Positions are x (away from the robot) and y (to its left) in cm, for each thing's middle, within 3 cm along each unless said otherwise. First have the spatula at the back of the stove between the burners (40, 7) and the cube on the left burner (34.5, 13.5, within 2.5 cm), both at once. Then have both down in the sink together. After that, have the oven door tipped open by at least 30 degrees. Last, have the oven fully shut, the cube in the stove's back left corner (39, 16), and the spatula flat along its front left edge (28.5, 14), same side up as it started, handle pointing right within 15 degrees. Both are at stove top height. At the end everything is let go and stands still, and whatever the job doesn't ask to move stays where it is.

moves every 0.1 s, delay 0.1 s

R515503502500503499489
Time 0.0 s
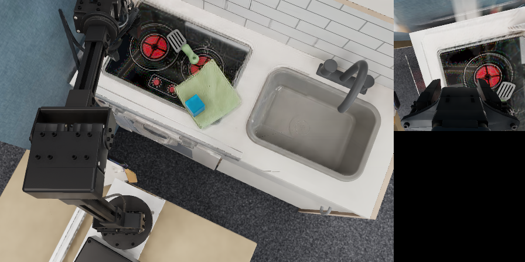C580 R466662320491600499439494421056

R526506503500505498489
R530506504500507498494
R533505503500507498500
R536502502499508498500
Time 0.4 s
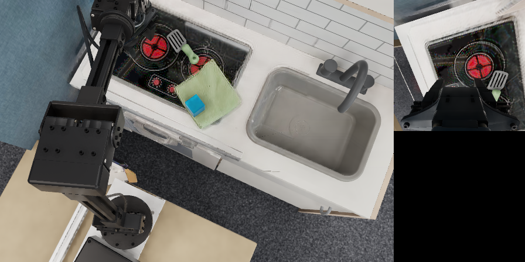C580 R476664321493600500433495426046

R530501502499507498500
R530504503499508498500
R529507503500508498500
R527508503500507498500
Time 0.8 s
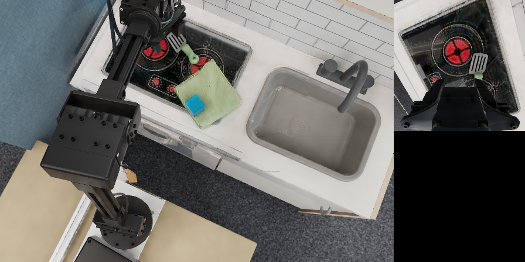C580 R489664323497600501425498434046

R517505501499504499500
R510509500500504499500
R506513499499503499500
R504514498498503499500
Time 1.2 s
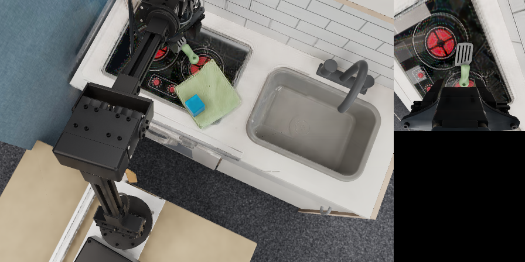C580 R495667324499600502421500439046

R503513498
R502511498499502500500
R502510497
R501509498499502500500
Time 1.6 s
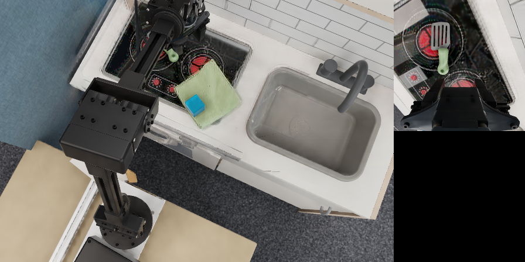C580 R497671324500600501419501441046

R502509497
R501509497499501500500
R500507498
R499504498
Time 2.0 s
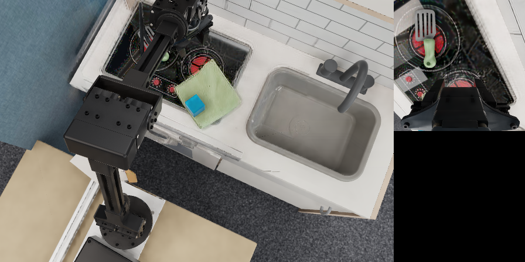C580 R498673324500600501418501443046

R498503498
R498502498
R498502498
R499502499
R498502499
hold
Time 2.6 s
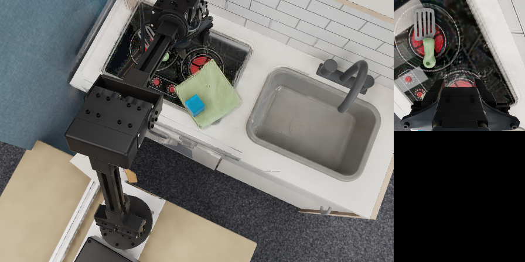C580 R498674324500600501418500443046

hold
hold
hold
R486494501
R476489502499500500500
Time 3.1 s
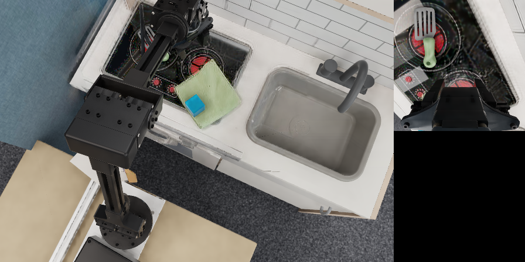C580 R498674323500600500416500445046

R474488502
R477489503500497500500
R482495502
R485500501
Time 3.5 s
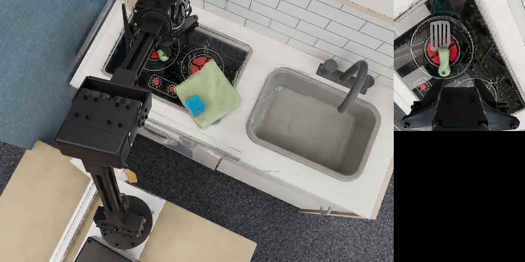C580 R490673324500600498417499445046

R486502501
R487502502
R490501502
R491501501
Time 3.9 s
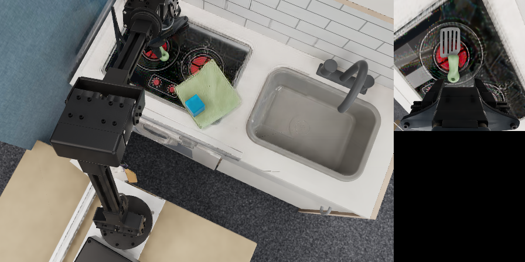C580 R486674324500600497417498445046

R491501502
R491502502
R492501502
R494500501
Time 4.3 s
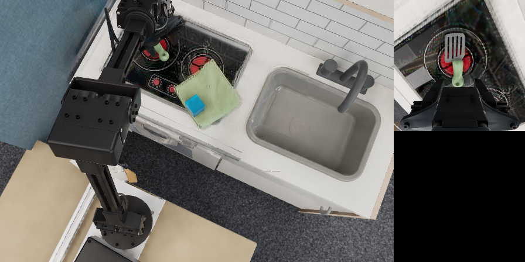C580 R483674325500600498417499444046

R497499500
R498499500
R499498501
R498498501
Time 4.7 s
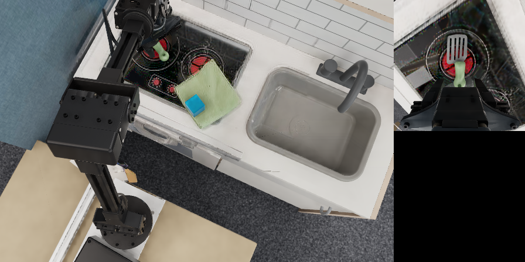C580 R483675325500600498417499444046

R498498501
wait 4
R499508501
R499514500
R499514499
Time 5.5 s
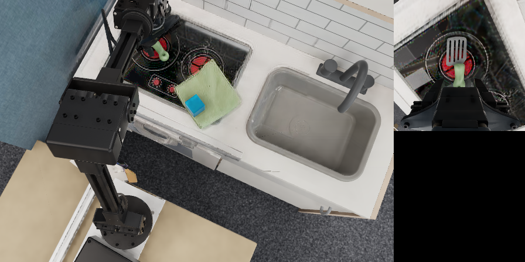C580 R482675326500600500417500444046

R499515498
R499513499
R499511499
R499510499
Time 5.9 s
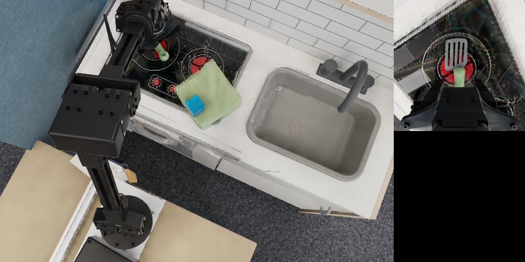C580 R482679326500600500417500444046

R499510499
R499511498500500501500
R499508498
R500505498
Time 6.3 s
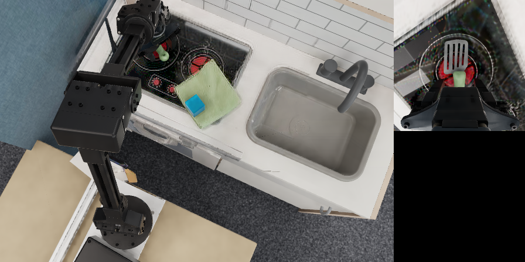C580 R482683325500600501417501444046

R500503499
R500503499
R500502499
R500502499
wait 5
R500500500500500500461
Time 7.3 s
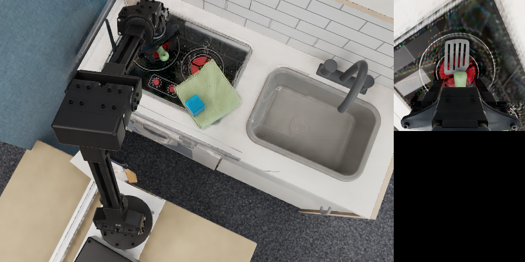C580 R482683325500600500417500444046

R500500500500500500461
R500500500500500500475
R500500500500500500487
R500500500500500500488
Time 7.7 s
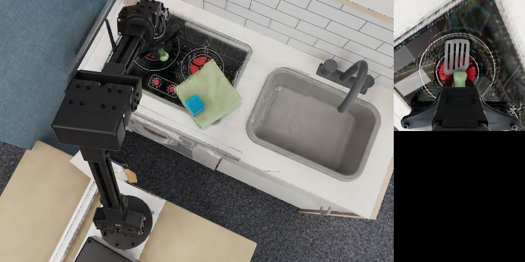C580 R482683325500600500417500444020

R500500500500500500488
R504484501
R506467502501502499490
R515464506501501499490
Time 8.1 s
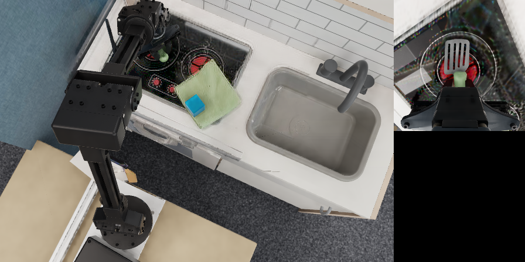C580 R482682324500600497417498444020

R523463514503499498490
R531479516
R536494517501501499490
R528498512
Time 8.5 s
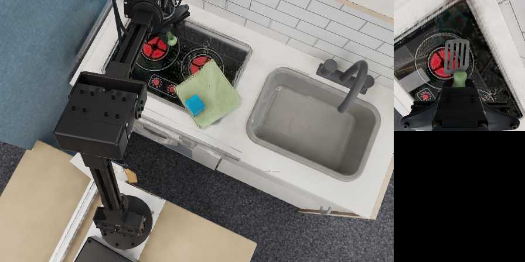C580 R490670331500600502418501443020

R521512506
R515517506
R513517507500500500490
R511513505
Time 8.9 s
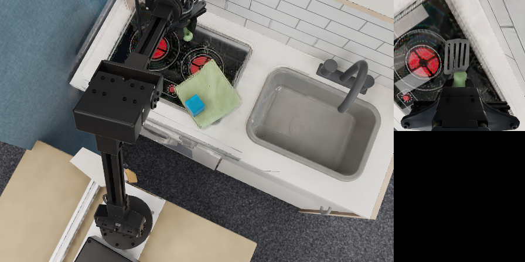C580 R495676333499600499417499444020

R507510503
R503508501
R501508500
R500507499
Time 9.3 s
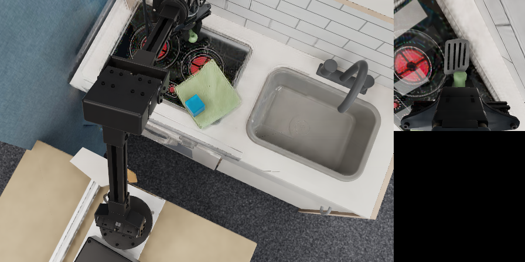C580 R498680335500600501417500445020

R499507499
R499507499499499500490
R498507499
R500504499
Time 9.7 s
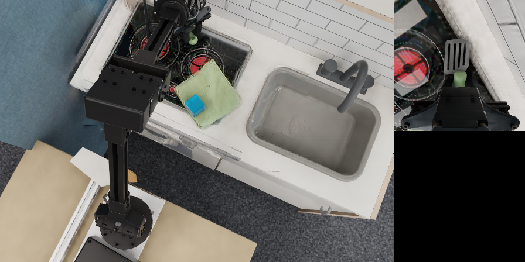C580 R498683334500600500417500445020

hold
hold
hold
hold
R501483501501499500537
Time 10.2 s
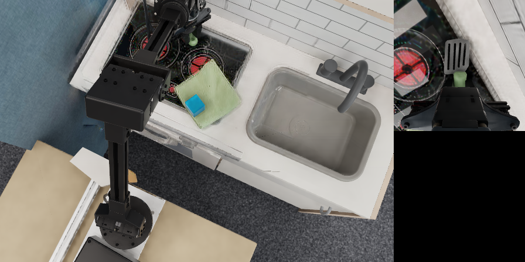C580 R498683334500600500417500445020

R502465503502499499537
R504465490502500499526
R504469479503501499507
R504476474
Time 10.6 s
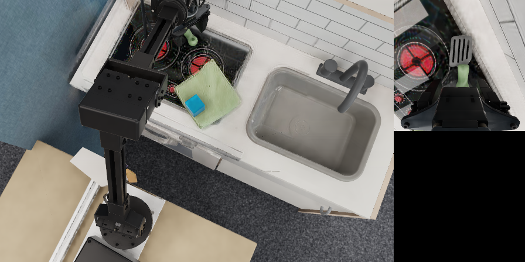C580 R497675330499600499418499443054

R505485470
R504490466
R504492467
R504493467
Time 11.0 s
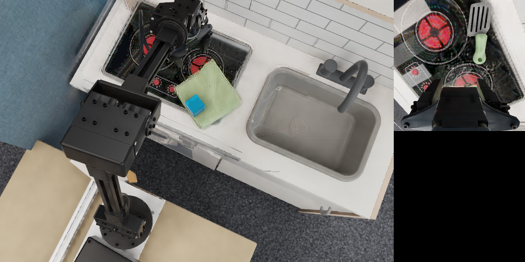C580 R498673318499600498418498443054

R504493467
R504494469
R504494481
R503496485
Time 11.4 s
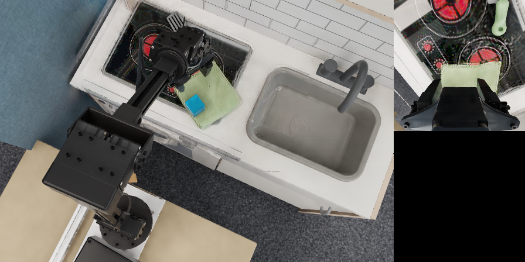C580 R499673305499600498417498444054

R502498485
R502498484
R503497488
R503497491
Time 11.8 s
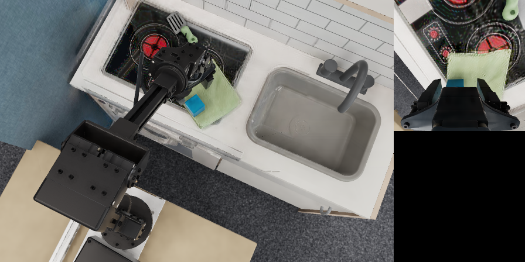C580 R499673299499600498417498444054

R502497492
R502497493
R503497493
R502498493
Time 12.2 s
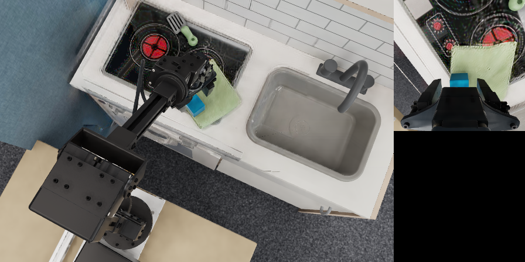C580 R499674296499600498417498444054

R502497495
R502497498
R502496500
R502496500
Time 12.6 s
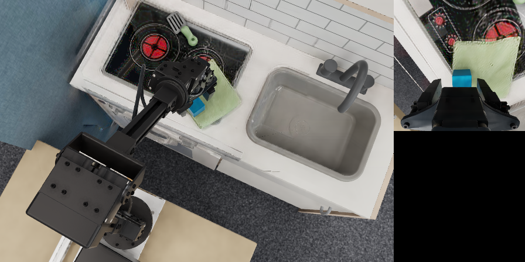C580 R499674294499600498417498444054

R502497500
R501497500
R501498500
hold
hold
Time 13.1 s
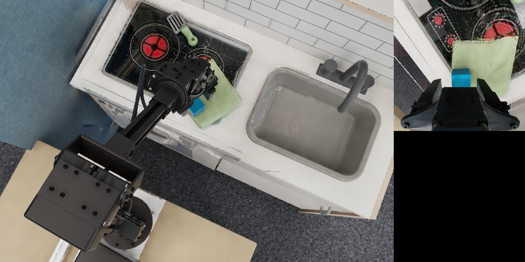C580 R500673294500600499417499444055

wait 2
R499507500
R498513501500499500500
R498515500
R498514499
R497513498498499502500
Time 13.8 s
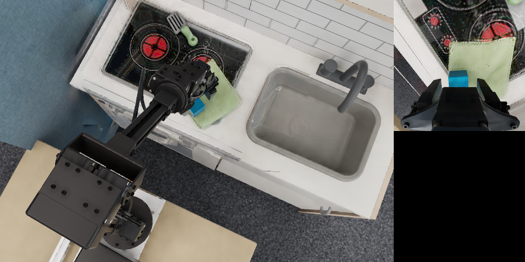C580 R500675295501600502417503444055

R498511499
R498511500
R497511499498499501500
R497511499
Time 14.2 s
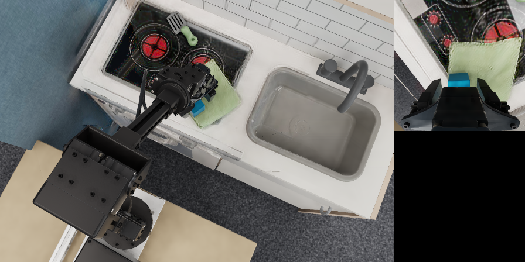C580 R500679295501600502418502443055

R498509499
R498506499
R498504499
R498503500
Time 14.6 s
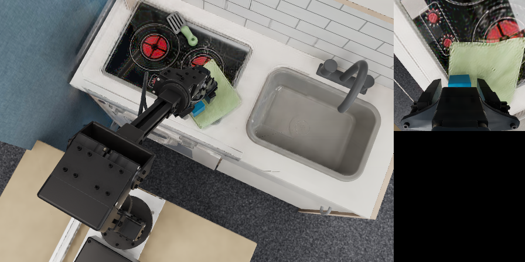C580 R500680294501600501418501443055

R498503500
R499502500
hold
hold
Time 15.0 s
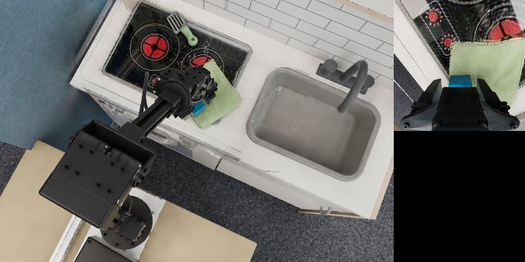C580 R500681294500600500418500443055

hold
hold
R500500500500500500461
R500500500500500500461
R500500500500500500475
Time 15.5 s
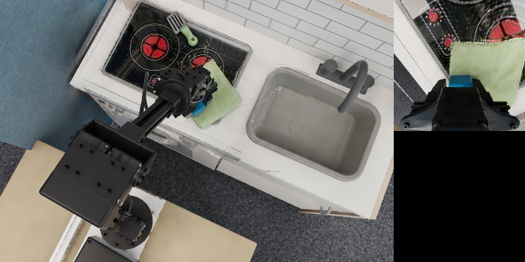C580 R500681294500600500418500443029

R500500500500500500487
R500500500500500500487
R500500500500500500487
R503484501500501500490
R506468501501503499490
R497472513501502499490
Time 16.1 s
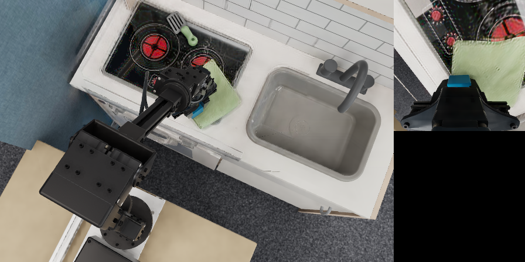C580 R499680293498600497418497443029

R487479527502499498490
R483487526
R479493528500497499490
R479497530
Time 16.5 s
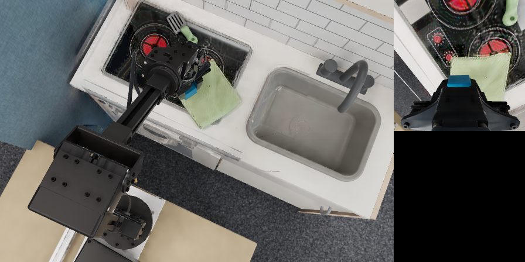C580 R495671304500600501416501445029

R480499528
R479500528
R479500529
R480501528
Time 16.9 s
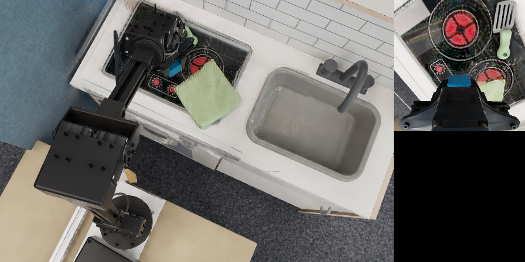C580 R488671314500600501417500445029

R480502528
R479502529
R480502528
R483509524
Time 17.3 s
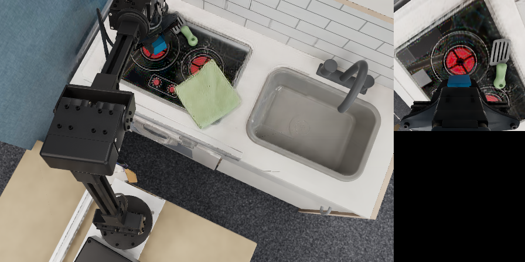C580 R480671326500600501417500444029

R486513520500499499490
R489514516
R492512514501499499490
R495507509
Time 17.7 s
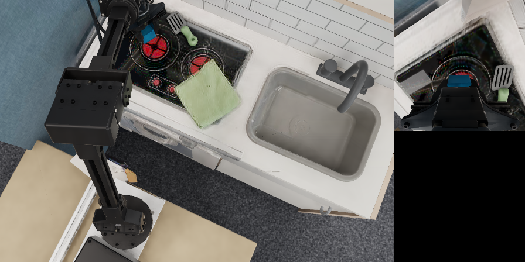C580 R475676333499600500417500444029

R498507504
R500508502
R500507500500500500490
R501507499
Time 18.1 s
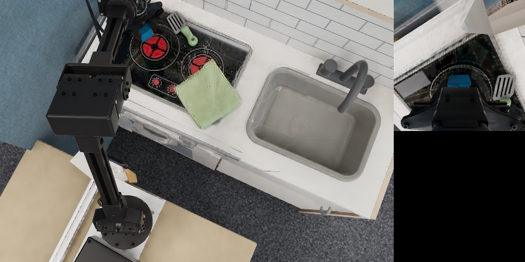C580 R474679335500600501418500443029

R500507499
R501507499
R501508498499500499490
R500506498
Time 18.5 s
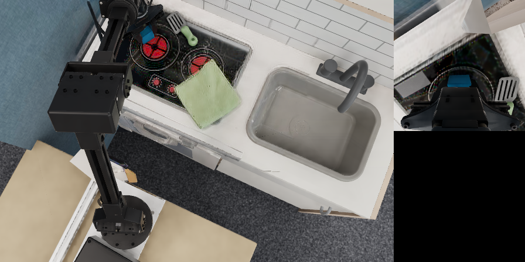C580 R474681335500600501418500443029

R500503499
hold
hold
hold
R503482501500501500517
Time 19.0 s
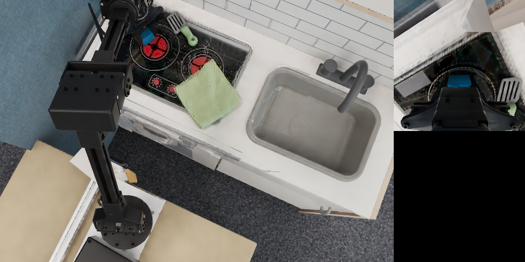C580 R474682334500600500418500443029

R507465503501501499517
R520465502502502499512
R533467504504502499500
R539481501501502500500
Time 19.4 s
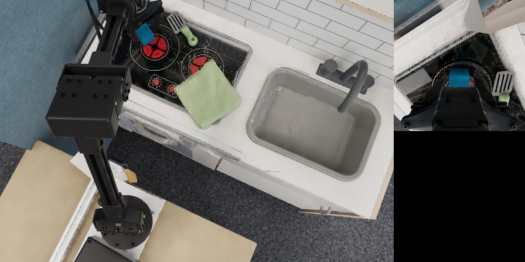C580 R475675334500600499418499443045

R540494499500504500500
R533499498500503500500
R521498498
R517499500
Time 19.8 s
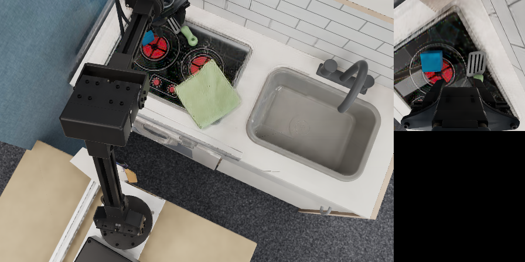C580 R488671334500600501416500445045

R516502500
R516503500500502500500
R515503500
R513502500
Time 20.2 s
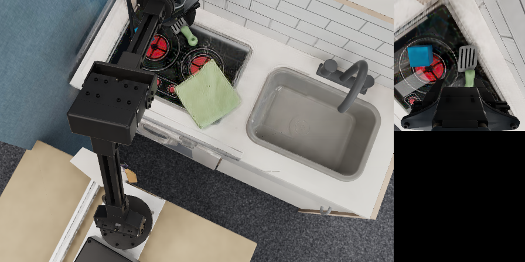C580 R493673334500600500416500446045

R512501500
R511501500
R511501500
R510501500
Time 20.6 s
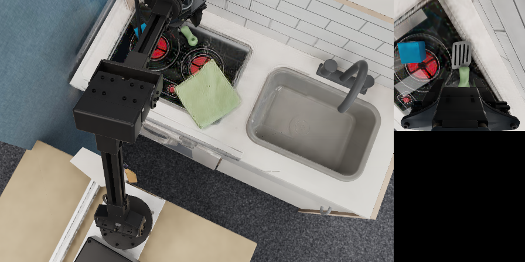C580 R495673334500600500416500446045

R508499500
R505499500
R504499500
R504498500
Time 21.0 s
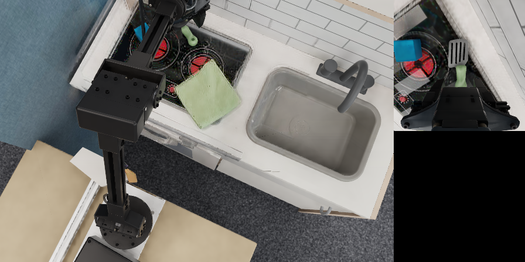C580 R497674334500600500416500446045

R504499500
R504498500
R503499500
hold
hold
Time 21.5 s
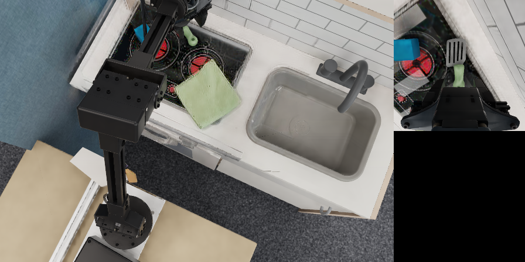C580 R498673335500600501416501446045

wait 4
R498509499
R497515499
R497517498
R496517496
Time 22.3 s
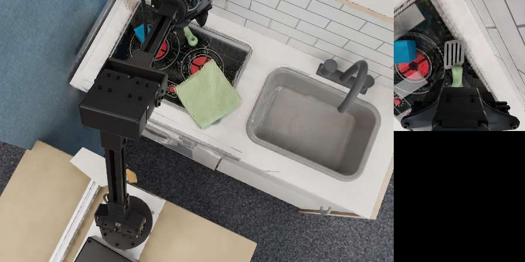C580 R498676335500600502416501446045

R496513498
R496510499
R496510498
R497509498499500501500
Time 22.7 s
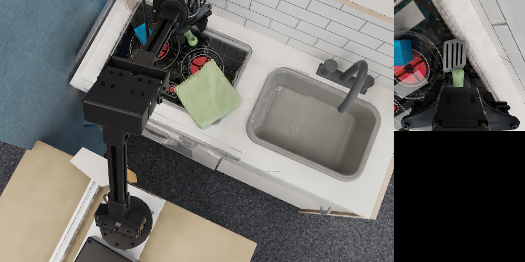C580 R498681334500600502415501447045

R497509498
R497509498
R497506498
R497503498
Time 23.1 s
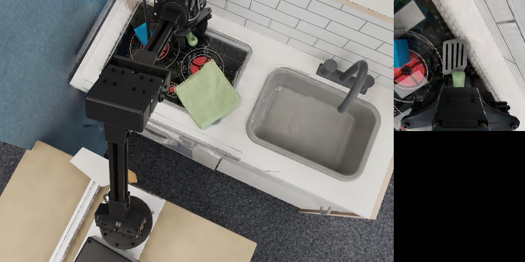C580 R498683334500600501415501447045

R498501499
R498502499
R498502499
R498501499
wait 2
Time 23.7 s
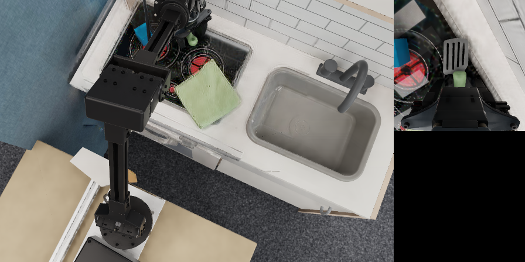C580 R498684334500600500415500447045

hold
hold
R500500500499499500461
R500500500500500500461
R500500500500500500476
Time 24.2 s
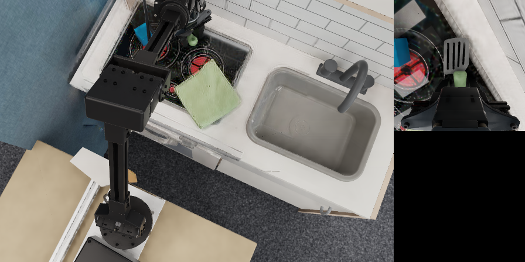C580 R498684334500600500415500447026

R500500500500499500487
R500500500500500500487
R500500500500500500487
R501483501
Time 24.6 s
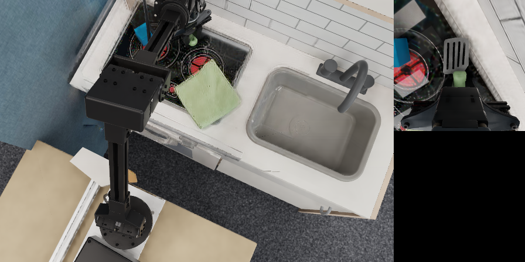C580 R498684334500600500415500447020

R503466501501501499490
R512466493501499499490
R522470486502495499490
R525475481501494500490
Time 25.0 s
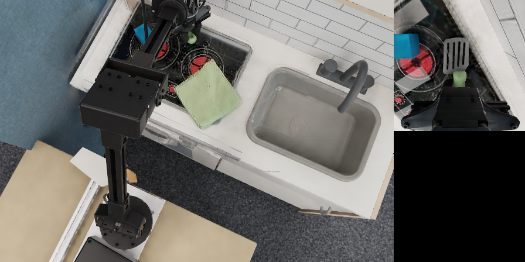C580 R499676332500600499419499441020

R532484476501496500490
R534491476502496499490
R533493476502496499490
R533494475502496499490
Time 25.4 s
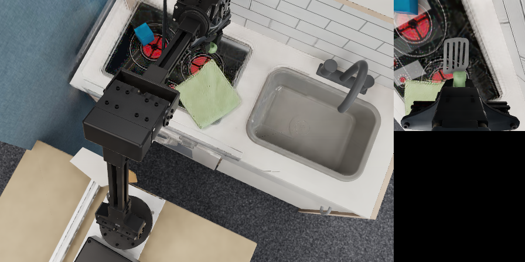C580 R509673323499600498424498435020

R533495475502496499490
R533495474502497499490
R522495483
R522495483501499499490
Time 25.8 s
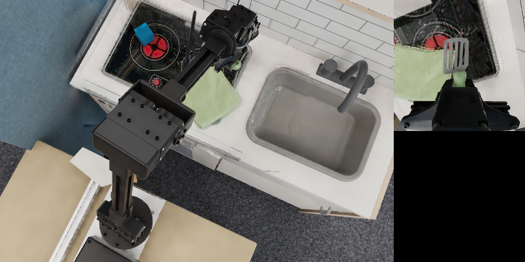C580 R520673314499600499429498430020

R526496479501495499490
R529496476501495499490
R522496482
R522497481500499499490
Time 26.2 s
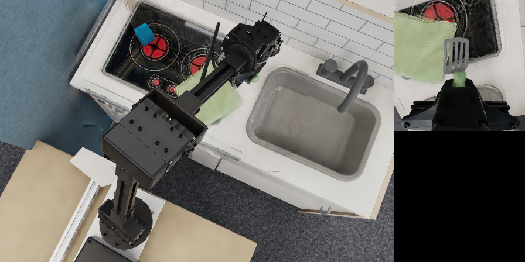C580 R530672306499600499433499426020

R526498478500495500490
R530499474499495501490
R522499480
R522499481500499500490
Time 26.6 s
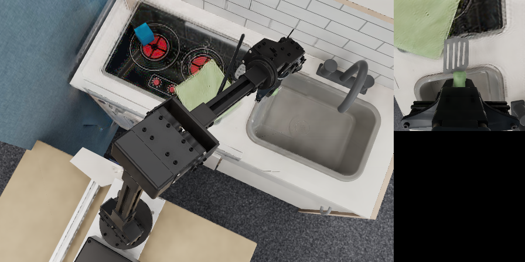C580 R537671300499600500439500420020

R525503477500495500490
R530503474500495500490
R529513474500496499490
R526522478500497499490
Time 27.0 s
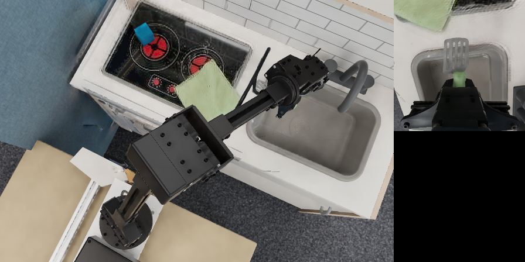C580 R546673293499600501447500415020

R522527480500496499490
R514532486500495500490
R508532491500496501490
R503530494500496501490
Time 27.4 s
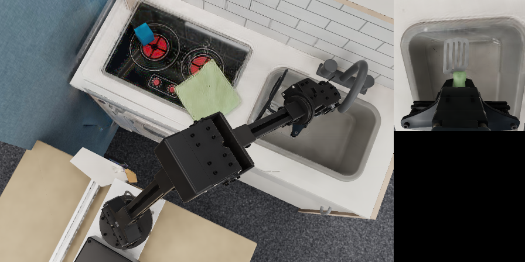C580 R553685287500600501454501411020

R501525495500497501490
R501515496
R500512497
R500512499
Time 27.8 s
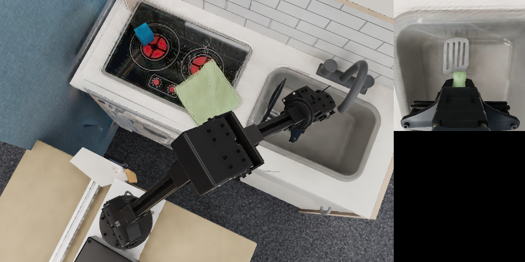C580 R554692287500600501457501410020

R499512499
R499511499500499500490
R499509500
R499508500
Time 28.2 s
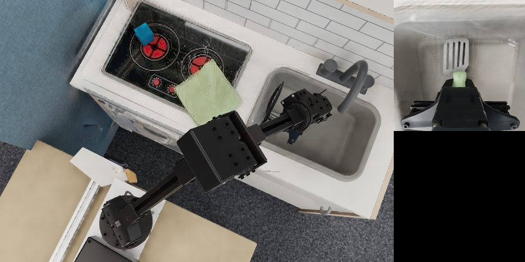C580 R554696286500600501457501410020

R499509500
R498510500
R498507499
R499504500
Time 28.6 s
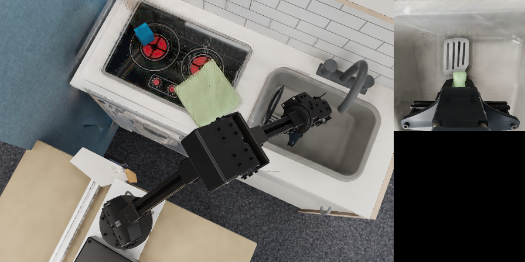C580 R555698286501600501456502410020

R498504500
R498503500
R498503499
R498503499
R499502500
R499502500
R499502500
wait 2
R500479501499499500536
R502457501499499499536
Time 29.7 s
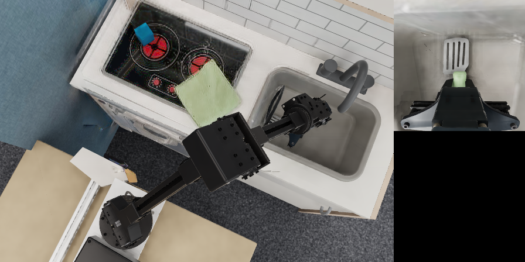C580 R554698285500600500456500410024

R502443505501503497527
R501436508502506496508
R488442512501508496500
R477451518501508496500
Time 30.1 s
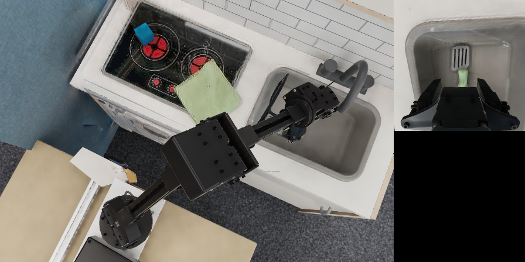C580 R550680287496600499450497414055

R471467522502505496500
R470481523503504496500
R471488521502504497500
R472490521502504497500
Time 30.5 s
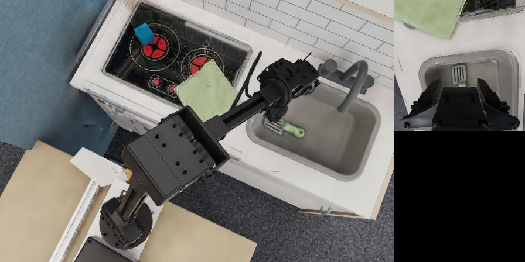C580 R539674294497600498444497417055

R471490522502504497500
R471491520502504498500
R471491521502504498500
R470491521502504498500
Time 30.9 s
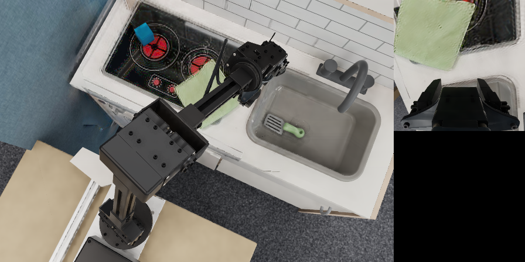C580 R528674301497600498438497421055

R470492521503503498500
R470492521503504498500
R469492522502505498500
R470492521502504498500
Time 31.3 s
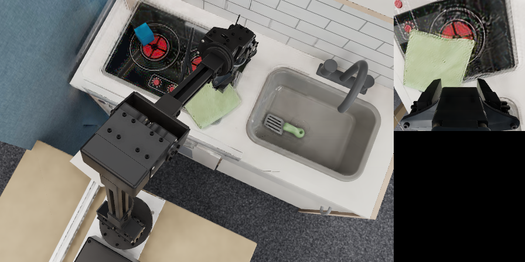C580 R514673309498600498432497427055

R469493520502503498500
R468494521501504499500
R470494521501504499500
R469494521501503499500
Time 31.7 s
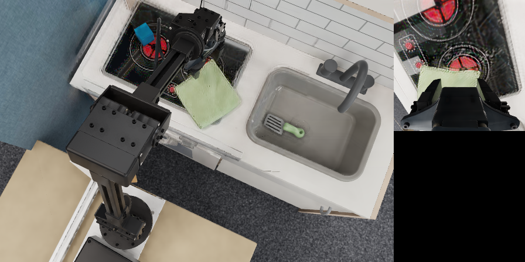C580 R503673315499600498428497431055

R468494521501503499500
R470495520502503498500
R469496520501503498500
R470495520501504499500
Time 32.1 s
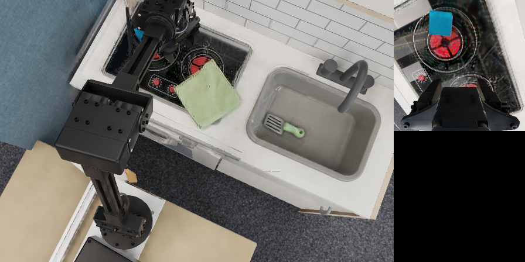C580 R491672323499600499423499436055

R472495519501503499500
R483496512
R486498510502502499500
R488499510502504499500
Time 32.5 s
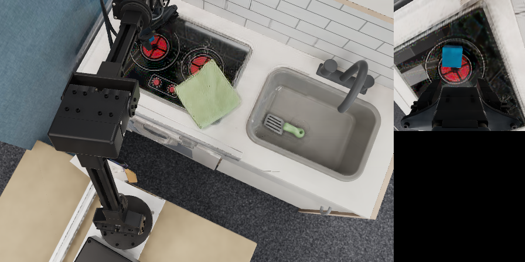C580 R481673329499600498420499440055

R489499510
R490498509501502499500
R493498508
R494497506
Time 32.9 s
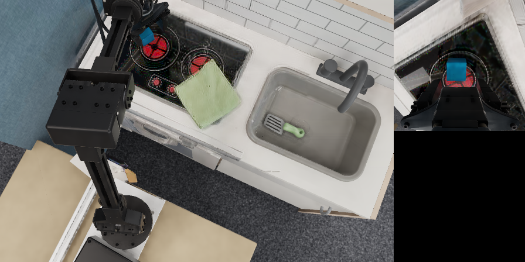C580 R476674332499600499419499441055

R495497505501502499500
R495496506502502499500
R495496506
R497496505502502499500
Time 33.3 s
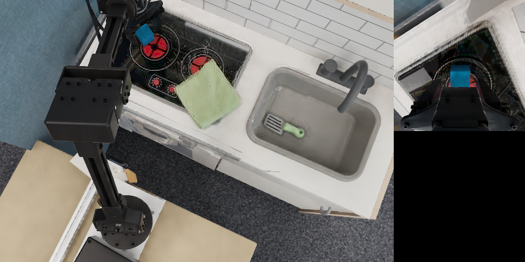C580 R474675333499600498418499442055

R500496504
R502495503
R503494503
R502494503
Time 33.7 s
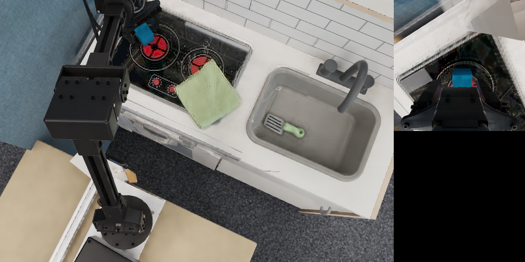C580 R473675333499600498418499443055

R502494503
R502495502
R501496501
R501497501
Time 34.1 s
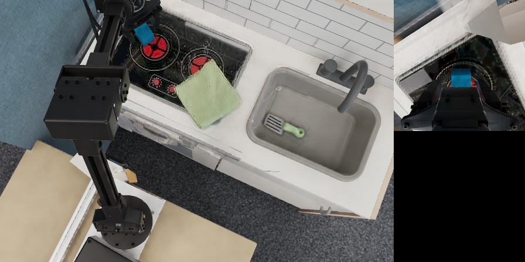C580 R473675334500600499418500443055

hold
R501506500
R500512500
R500514499
R500514499
R500514498
R499513498
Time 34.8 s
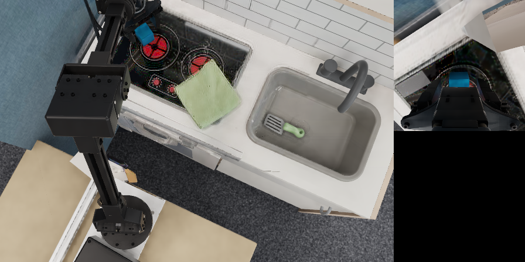C580 R473678335500600501417501444055

R499511498
R500511497499499501500
R499512498
R499509498
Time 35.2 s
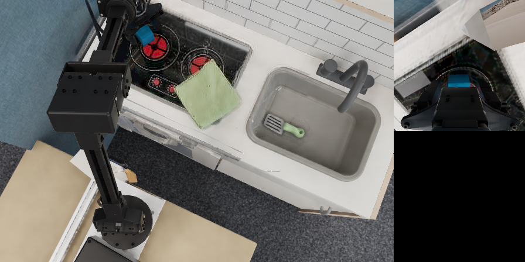C580 R474681335500600501417501444055

R499506498
R499504498
R499504498
R499503498
R500503499
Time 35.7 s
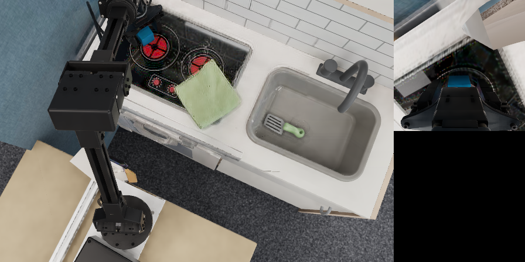C580 R474682335500600500417500444055

R500502499
hold
hold
hold
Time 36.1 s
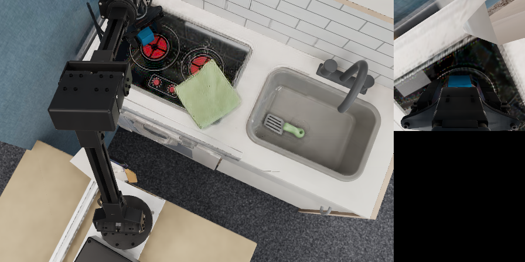C580 R474682334500600500418500443055

hold
R500501500500501500461
R500500500500501500461
R500500500500500500475
R500500500500500500487
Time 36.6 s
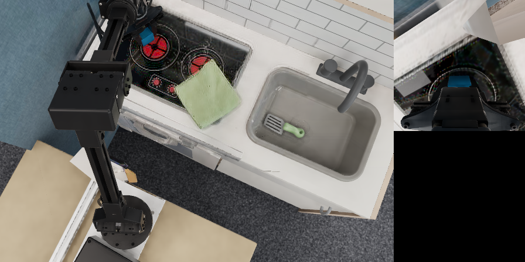C580 R474682334500600500418500443030

R500500500500500500487
R500500500500500500487
R503483502501501500490
R505466504502501500490
R516467497502506500490
R527473492503511500490
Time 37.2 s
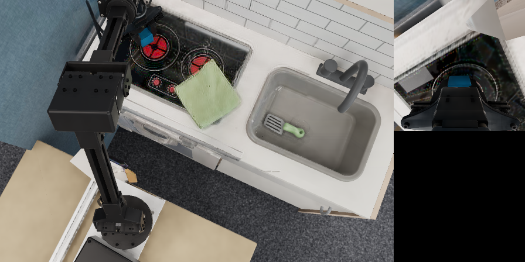C580 R474677334500600499417499444029

R532479488501513500490
R536487486500513500490
R537491486502512500490
R537494486502512499490
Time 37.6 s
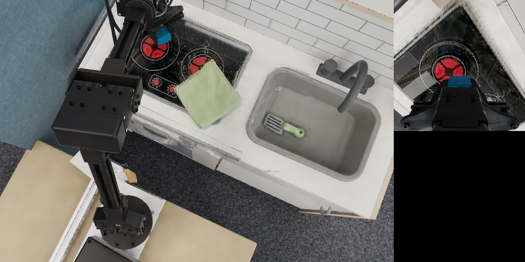C580 R485673329500600498411499455029

R538494487502512500490
R538494488502512500490
R539494486502512499490
R539495486501512499490
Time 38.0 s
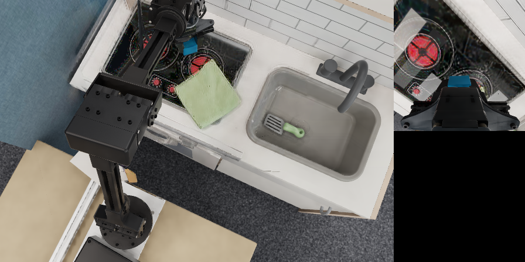C580 R501673323500600498404499472029

R538496486501512500490
R539496487501512500490
R526497492501508500490
R526496492501507499490
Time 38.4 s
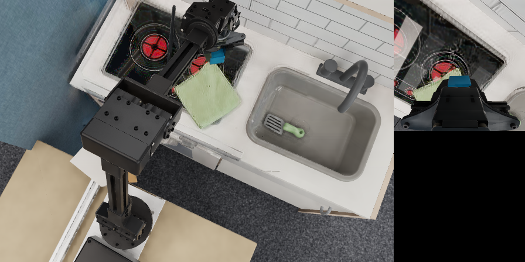C580 R514672318500600500401500487029

R530497488500508499490
R534497487500510499490
R526498489500508500490
R526498489500509500490
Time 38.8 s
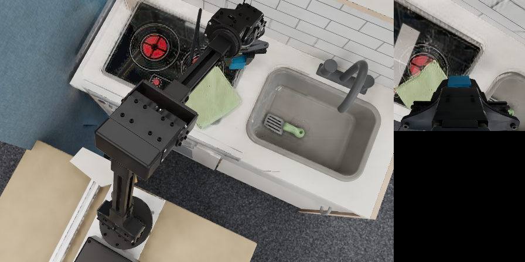C580 R524671314501600501400501498029

R531498487500510500490
R535498486500511500490
R525499488499509500490
R526500488500509500490
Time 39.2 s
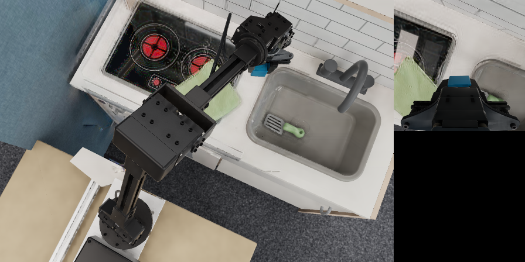C580 R535671310500600500400500510029

R531499487500510500490
R536500484500512500490
R535510484500513499490
R532519485500513499490
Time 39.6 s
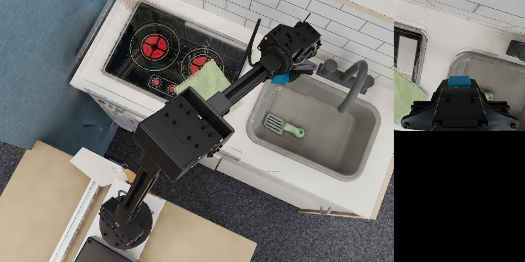C580 R546672305500600501403500522029

R529523487500512500490
R520529491500511500490
R510531493500511500490
R504529496499509501490
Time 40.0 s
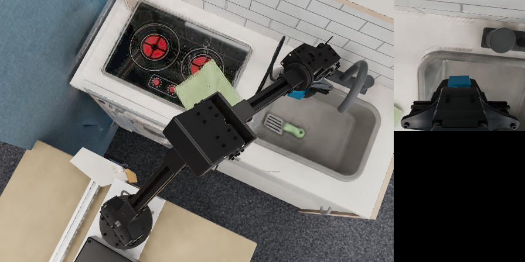C580 R554683302501600501407500537029

R502523497499507501490
R502514498500504500490
R501511499
R500511500
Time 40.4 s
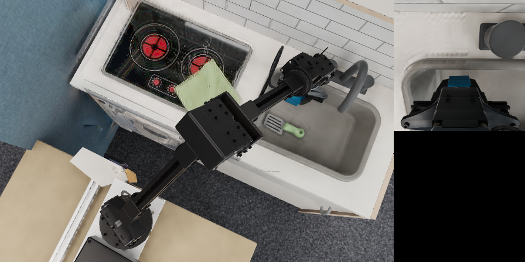C580 R554690302500600500409500542029

R500511500
R499510500
R500508501
R500507501
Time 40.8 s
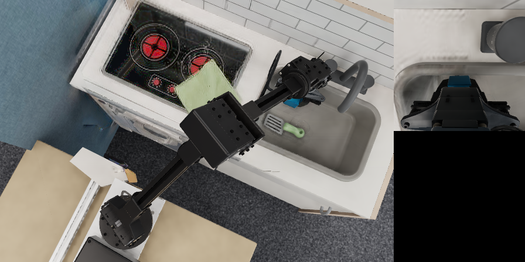C580 R554694302500600500409500542029

R500507502500500500490
R500506501
R500504501
hold
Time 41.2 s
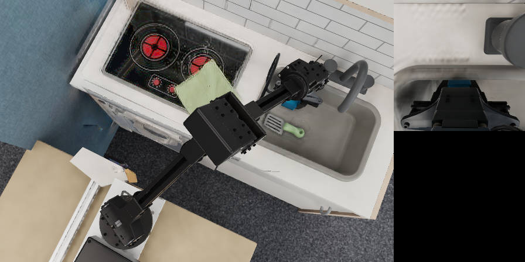C580 R553697301499600499409500543029

R501499502
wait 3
R503477501501500499527
R505455502501499498527
R503442502499495496519
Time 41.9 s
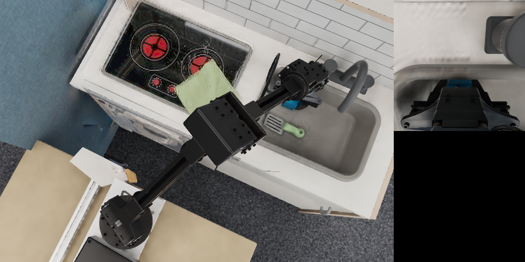C580 R552694301497600498410498543052

R503432505499491492500
R488448501498491492500
R475466495498492493500
R468475494497492495500
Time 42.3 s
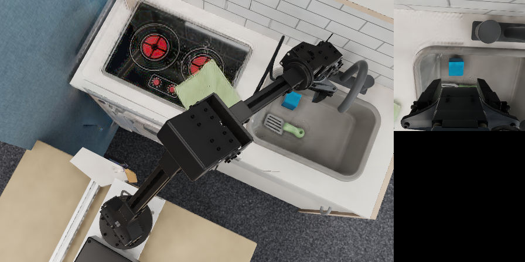C580 R552676299505600496407507537055

R466483495497493495500
R465489495499493495500
R463492493498493496500
R475493496499495497500
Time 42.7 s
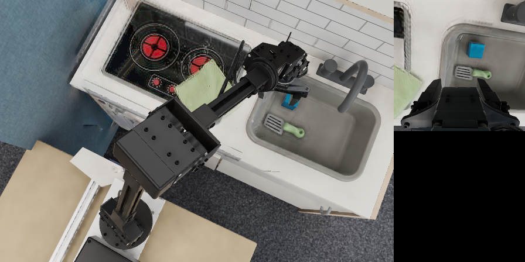C580 R539672296510599491405512528055

R475493497500495496500
R469495493499495496500
R463495492498493496500
R476494498499495497500
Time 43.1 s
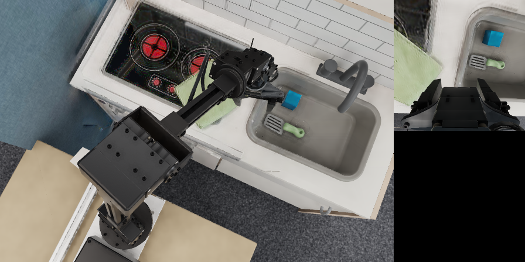C580 R527672293515598489404517522055

R476494497499495497500
R469496493499494496500
R463496492498493496500
R475494497500494497500
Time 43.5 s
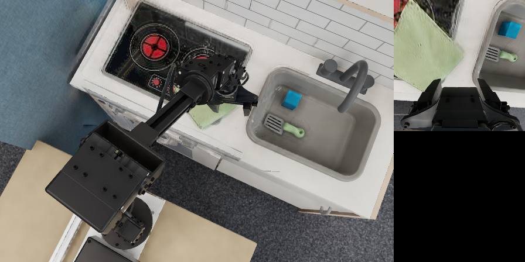C580 R516672290519597487404521517055

R476495497499494497500
R470496492498495496500
R463497491497493496500
R474496495499493497500
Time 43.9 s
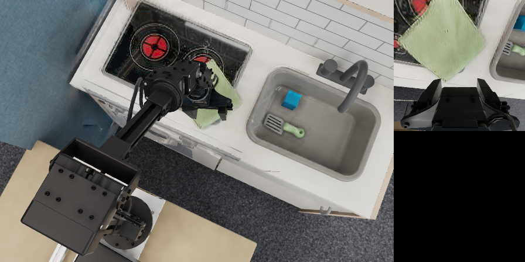C580 R505671288524596486404525511055

R474496495499493498500
R469497492498494497500
R463497491497492496500
R475497494498493497500
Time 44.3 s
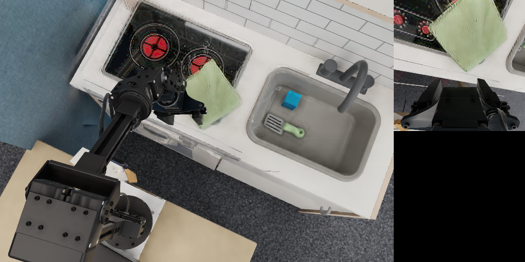C580 R494671285528595485404529505055

R475497495499493497500
R469498492498494496500
R462498490497491496500
R475498494499492498500
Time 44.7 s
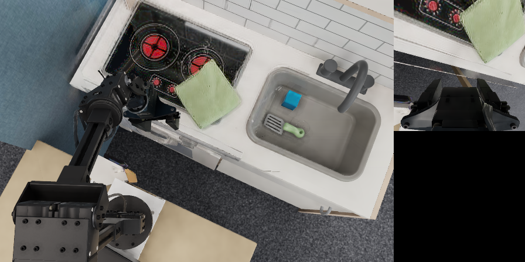C580 R481671282534593483406534498055

R477504494497491497500
R472511491495492495500
R468515489493489493500
R474523492492487493500
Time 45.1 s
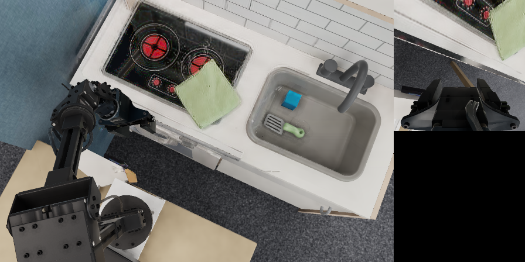C580 R471674280539591485408538490055

R481531495492486493500
R487531496492489494500
R493532496492490493500
R498535498493490493500
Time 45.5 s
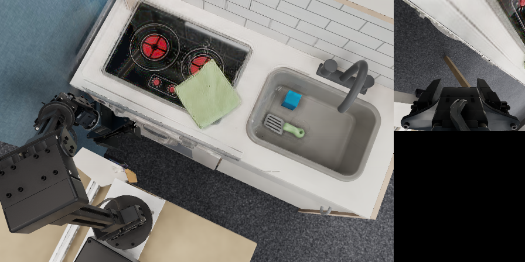C580 R466686278550585482415544473055

R499534498492491494500
R500534498492491494500
R500535498492491493500
R501533497493492493500
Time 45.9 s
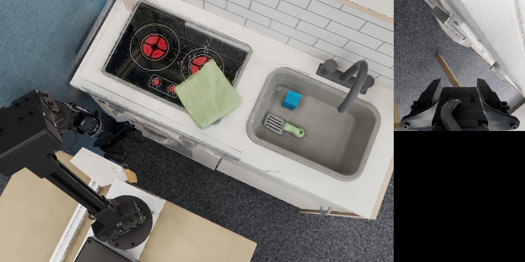C580 R466698277557579480421547461055

R501534499495493494500
R502534501497494494500
R502532502498495494500
R502522501498496496500
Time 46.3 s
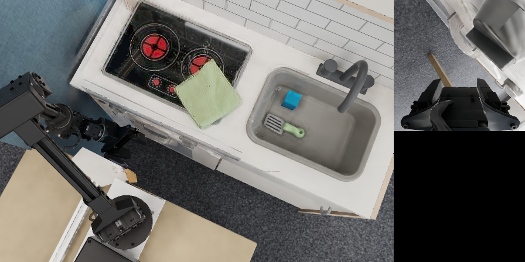C580 R466711278565573481429552453055

R503517503502499497500
R503515507505501497500
R503514506504500497500
R503511505504501498500
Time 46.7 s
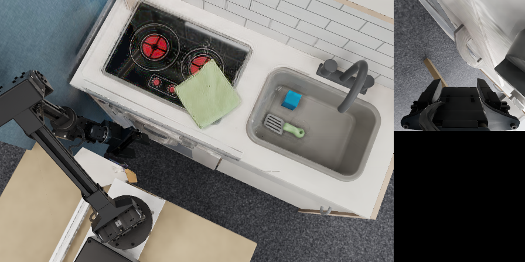C580 R468718279569571484432557454055

R502509504503501499500
R501508505503500499500
R501507505503500499500
R501507504502500499500
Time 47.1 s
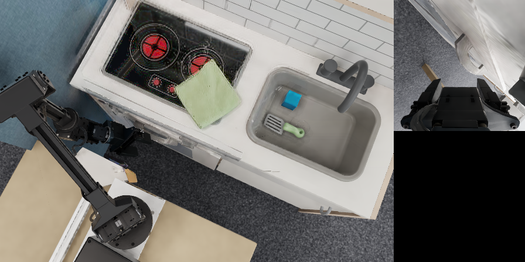C580 R468722281571570487433561457055

R502507504502500499500
R501505503
R500503502
R500501502
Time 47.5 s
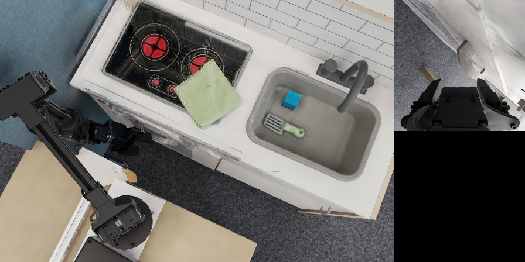C580 R469724281571569489434562458055

R500500503
R500500503
R499500502
hold
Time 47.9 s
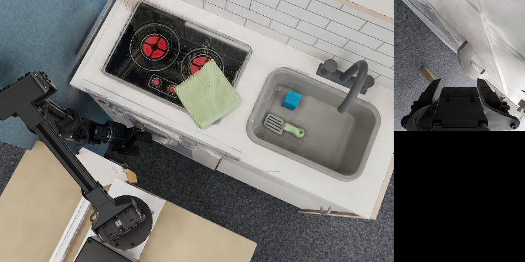C580 R469724282571569489434562458055

hold
R504506507500500499500
R507512513
R507514508
R505514502498500500500
R499511497
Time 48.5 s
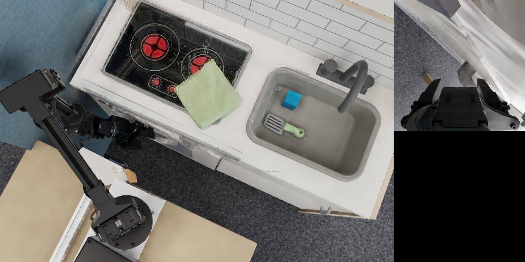C580 R470728285571570490433562459055

R496510494497499500500
R493506488495499502500
R490503482494498503500
R489503478494499504500
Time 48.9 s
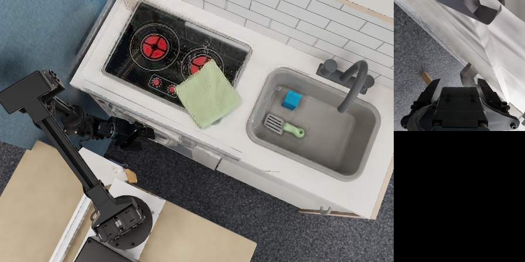C580 R469729284572568487434562459056

R488503478494499505500
R489498481495500504500
R489494483497503504500
R495484490501508503500
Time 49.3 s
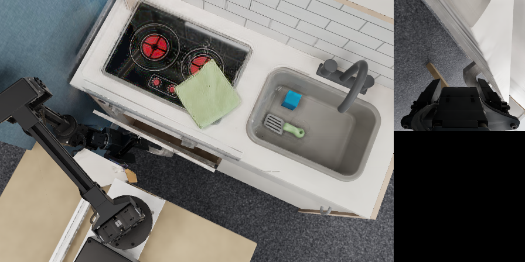C580 R465729276571569484433557452056

R503475493503515500500
R504470500505514499500
R503471502505513499500
R502481501503508499500
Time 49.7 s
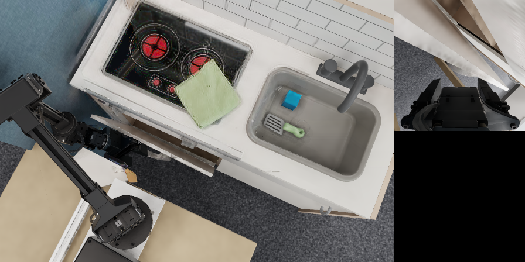C580 R466720274566571475425558468056

R500491501501503500500
R501496498
R501497498
R501497499
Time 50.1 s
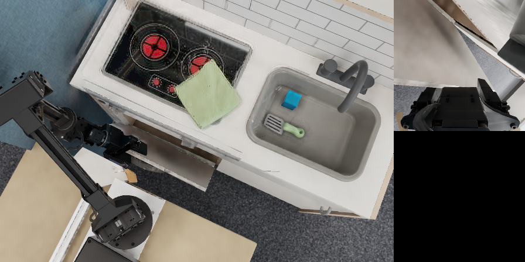C580 R465719274565572474424558471056

R501497499
R501497499
R500498499
hold
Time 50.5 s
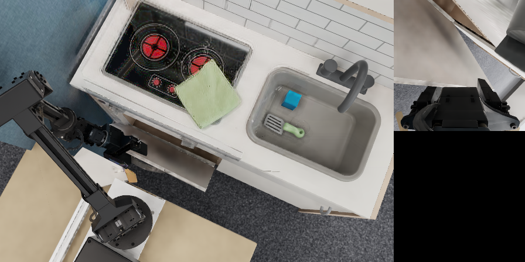C580 R466718274565571474424558471056

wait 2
R493506499496495505500
R486513497491490510500
R484514495489489512500
R485514495489490513500
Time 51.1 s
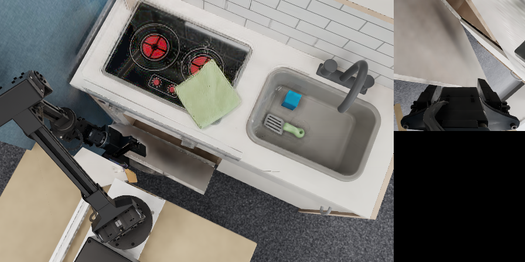C580 R463719273560574470422547459056

R485515495489490513500
R485516495490491513500
R483517493491492514500
R482518493491492515500
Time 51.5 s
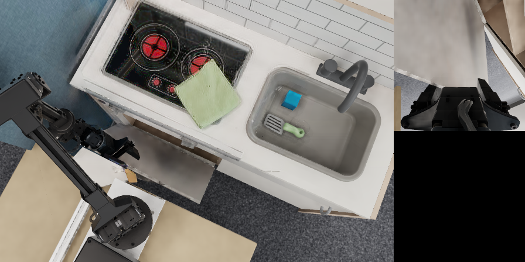C580 R458724269549579463421523444056

R483518493493493514500
R485517494495495512500
R486515495497495510500
R490510500500498506500
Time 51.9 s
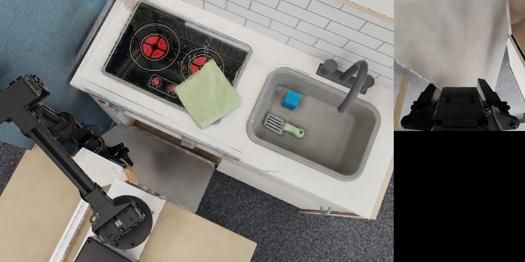C580 R453728266540581458423505436056

R491509501500498505500
R490510500500497507500
R491510500500498507500
R491509500500498506500
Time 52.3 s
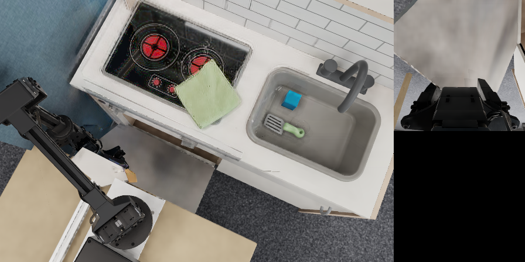C580 R450731264536582456425497433056

R491509501500498505500
R491509501500498505500
R493508501500498505500
R495507503501499504500
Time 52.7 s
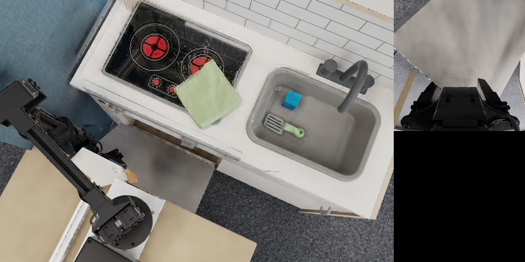C580 R448733262532582453427490432056

R496505504502499502500
R496505504503500501500
R496505504503500501500
R497505504502499502500
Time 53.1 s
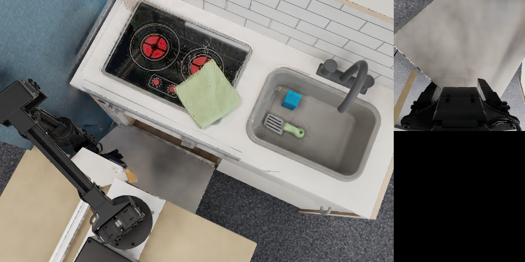C580 R448733262532582453428489432056

R497504504
R497502504
R498502504
R498502504
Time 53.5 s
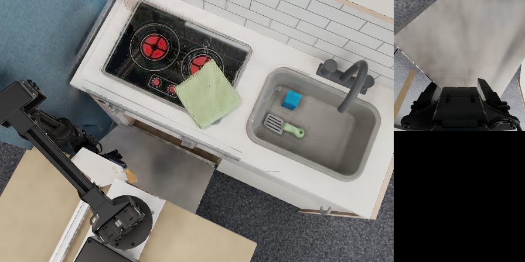C580 R448733262532583453429488431056

R498502503
R499501502
R499501502
R499501503
R499501502
R499501502
R499501502
R499501502
R499501503
R499501502
R499501502
R509491508505504493500
R519482513508508486500
R522479514509509484500
R524480512509510484500
R525482510510511485500
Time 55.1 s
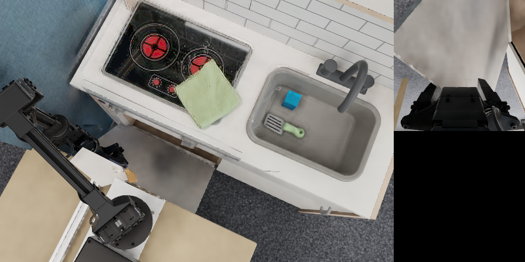C580 R451728268541583463423510436057

R526483506509510485500
R526483501508509486500
R526483499508508486500
R526483498509509486500
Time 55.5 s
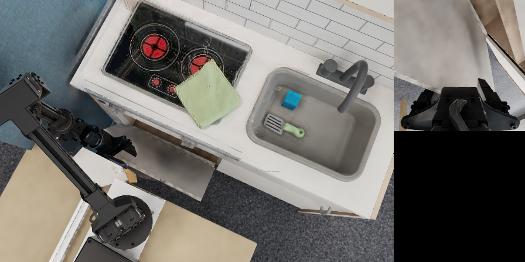C580 R458724274549583474417535456056

R525484498510509486500
R525485497510508487500
R525485498510507487500
R525485498510508488500
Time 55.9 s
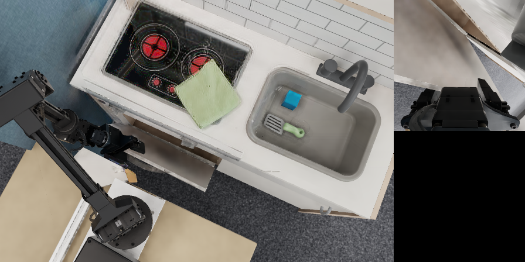C580 R464721276556581482418551475056

R524486498511508489500
R525487499512507489500
R525488499512507489500
R525489498512507490500
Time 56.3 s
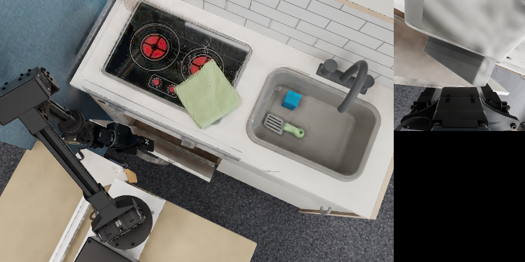C580 R470719279561579492421561498056

R526491497512506490500
R525491498513506491500
R523491500513505491500
R518492497506503492500
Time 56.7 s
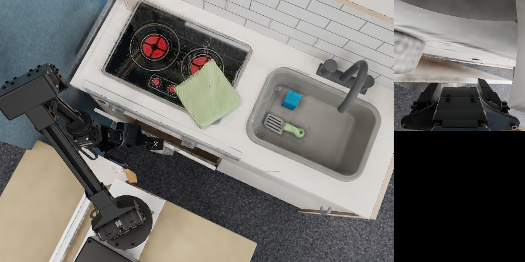C580 R476717282565576503426563522056

R514494498502501494500
R512494501502499494500
R512495502502499494500
R512495501502500495500
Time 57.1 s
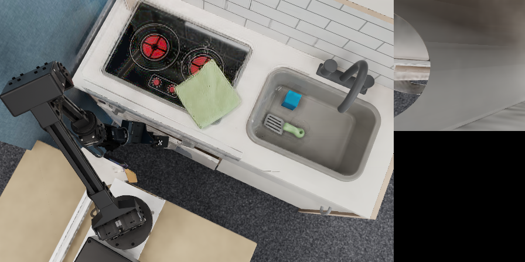C580 R479716284567574506428563530056

R512495501502500495500
R511496501502500494500
R510496502502499494500
R509496500500498495500
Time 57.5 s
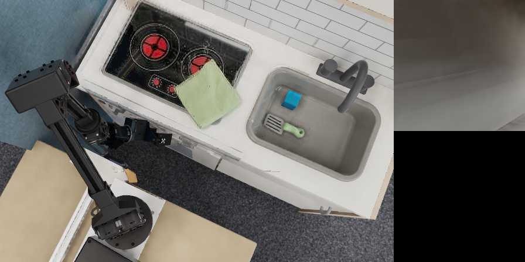C580 R481716285568573508429562533056

R508495499500499495500
R507494500500499495500
R508494500500499495500
R508495499500499495500
R507495499500499495500
R506495500500499496500
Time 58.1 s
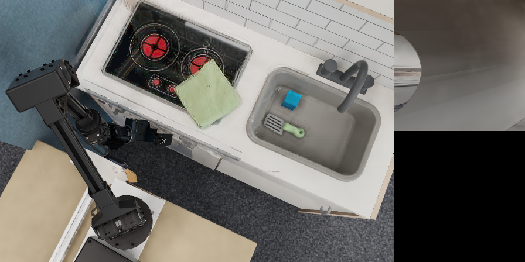C580 R481716285569572508430564532056

R505496500
R503498499
R503498499
R502498499
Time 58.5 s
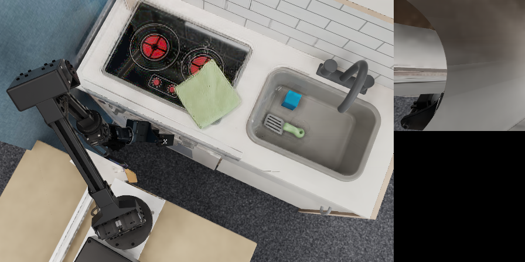C580 R482716285570571508431565531056

hold
hold
hold
R491499493494500505500
R483498484486500509500
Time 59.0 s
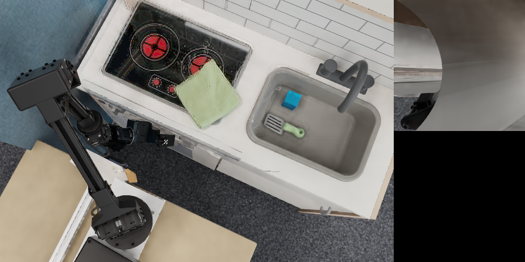C580 R483715284571570507432566531056

R477500482484501513500
R475502483485500515500
R477496483485500516500
R479490483486502516500
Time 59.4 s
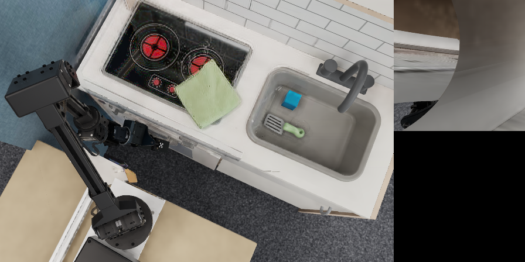C580 R477714277559579485423561519056

R483475491494501516500
R487462497500499516500
R489455501504499515500
R490453503507500514500
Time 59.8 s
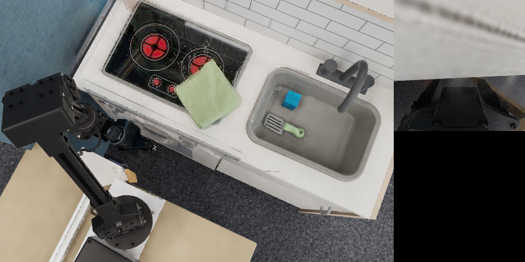C580 R472700274544587478413547515056

R491453504508499515500
R491454505508499515500
R495453508509500514500
R497452511510500514500
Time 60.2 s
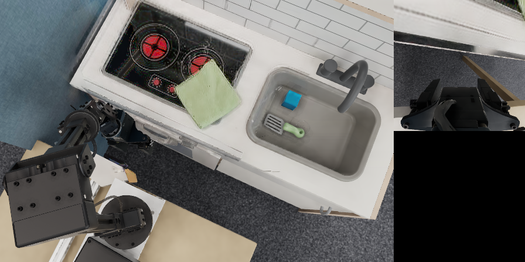C580 R471681273528594481407532516056

R513459515511501513500
R529466519511502512500
R536483517508505507500
R537497516506506503500
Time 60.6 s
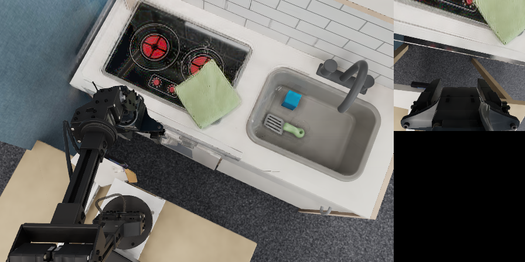C580 R478668278515598487403517519056

R534504514503504503500
R522505511503503502500
R522505511503502502500
R528505514504500502500
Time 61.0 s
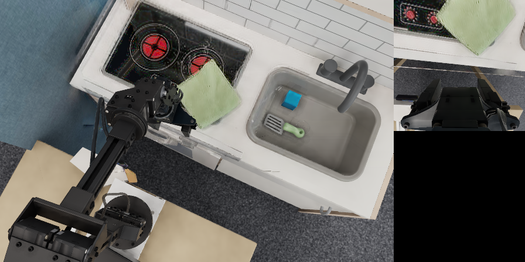C580 R491667281512599489404514526056

R534506515504502502500
R522506511503502501500
R522505511503502501500
R528505514503500502500
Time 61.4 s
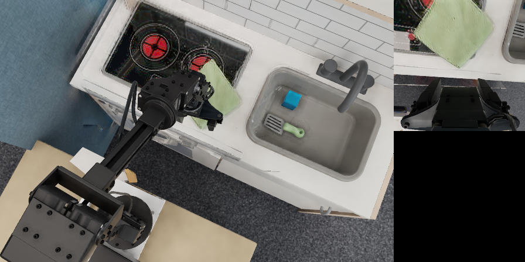C580 R502667284510599491405512529056

R534506515503501502500
R521507510
R520507511502501501500
R527505515503500501500
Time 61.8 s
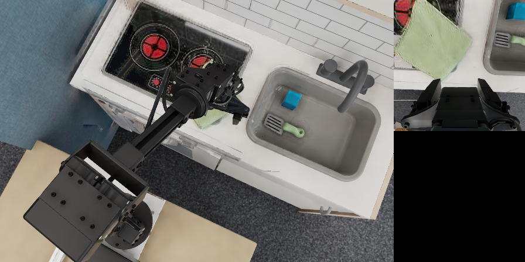C580 R513668287508599492406510533056

R533506516503500502500
R520507511
R520508512502500501500
R527507515503500502500
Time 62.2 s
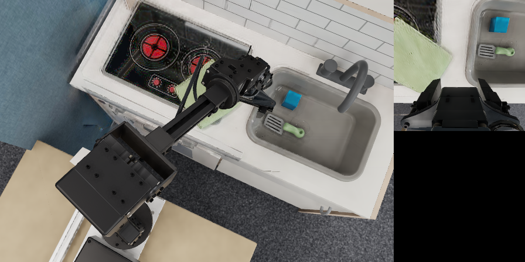C580 R525668291507600494407508535056

R533507516503501502500
R521508511
R521509513503499501500
R527508516503499501500
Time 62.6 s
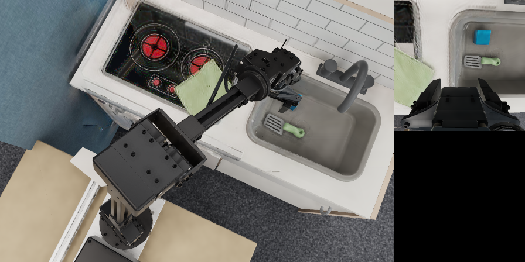C580 R535668294505600495408506539056

R533510517503500501500
R520510512
R518518512502500501500
R521524515503500502500
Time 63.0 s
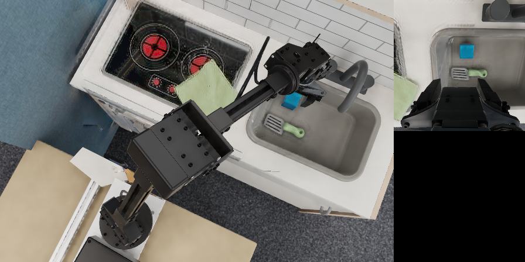C580 R547670297503600496409505542056

R524527516503500502500
R513522511
R503523509
R497524509502498500500
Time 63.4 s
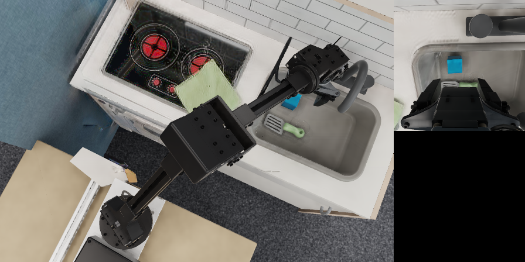C580 R554677298500600497411502545056

R496524509
R496522509
R495520508502499500500
R496517508
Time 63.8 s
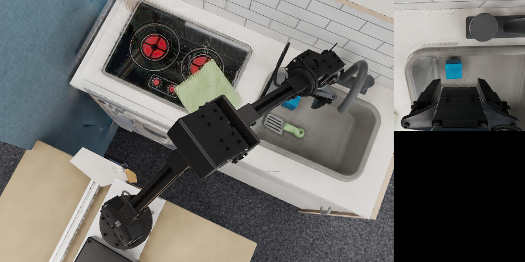C580 R555683299501600498411502545056

R496515509502498500500
R496515509
R496515509
R495515508
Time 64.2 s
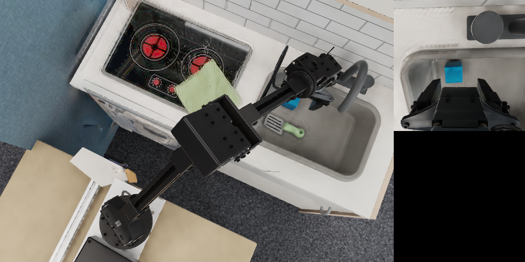C580 R555686299501600498411501545056

R495513508
R496509509
R496507509
R496507509
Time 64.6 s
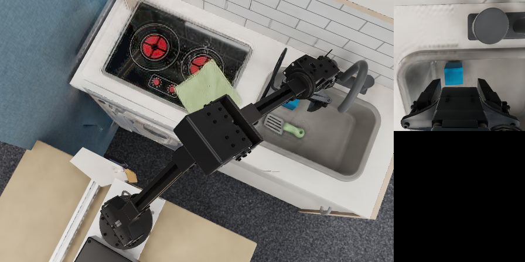C580 R555687299500600498411501545056

R496507509
R496506509503498500500
R496505506
R498503504
R499502502
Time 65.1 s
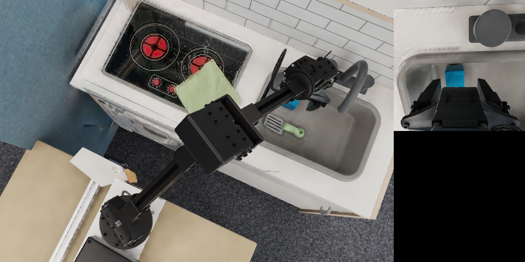C580 R555689300500600500411500546056

hold
hold
hold
R499507501
R498513502
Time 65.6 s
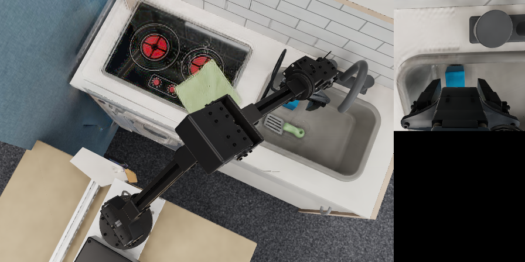C580 R555689300501600501411500546056

R498514502
R497512502
R497509502
R498507503500499500500
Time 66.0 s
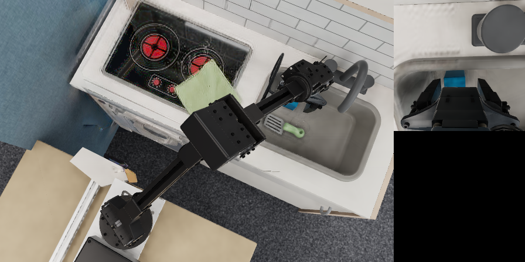C580 R554694300500600500411500546056

R498507503
R498508503
R498507502
R498504502
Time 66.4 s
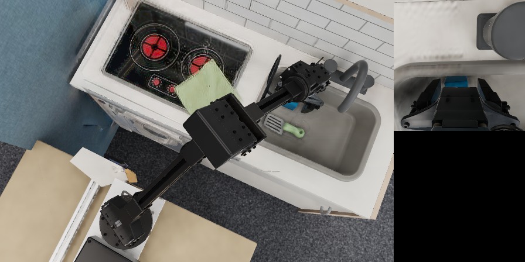C580 R554697300500600500411500545056

R499500502
hold
hold
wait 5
R499500500500499500460
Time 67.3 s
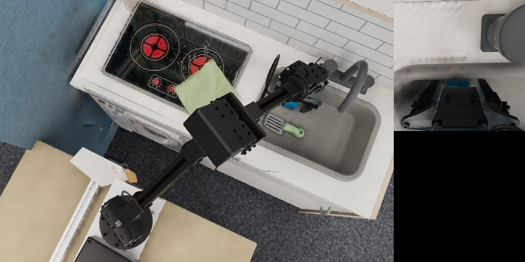C580 R554698301500600500411500545056

R500500500500500500460
R500500500500500500474
R500500500500500500487
R500500500500500500487
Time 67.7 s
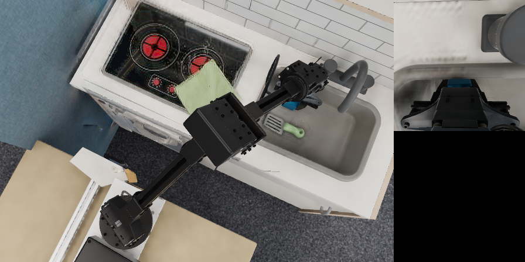C580 R554698301500600500411500545030

R500500500500500500487
R504477499500500498490
R508455497500501498490
R501444502500495498490
R495436509502488496490
R484451513502489497490
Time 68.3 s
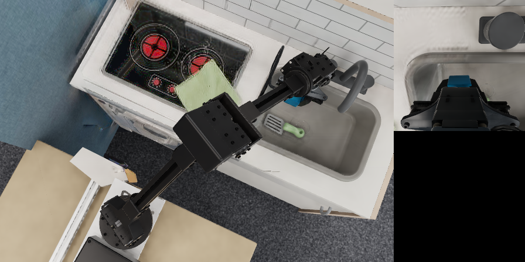C580 R552682301498600499408499539029

R475467515501492499490
R470476515499492500490
R467486516499492500490
R467492519501492499490
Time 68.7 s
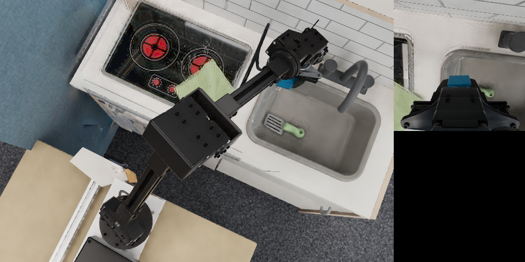C580 R544673306499600500405499530029

R466495520501493499490
R478495514501495499490
R478495513501495499490
R472496515501494499490
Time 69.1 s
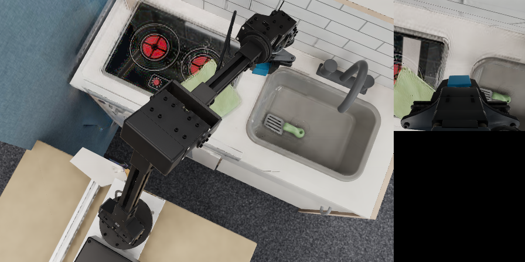C580 R532672313499600499402499521029

R468496517501493499490
R477496514501494499490
R476496513501494499490
R472496515501494499490
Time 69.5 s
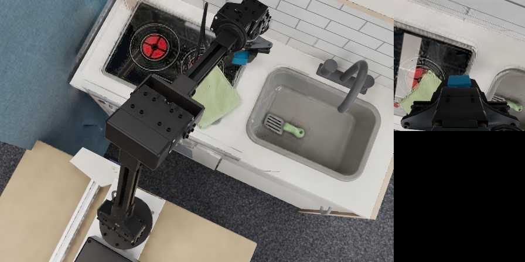C580 R522672318499600499401499512029

R467496518501493499490
R477496514501495499490
R476498513500494500490
R472499516500494500490
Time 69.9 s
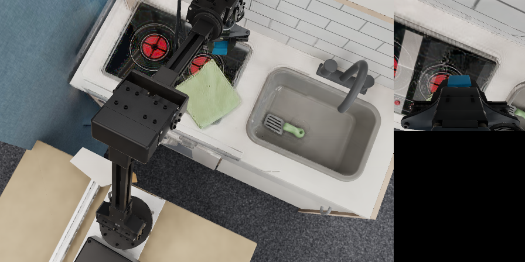C580 R512672324500600499400500505029

R467499518500493500490
R477499514500495500490
R475498514500494500490
R471498515500494500490
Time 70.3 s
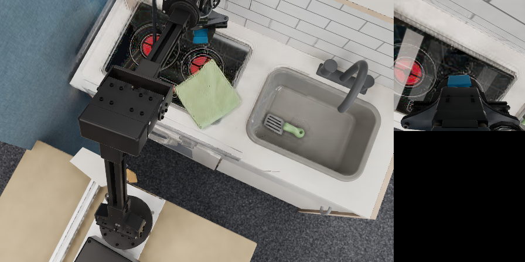C580 R501671330500600501400500496029

R467500517500493499490
R476501511499494500490
R476501511499494500490
R473501515499494499490
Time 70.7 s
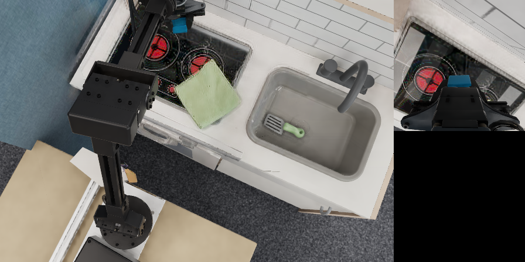C580 R492671335500600501401500489029

R468501518499493499490
R477502510499494499490
R479509509500494500490
R482514510500495499490
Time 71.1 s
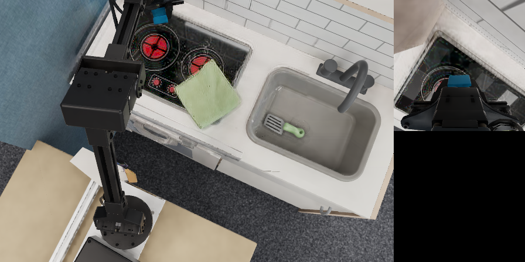C580 R481672340500600501402500481029

R483515510500495499490
R487513509500496500490
R488508507500496499490
R494509503
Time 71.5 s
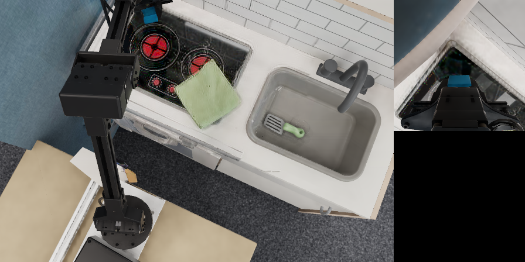C580 R476677344500600500403500476029

R499509501
R501509499
R501509498
R501509498499500500490
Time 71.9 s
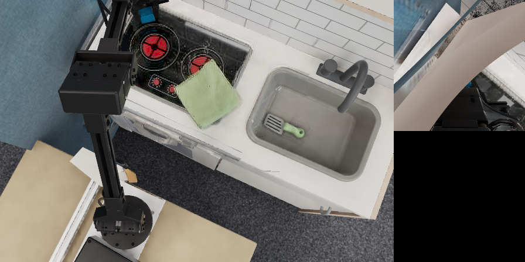C580 R475679345500600502403501475029

R501509498
R501509498
R501506498
R501503499
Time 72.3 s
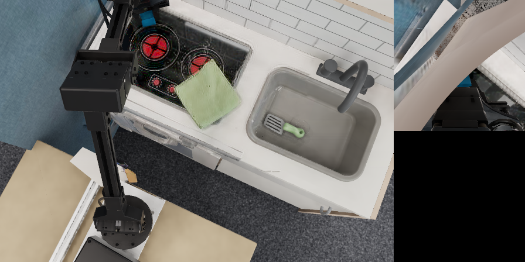C580 R475682344500600501403500475029

hold
hold
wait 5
R502483501500501500517
R504465503501501500517
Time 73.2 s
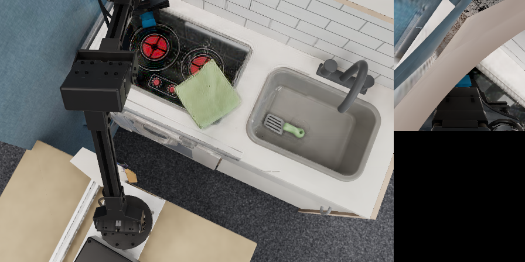C580 R475682343500600499403500475033

R515468495502498500512
R524474487503494500500
R528478481502494500500
R534487479501495500500
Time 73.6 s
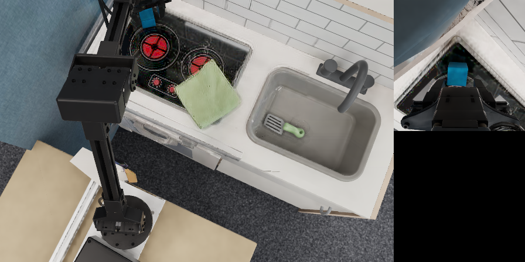C580 R478674340500600499406500467045

R535491478501495500500
R534493478501495500500
R522494486
R522494486502498500500
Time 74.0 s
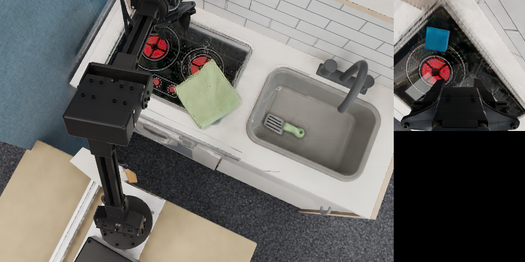C580 R491673332500600499409499459045

R527496481502495500500
R531495477501495500500
R524494486
R523495486501498500500
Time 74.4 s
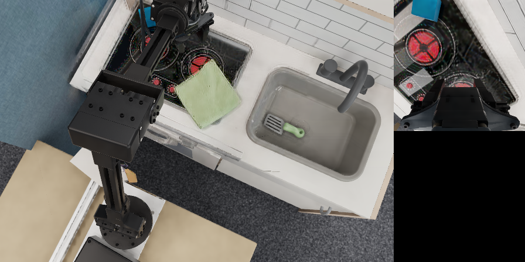C580 R501672325500600499412499452045

R527496481501494500500
R531496477501495499500
R522495485
R522495485502499500500
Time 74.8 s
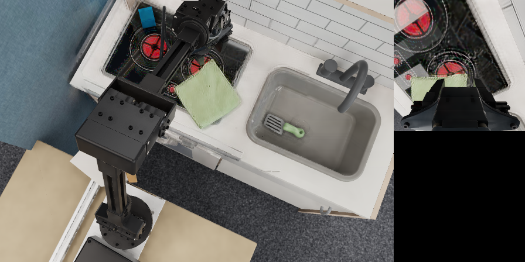C580 R508673319499600499417499444045

R527496481502494500500
R530497477501494499500
R523496483
R523496484500499500500
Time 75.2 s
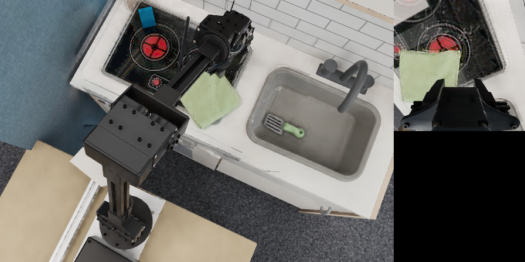C580 R519672311499600499421499438045

R528497481500494500500
R530498479500494500500
R523498483
R524497483500498500500
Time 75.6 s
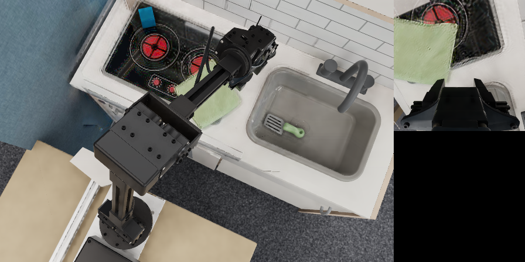C580 R528672305500600500426500432045

R528498479500494500500
R530498477500494500500
R522499481
R522500481499499500500
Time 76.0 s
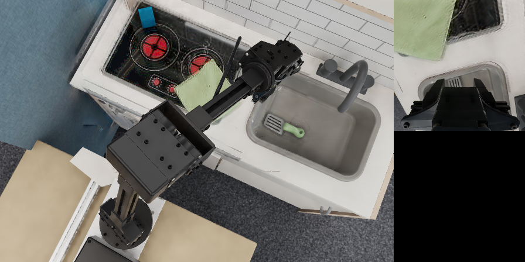C580 R536671299501600501433501425045

R527500479500494500500
R530501477500494501500
R521501481
R519509483499499500500
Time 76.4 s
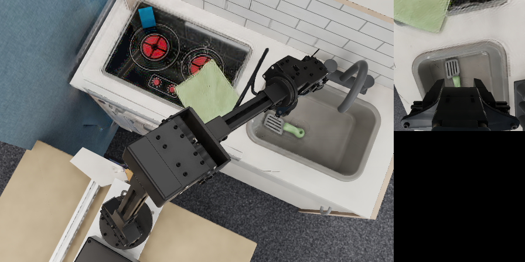C580 R546671293501600501440501420045

R522517483500494500500
R523520482500494500500
R516514486
R509514490500499500500
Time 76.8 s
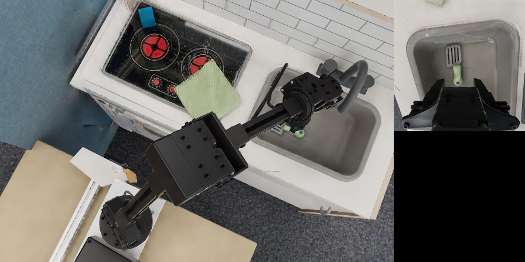C580 R552677287500600500446500416045

R505517495500496500500
R502518496500497501500
R501515496500498501500
R501512496
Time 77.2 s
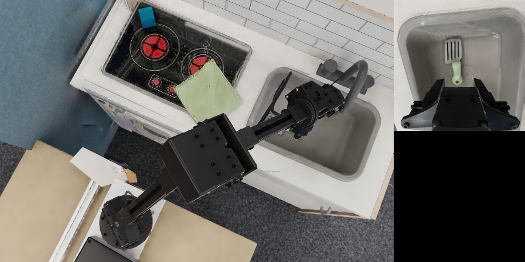C580 R555683286501600501451501413045

R501510496500499501500
R500509497
R501509496500499501500
R500509497
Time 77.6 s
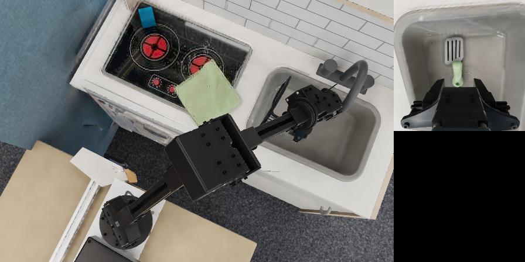C580 R555686286501600501452501412045

R500509497499499501500
R500505497
R500503497
R501501498
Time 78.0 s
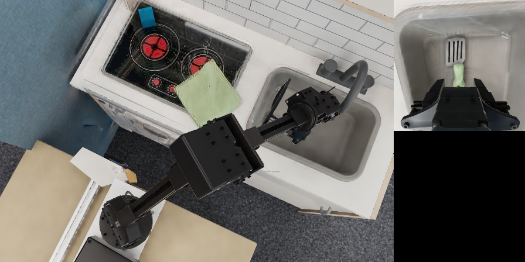C580 R555689285500600500453500412045

hold
hold
hold
hold
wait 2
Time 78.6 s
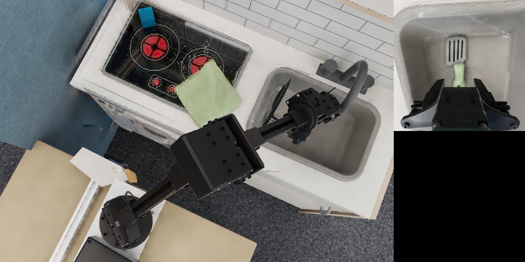C580 R555689285500600500453500412045

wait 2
R500507501
R499514501
R498516500
R498513501500499501500
R498511502
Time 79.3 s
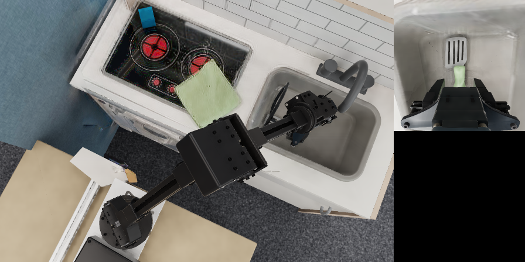C580 R555694285500600500453500412045

R498509502
R498508502
R498508502
R498507503
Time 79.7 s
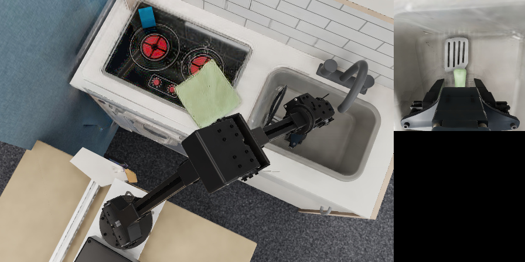C580 R555697285500600500454500411045

R498506502
R499503502
R499501502
R499500502
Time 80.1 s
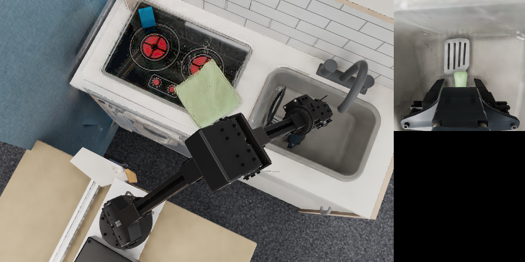C580 R555699285500600500454500411045

R499500502
R500500502
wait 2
R500500501500500500461
R499500501500500500461
R500500500500500500476
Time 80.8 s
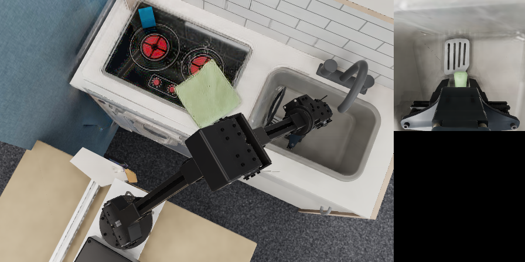C580 R555699285500600500454500411026

R500499500500500500487
R500500500500500500487
R500500500500500500488
R503478501
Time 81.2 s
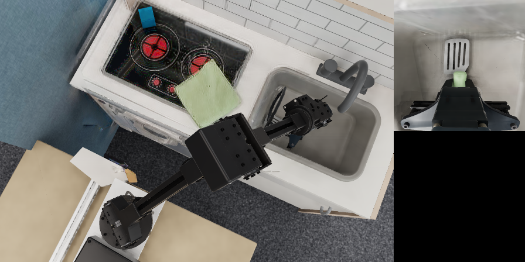C580 R555699285500600500454500411020

R505456502500500498490
R500446503
R499438507502499496490
R484447510
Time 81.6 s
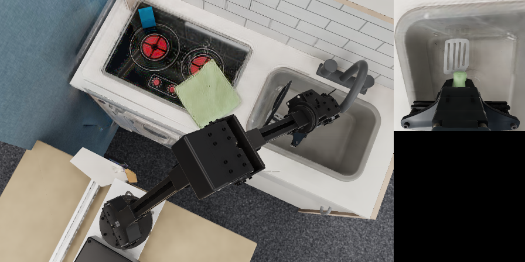C580 R554684284498600499453498412020

R471456513500499498490
R464472516
R464485519501498499490
R467492517
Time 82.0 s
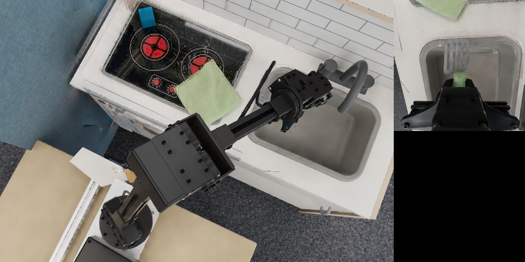C580 R542673289498600499453498412020

R468493516
R466494517
R466495516501497499490
R466496516501497499490
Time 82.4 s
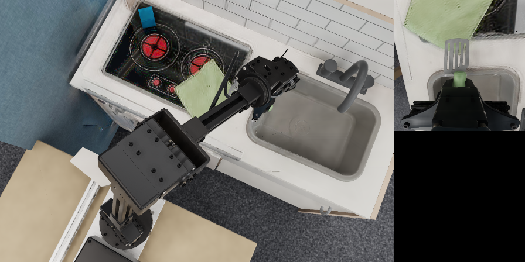C580 R531673294498600499453498412020

R465496517
R466495516
R465495516501497499490
R465495517502497499490
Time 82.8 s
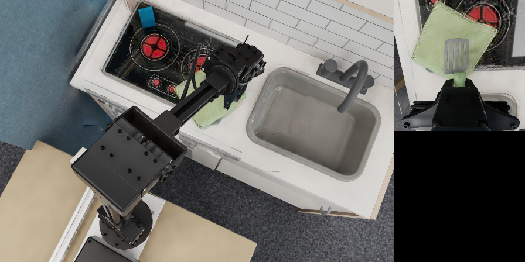C580 R518672300499600499454498411020

R466496516502498499490
R466496515
R464497516
R465497515501497500490
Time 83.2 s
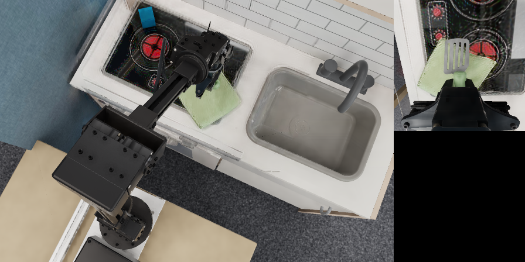C580 R506672305499600499453499412020

R465497515500496500490
R463498516
R465498516
R465500515500497499490
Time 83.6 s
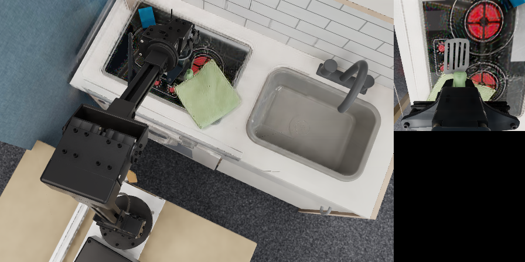C580 R491672312499600499455499411020

R464500516500497499490
R466500515500497499490
R471510512500497499490
R477516509
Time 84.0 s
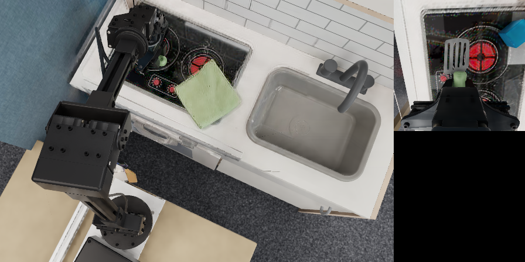C580 R480672317499600501455501411020

R482517507
R485513506
R489508505
R495508503
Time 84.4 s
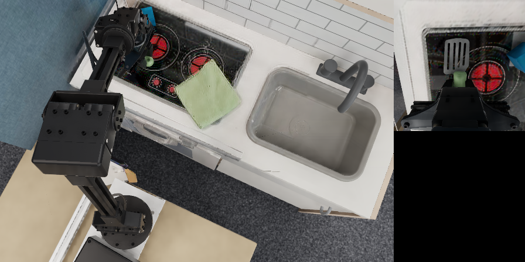C580 R473678319499600500456499410020

R498509501
R499508499500499500490
R500507499
R500508498
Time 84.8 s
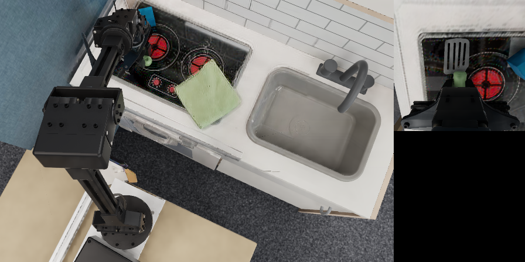C580 R473681321500600501456501410020

R500508497
R500508497
R499505498
R500502499
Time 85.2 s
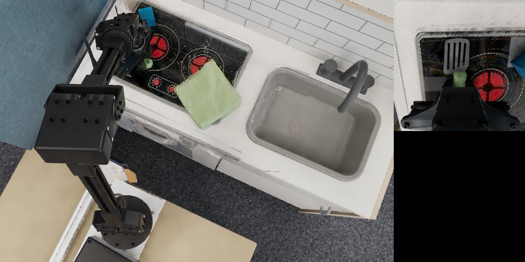C580 R473684320500600501456501410020

hold
hold
R502484501500499500537
R505468503501499499537
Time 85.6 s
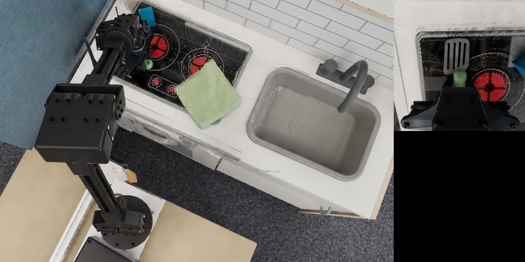C580 R473684319500600499456499410029

R501453500501500499526
R495440498504500499507
R496459499504499499500
R499482501503500499500
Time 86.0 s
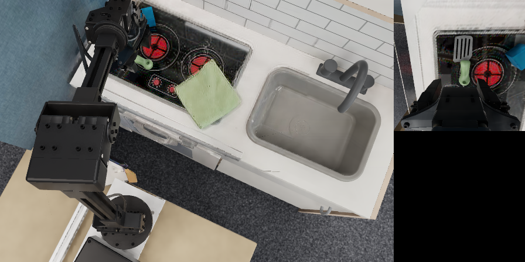C580 R472668318499600499457499410055

R500495501
R500497500
R500497500
R500497500
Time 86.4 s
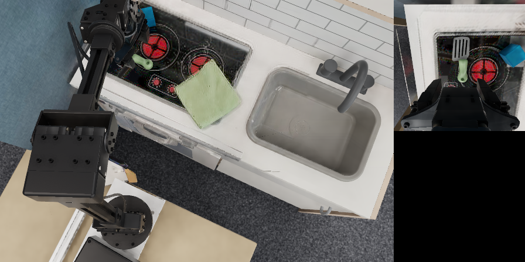C580 R472666318499600501457501410055

hold
hold
hold
hold
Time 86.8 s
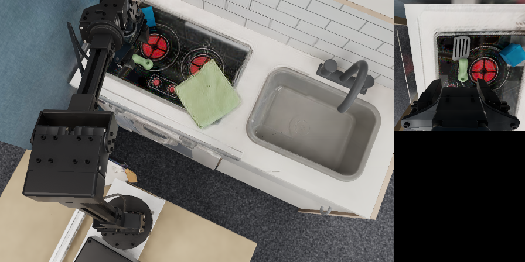C580 R472666318500600501457501410055

hold
hold
hold
hold
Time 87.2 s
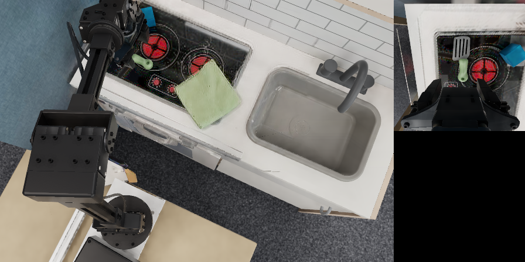C580 R472666318500600501457500410055

hold
hold
hold
hold
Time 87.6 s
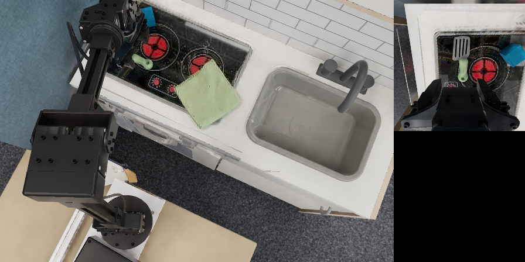C580 R472666318500600501457500410055

done
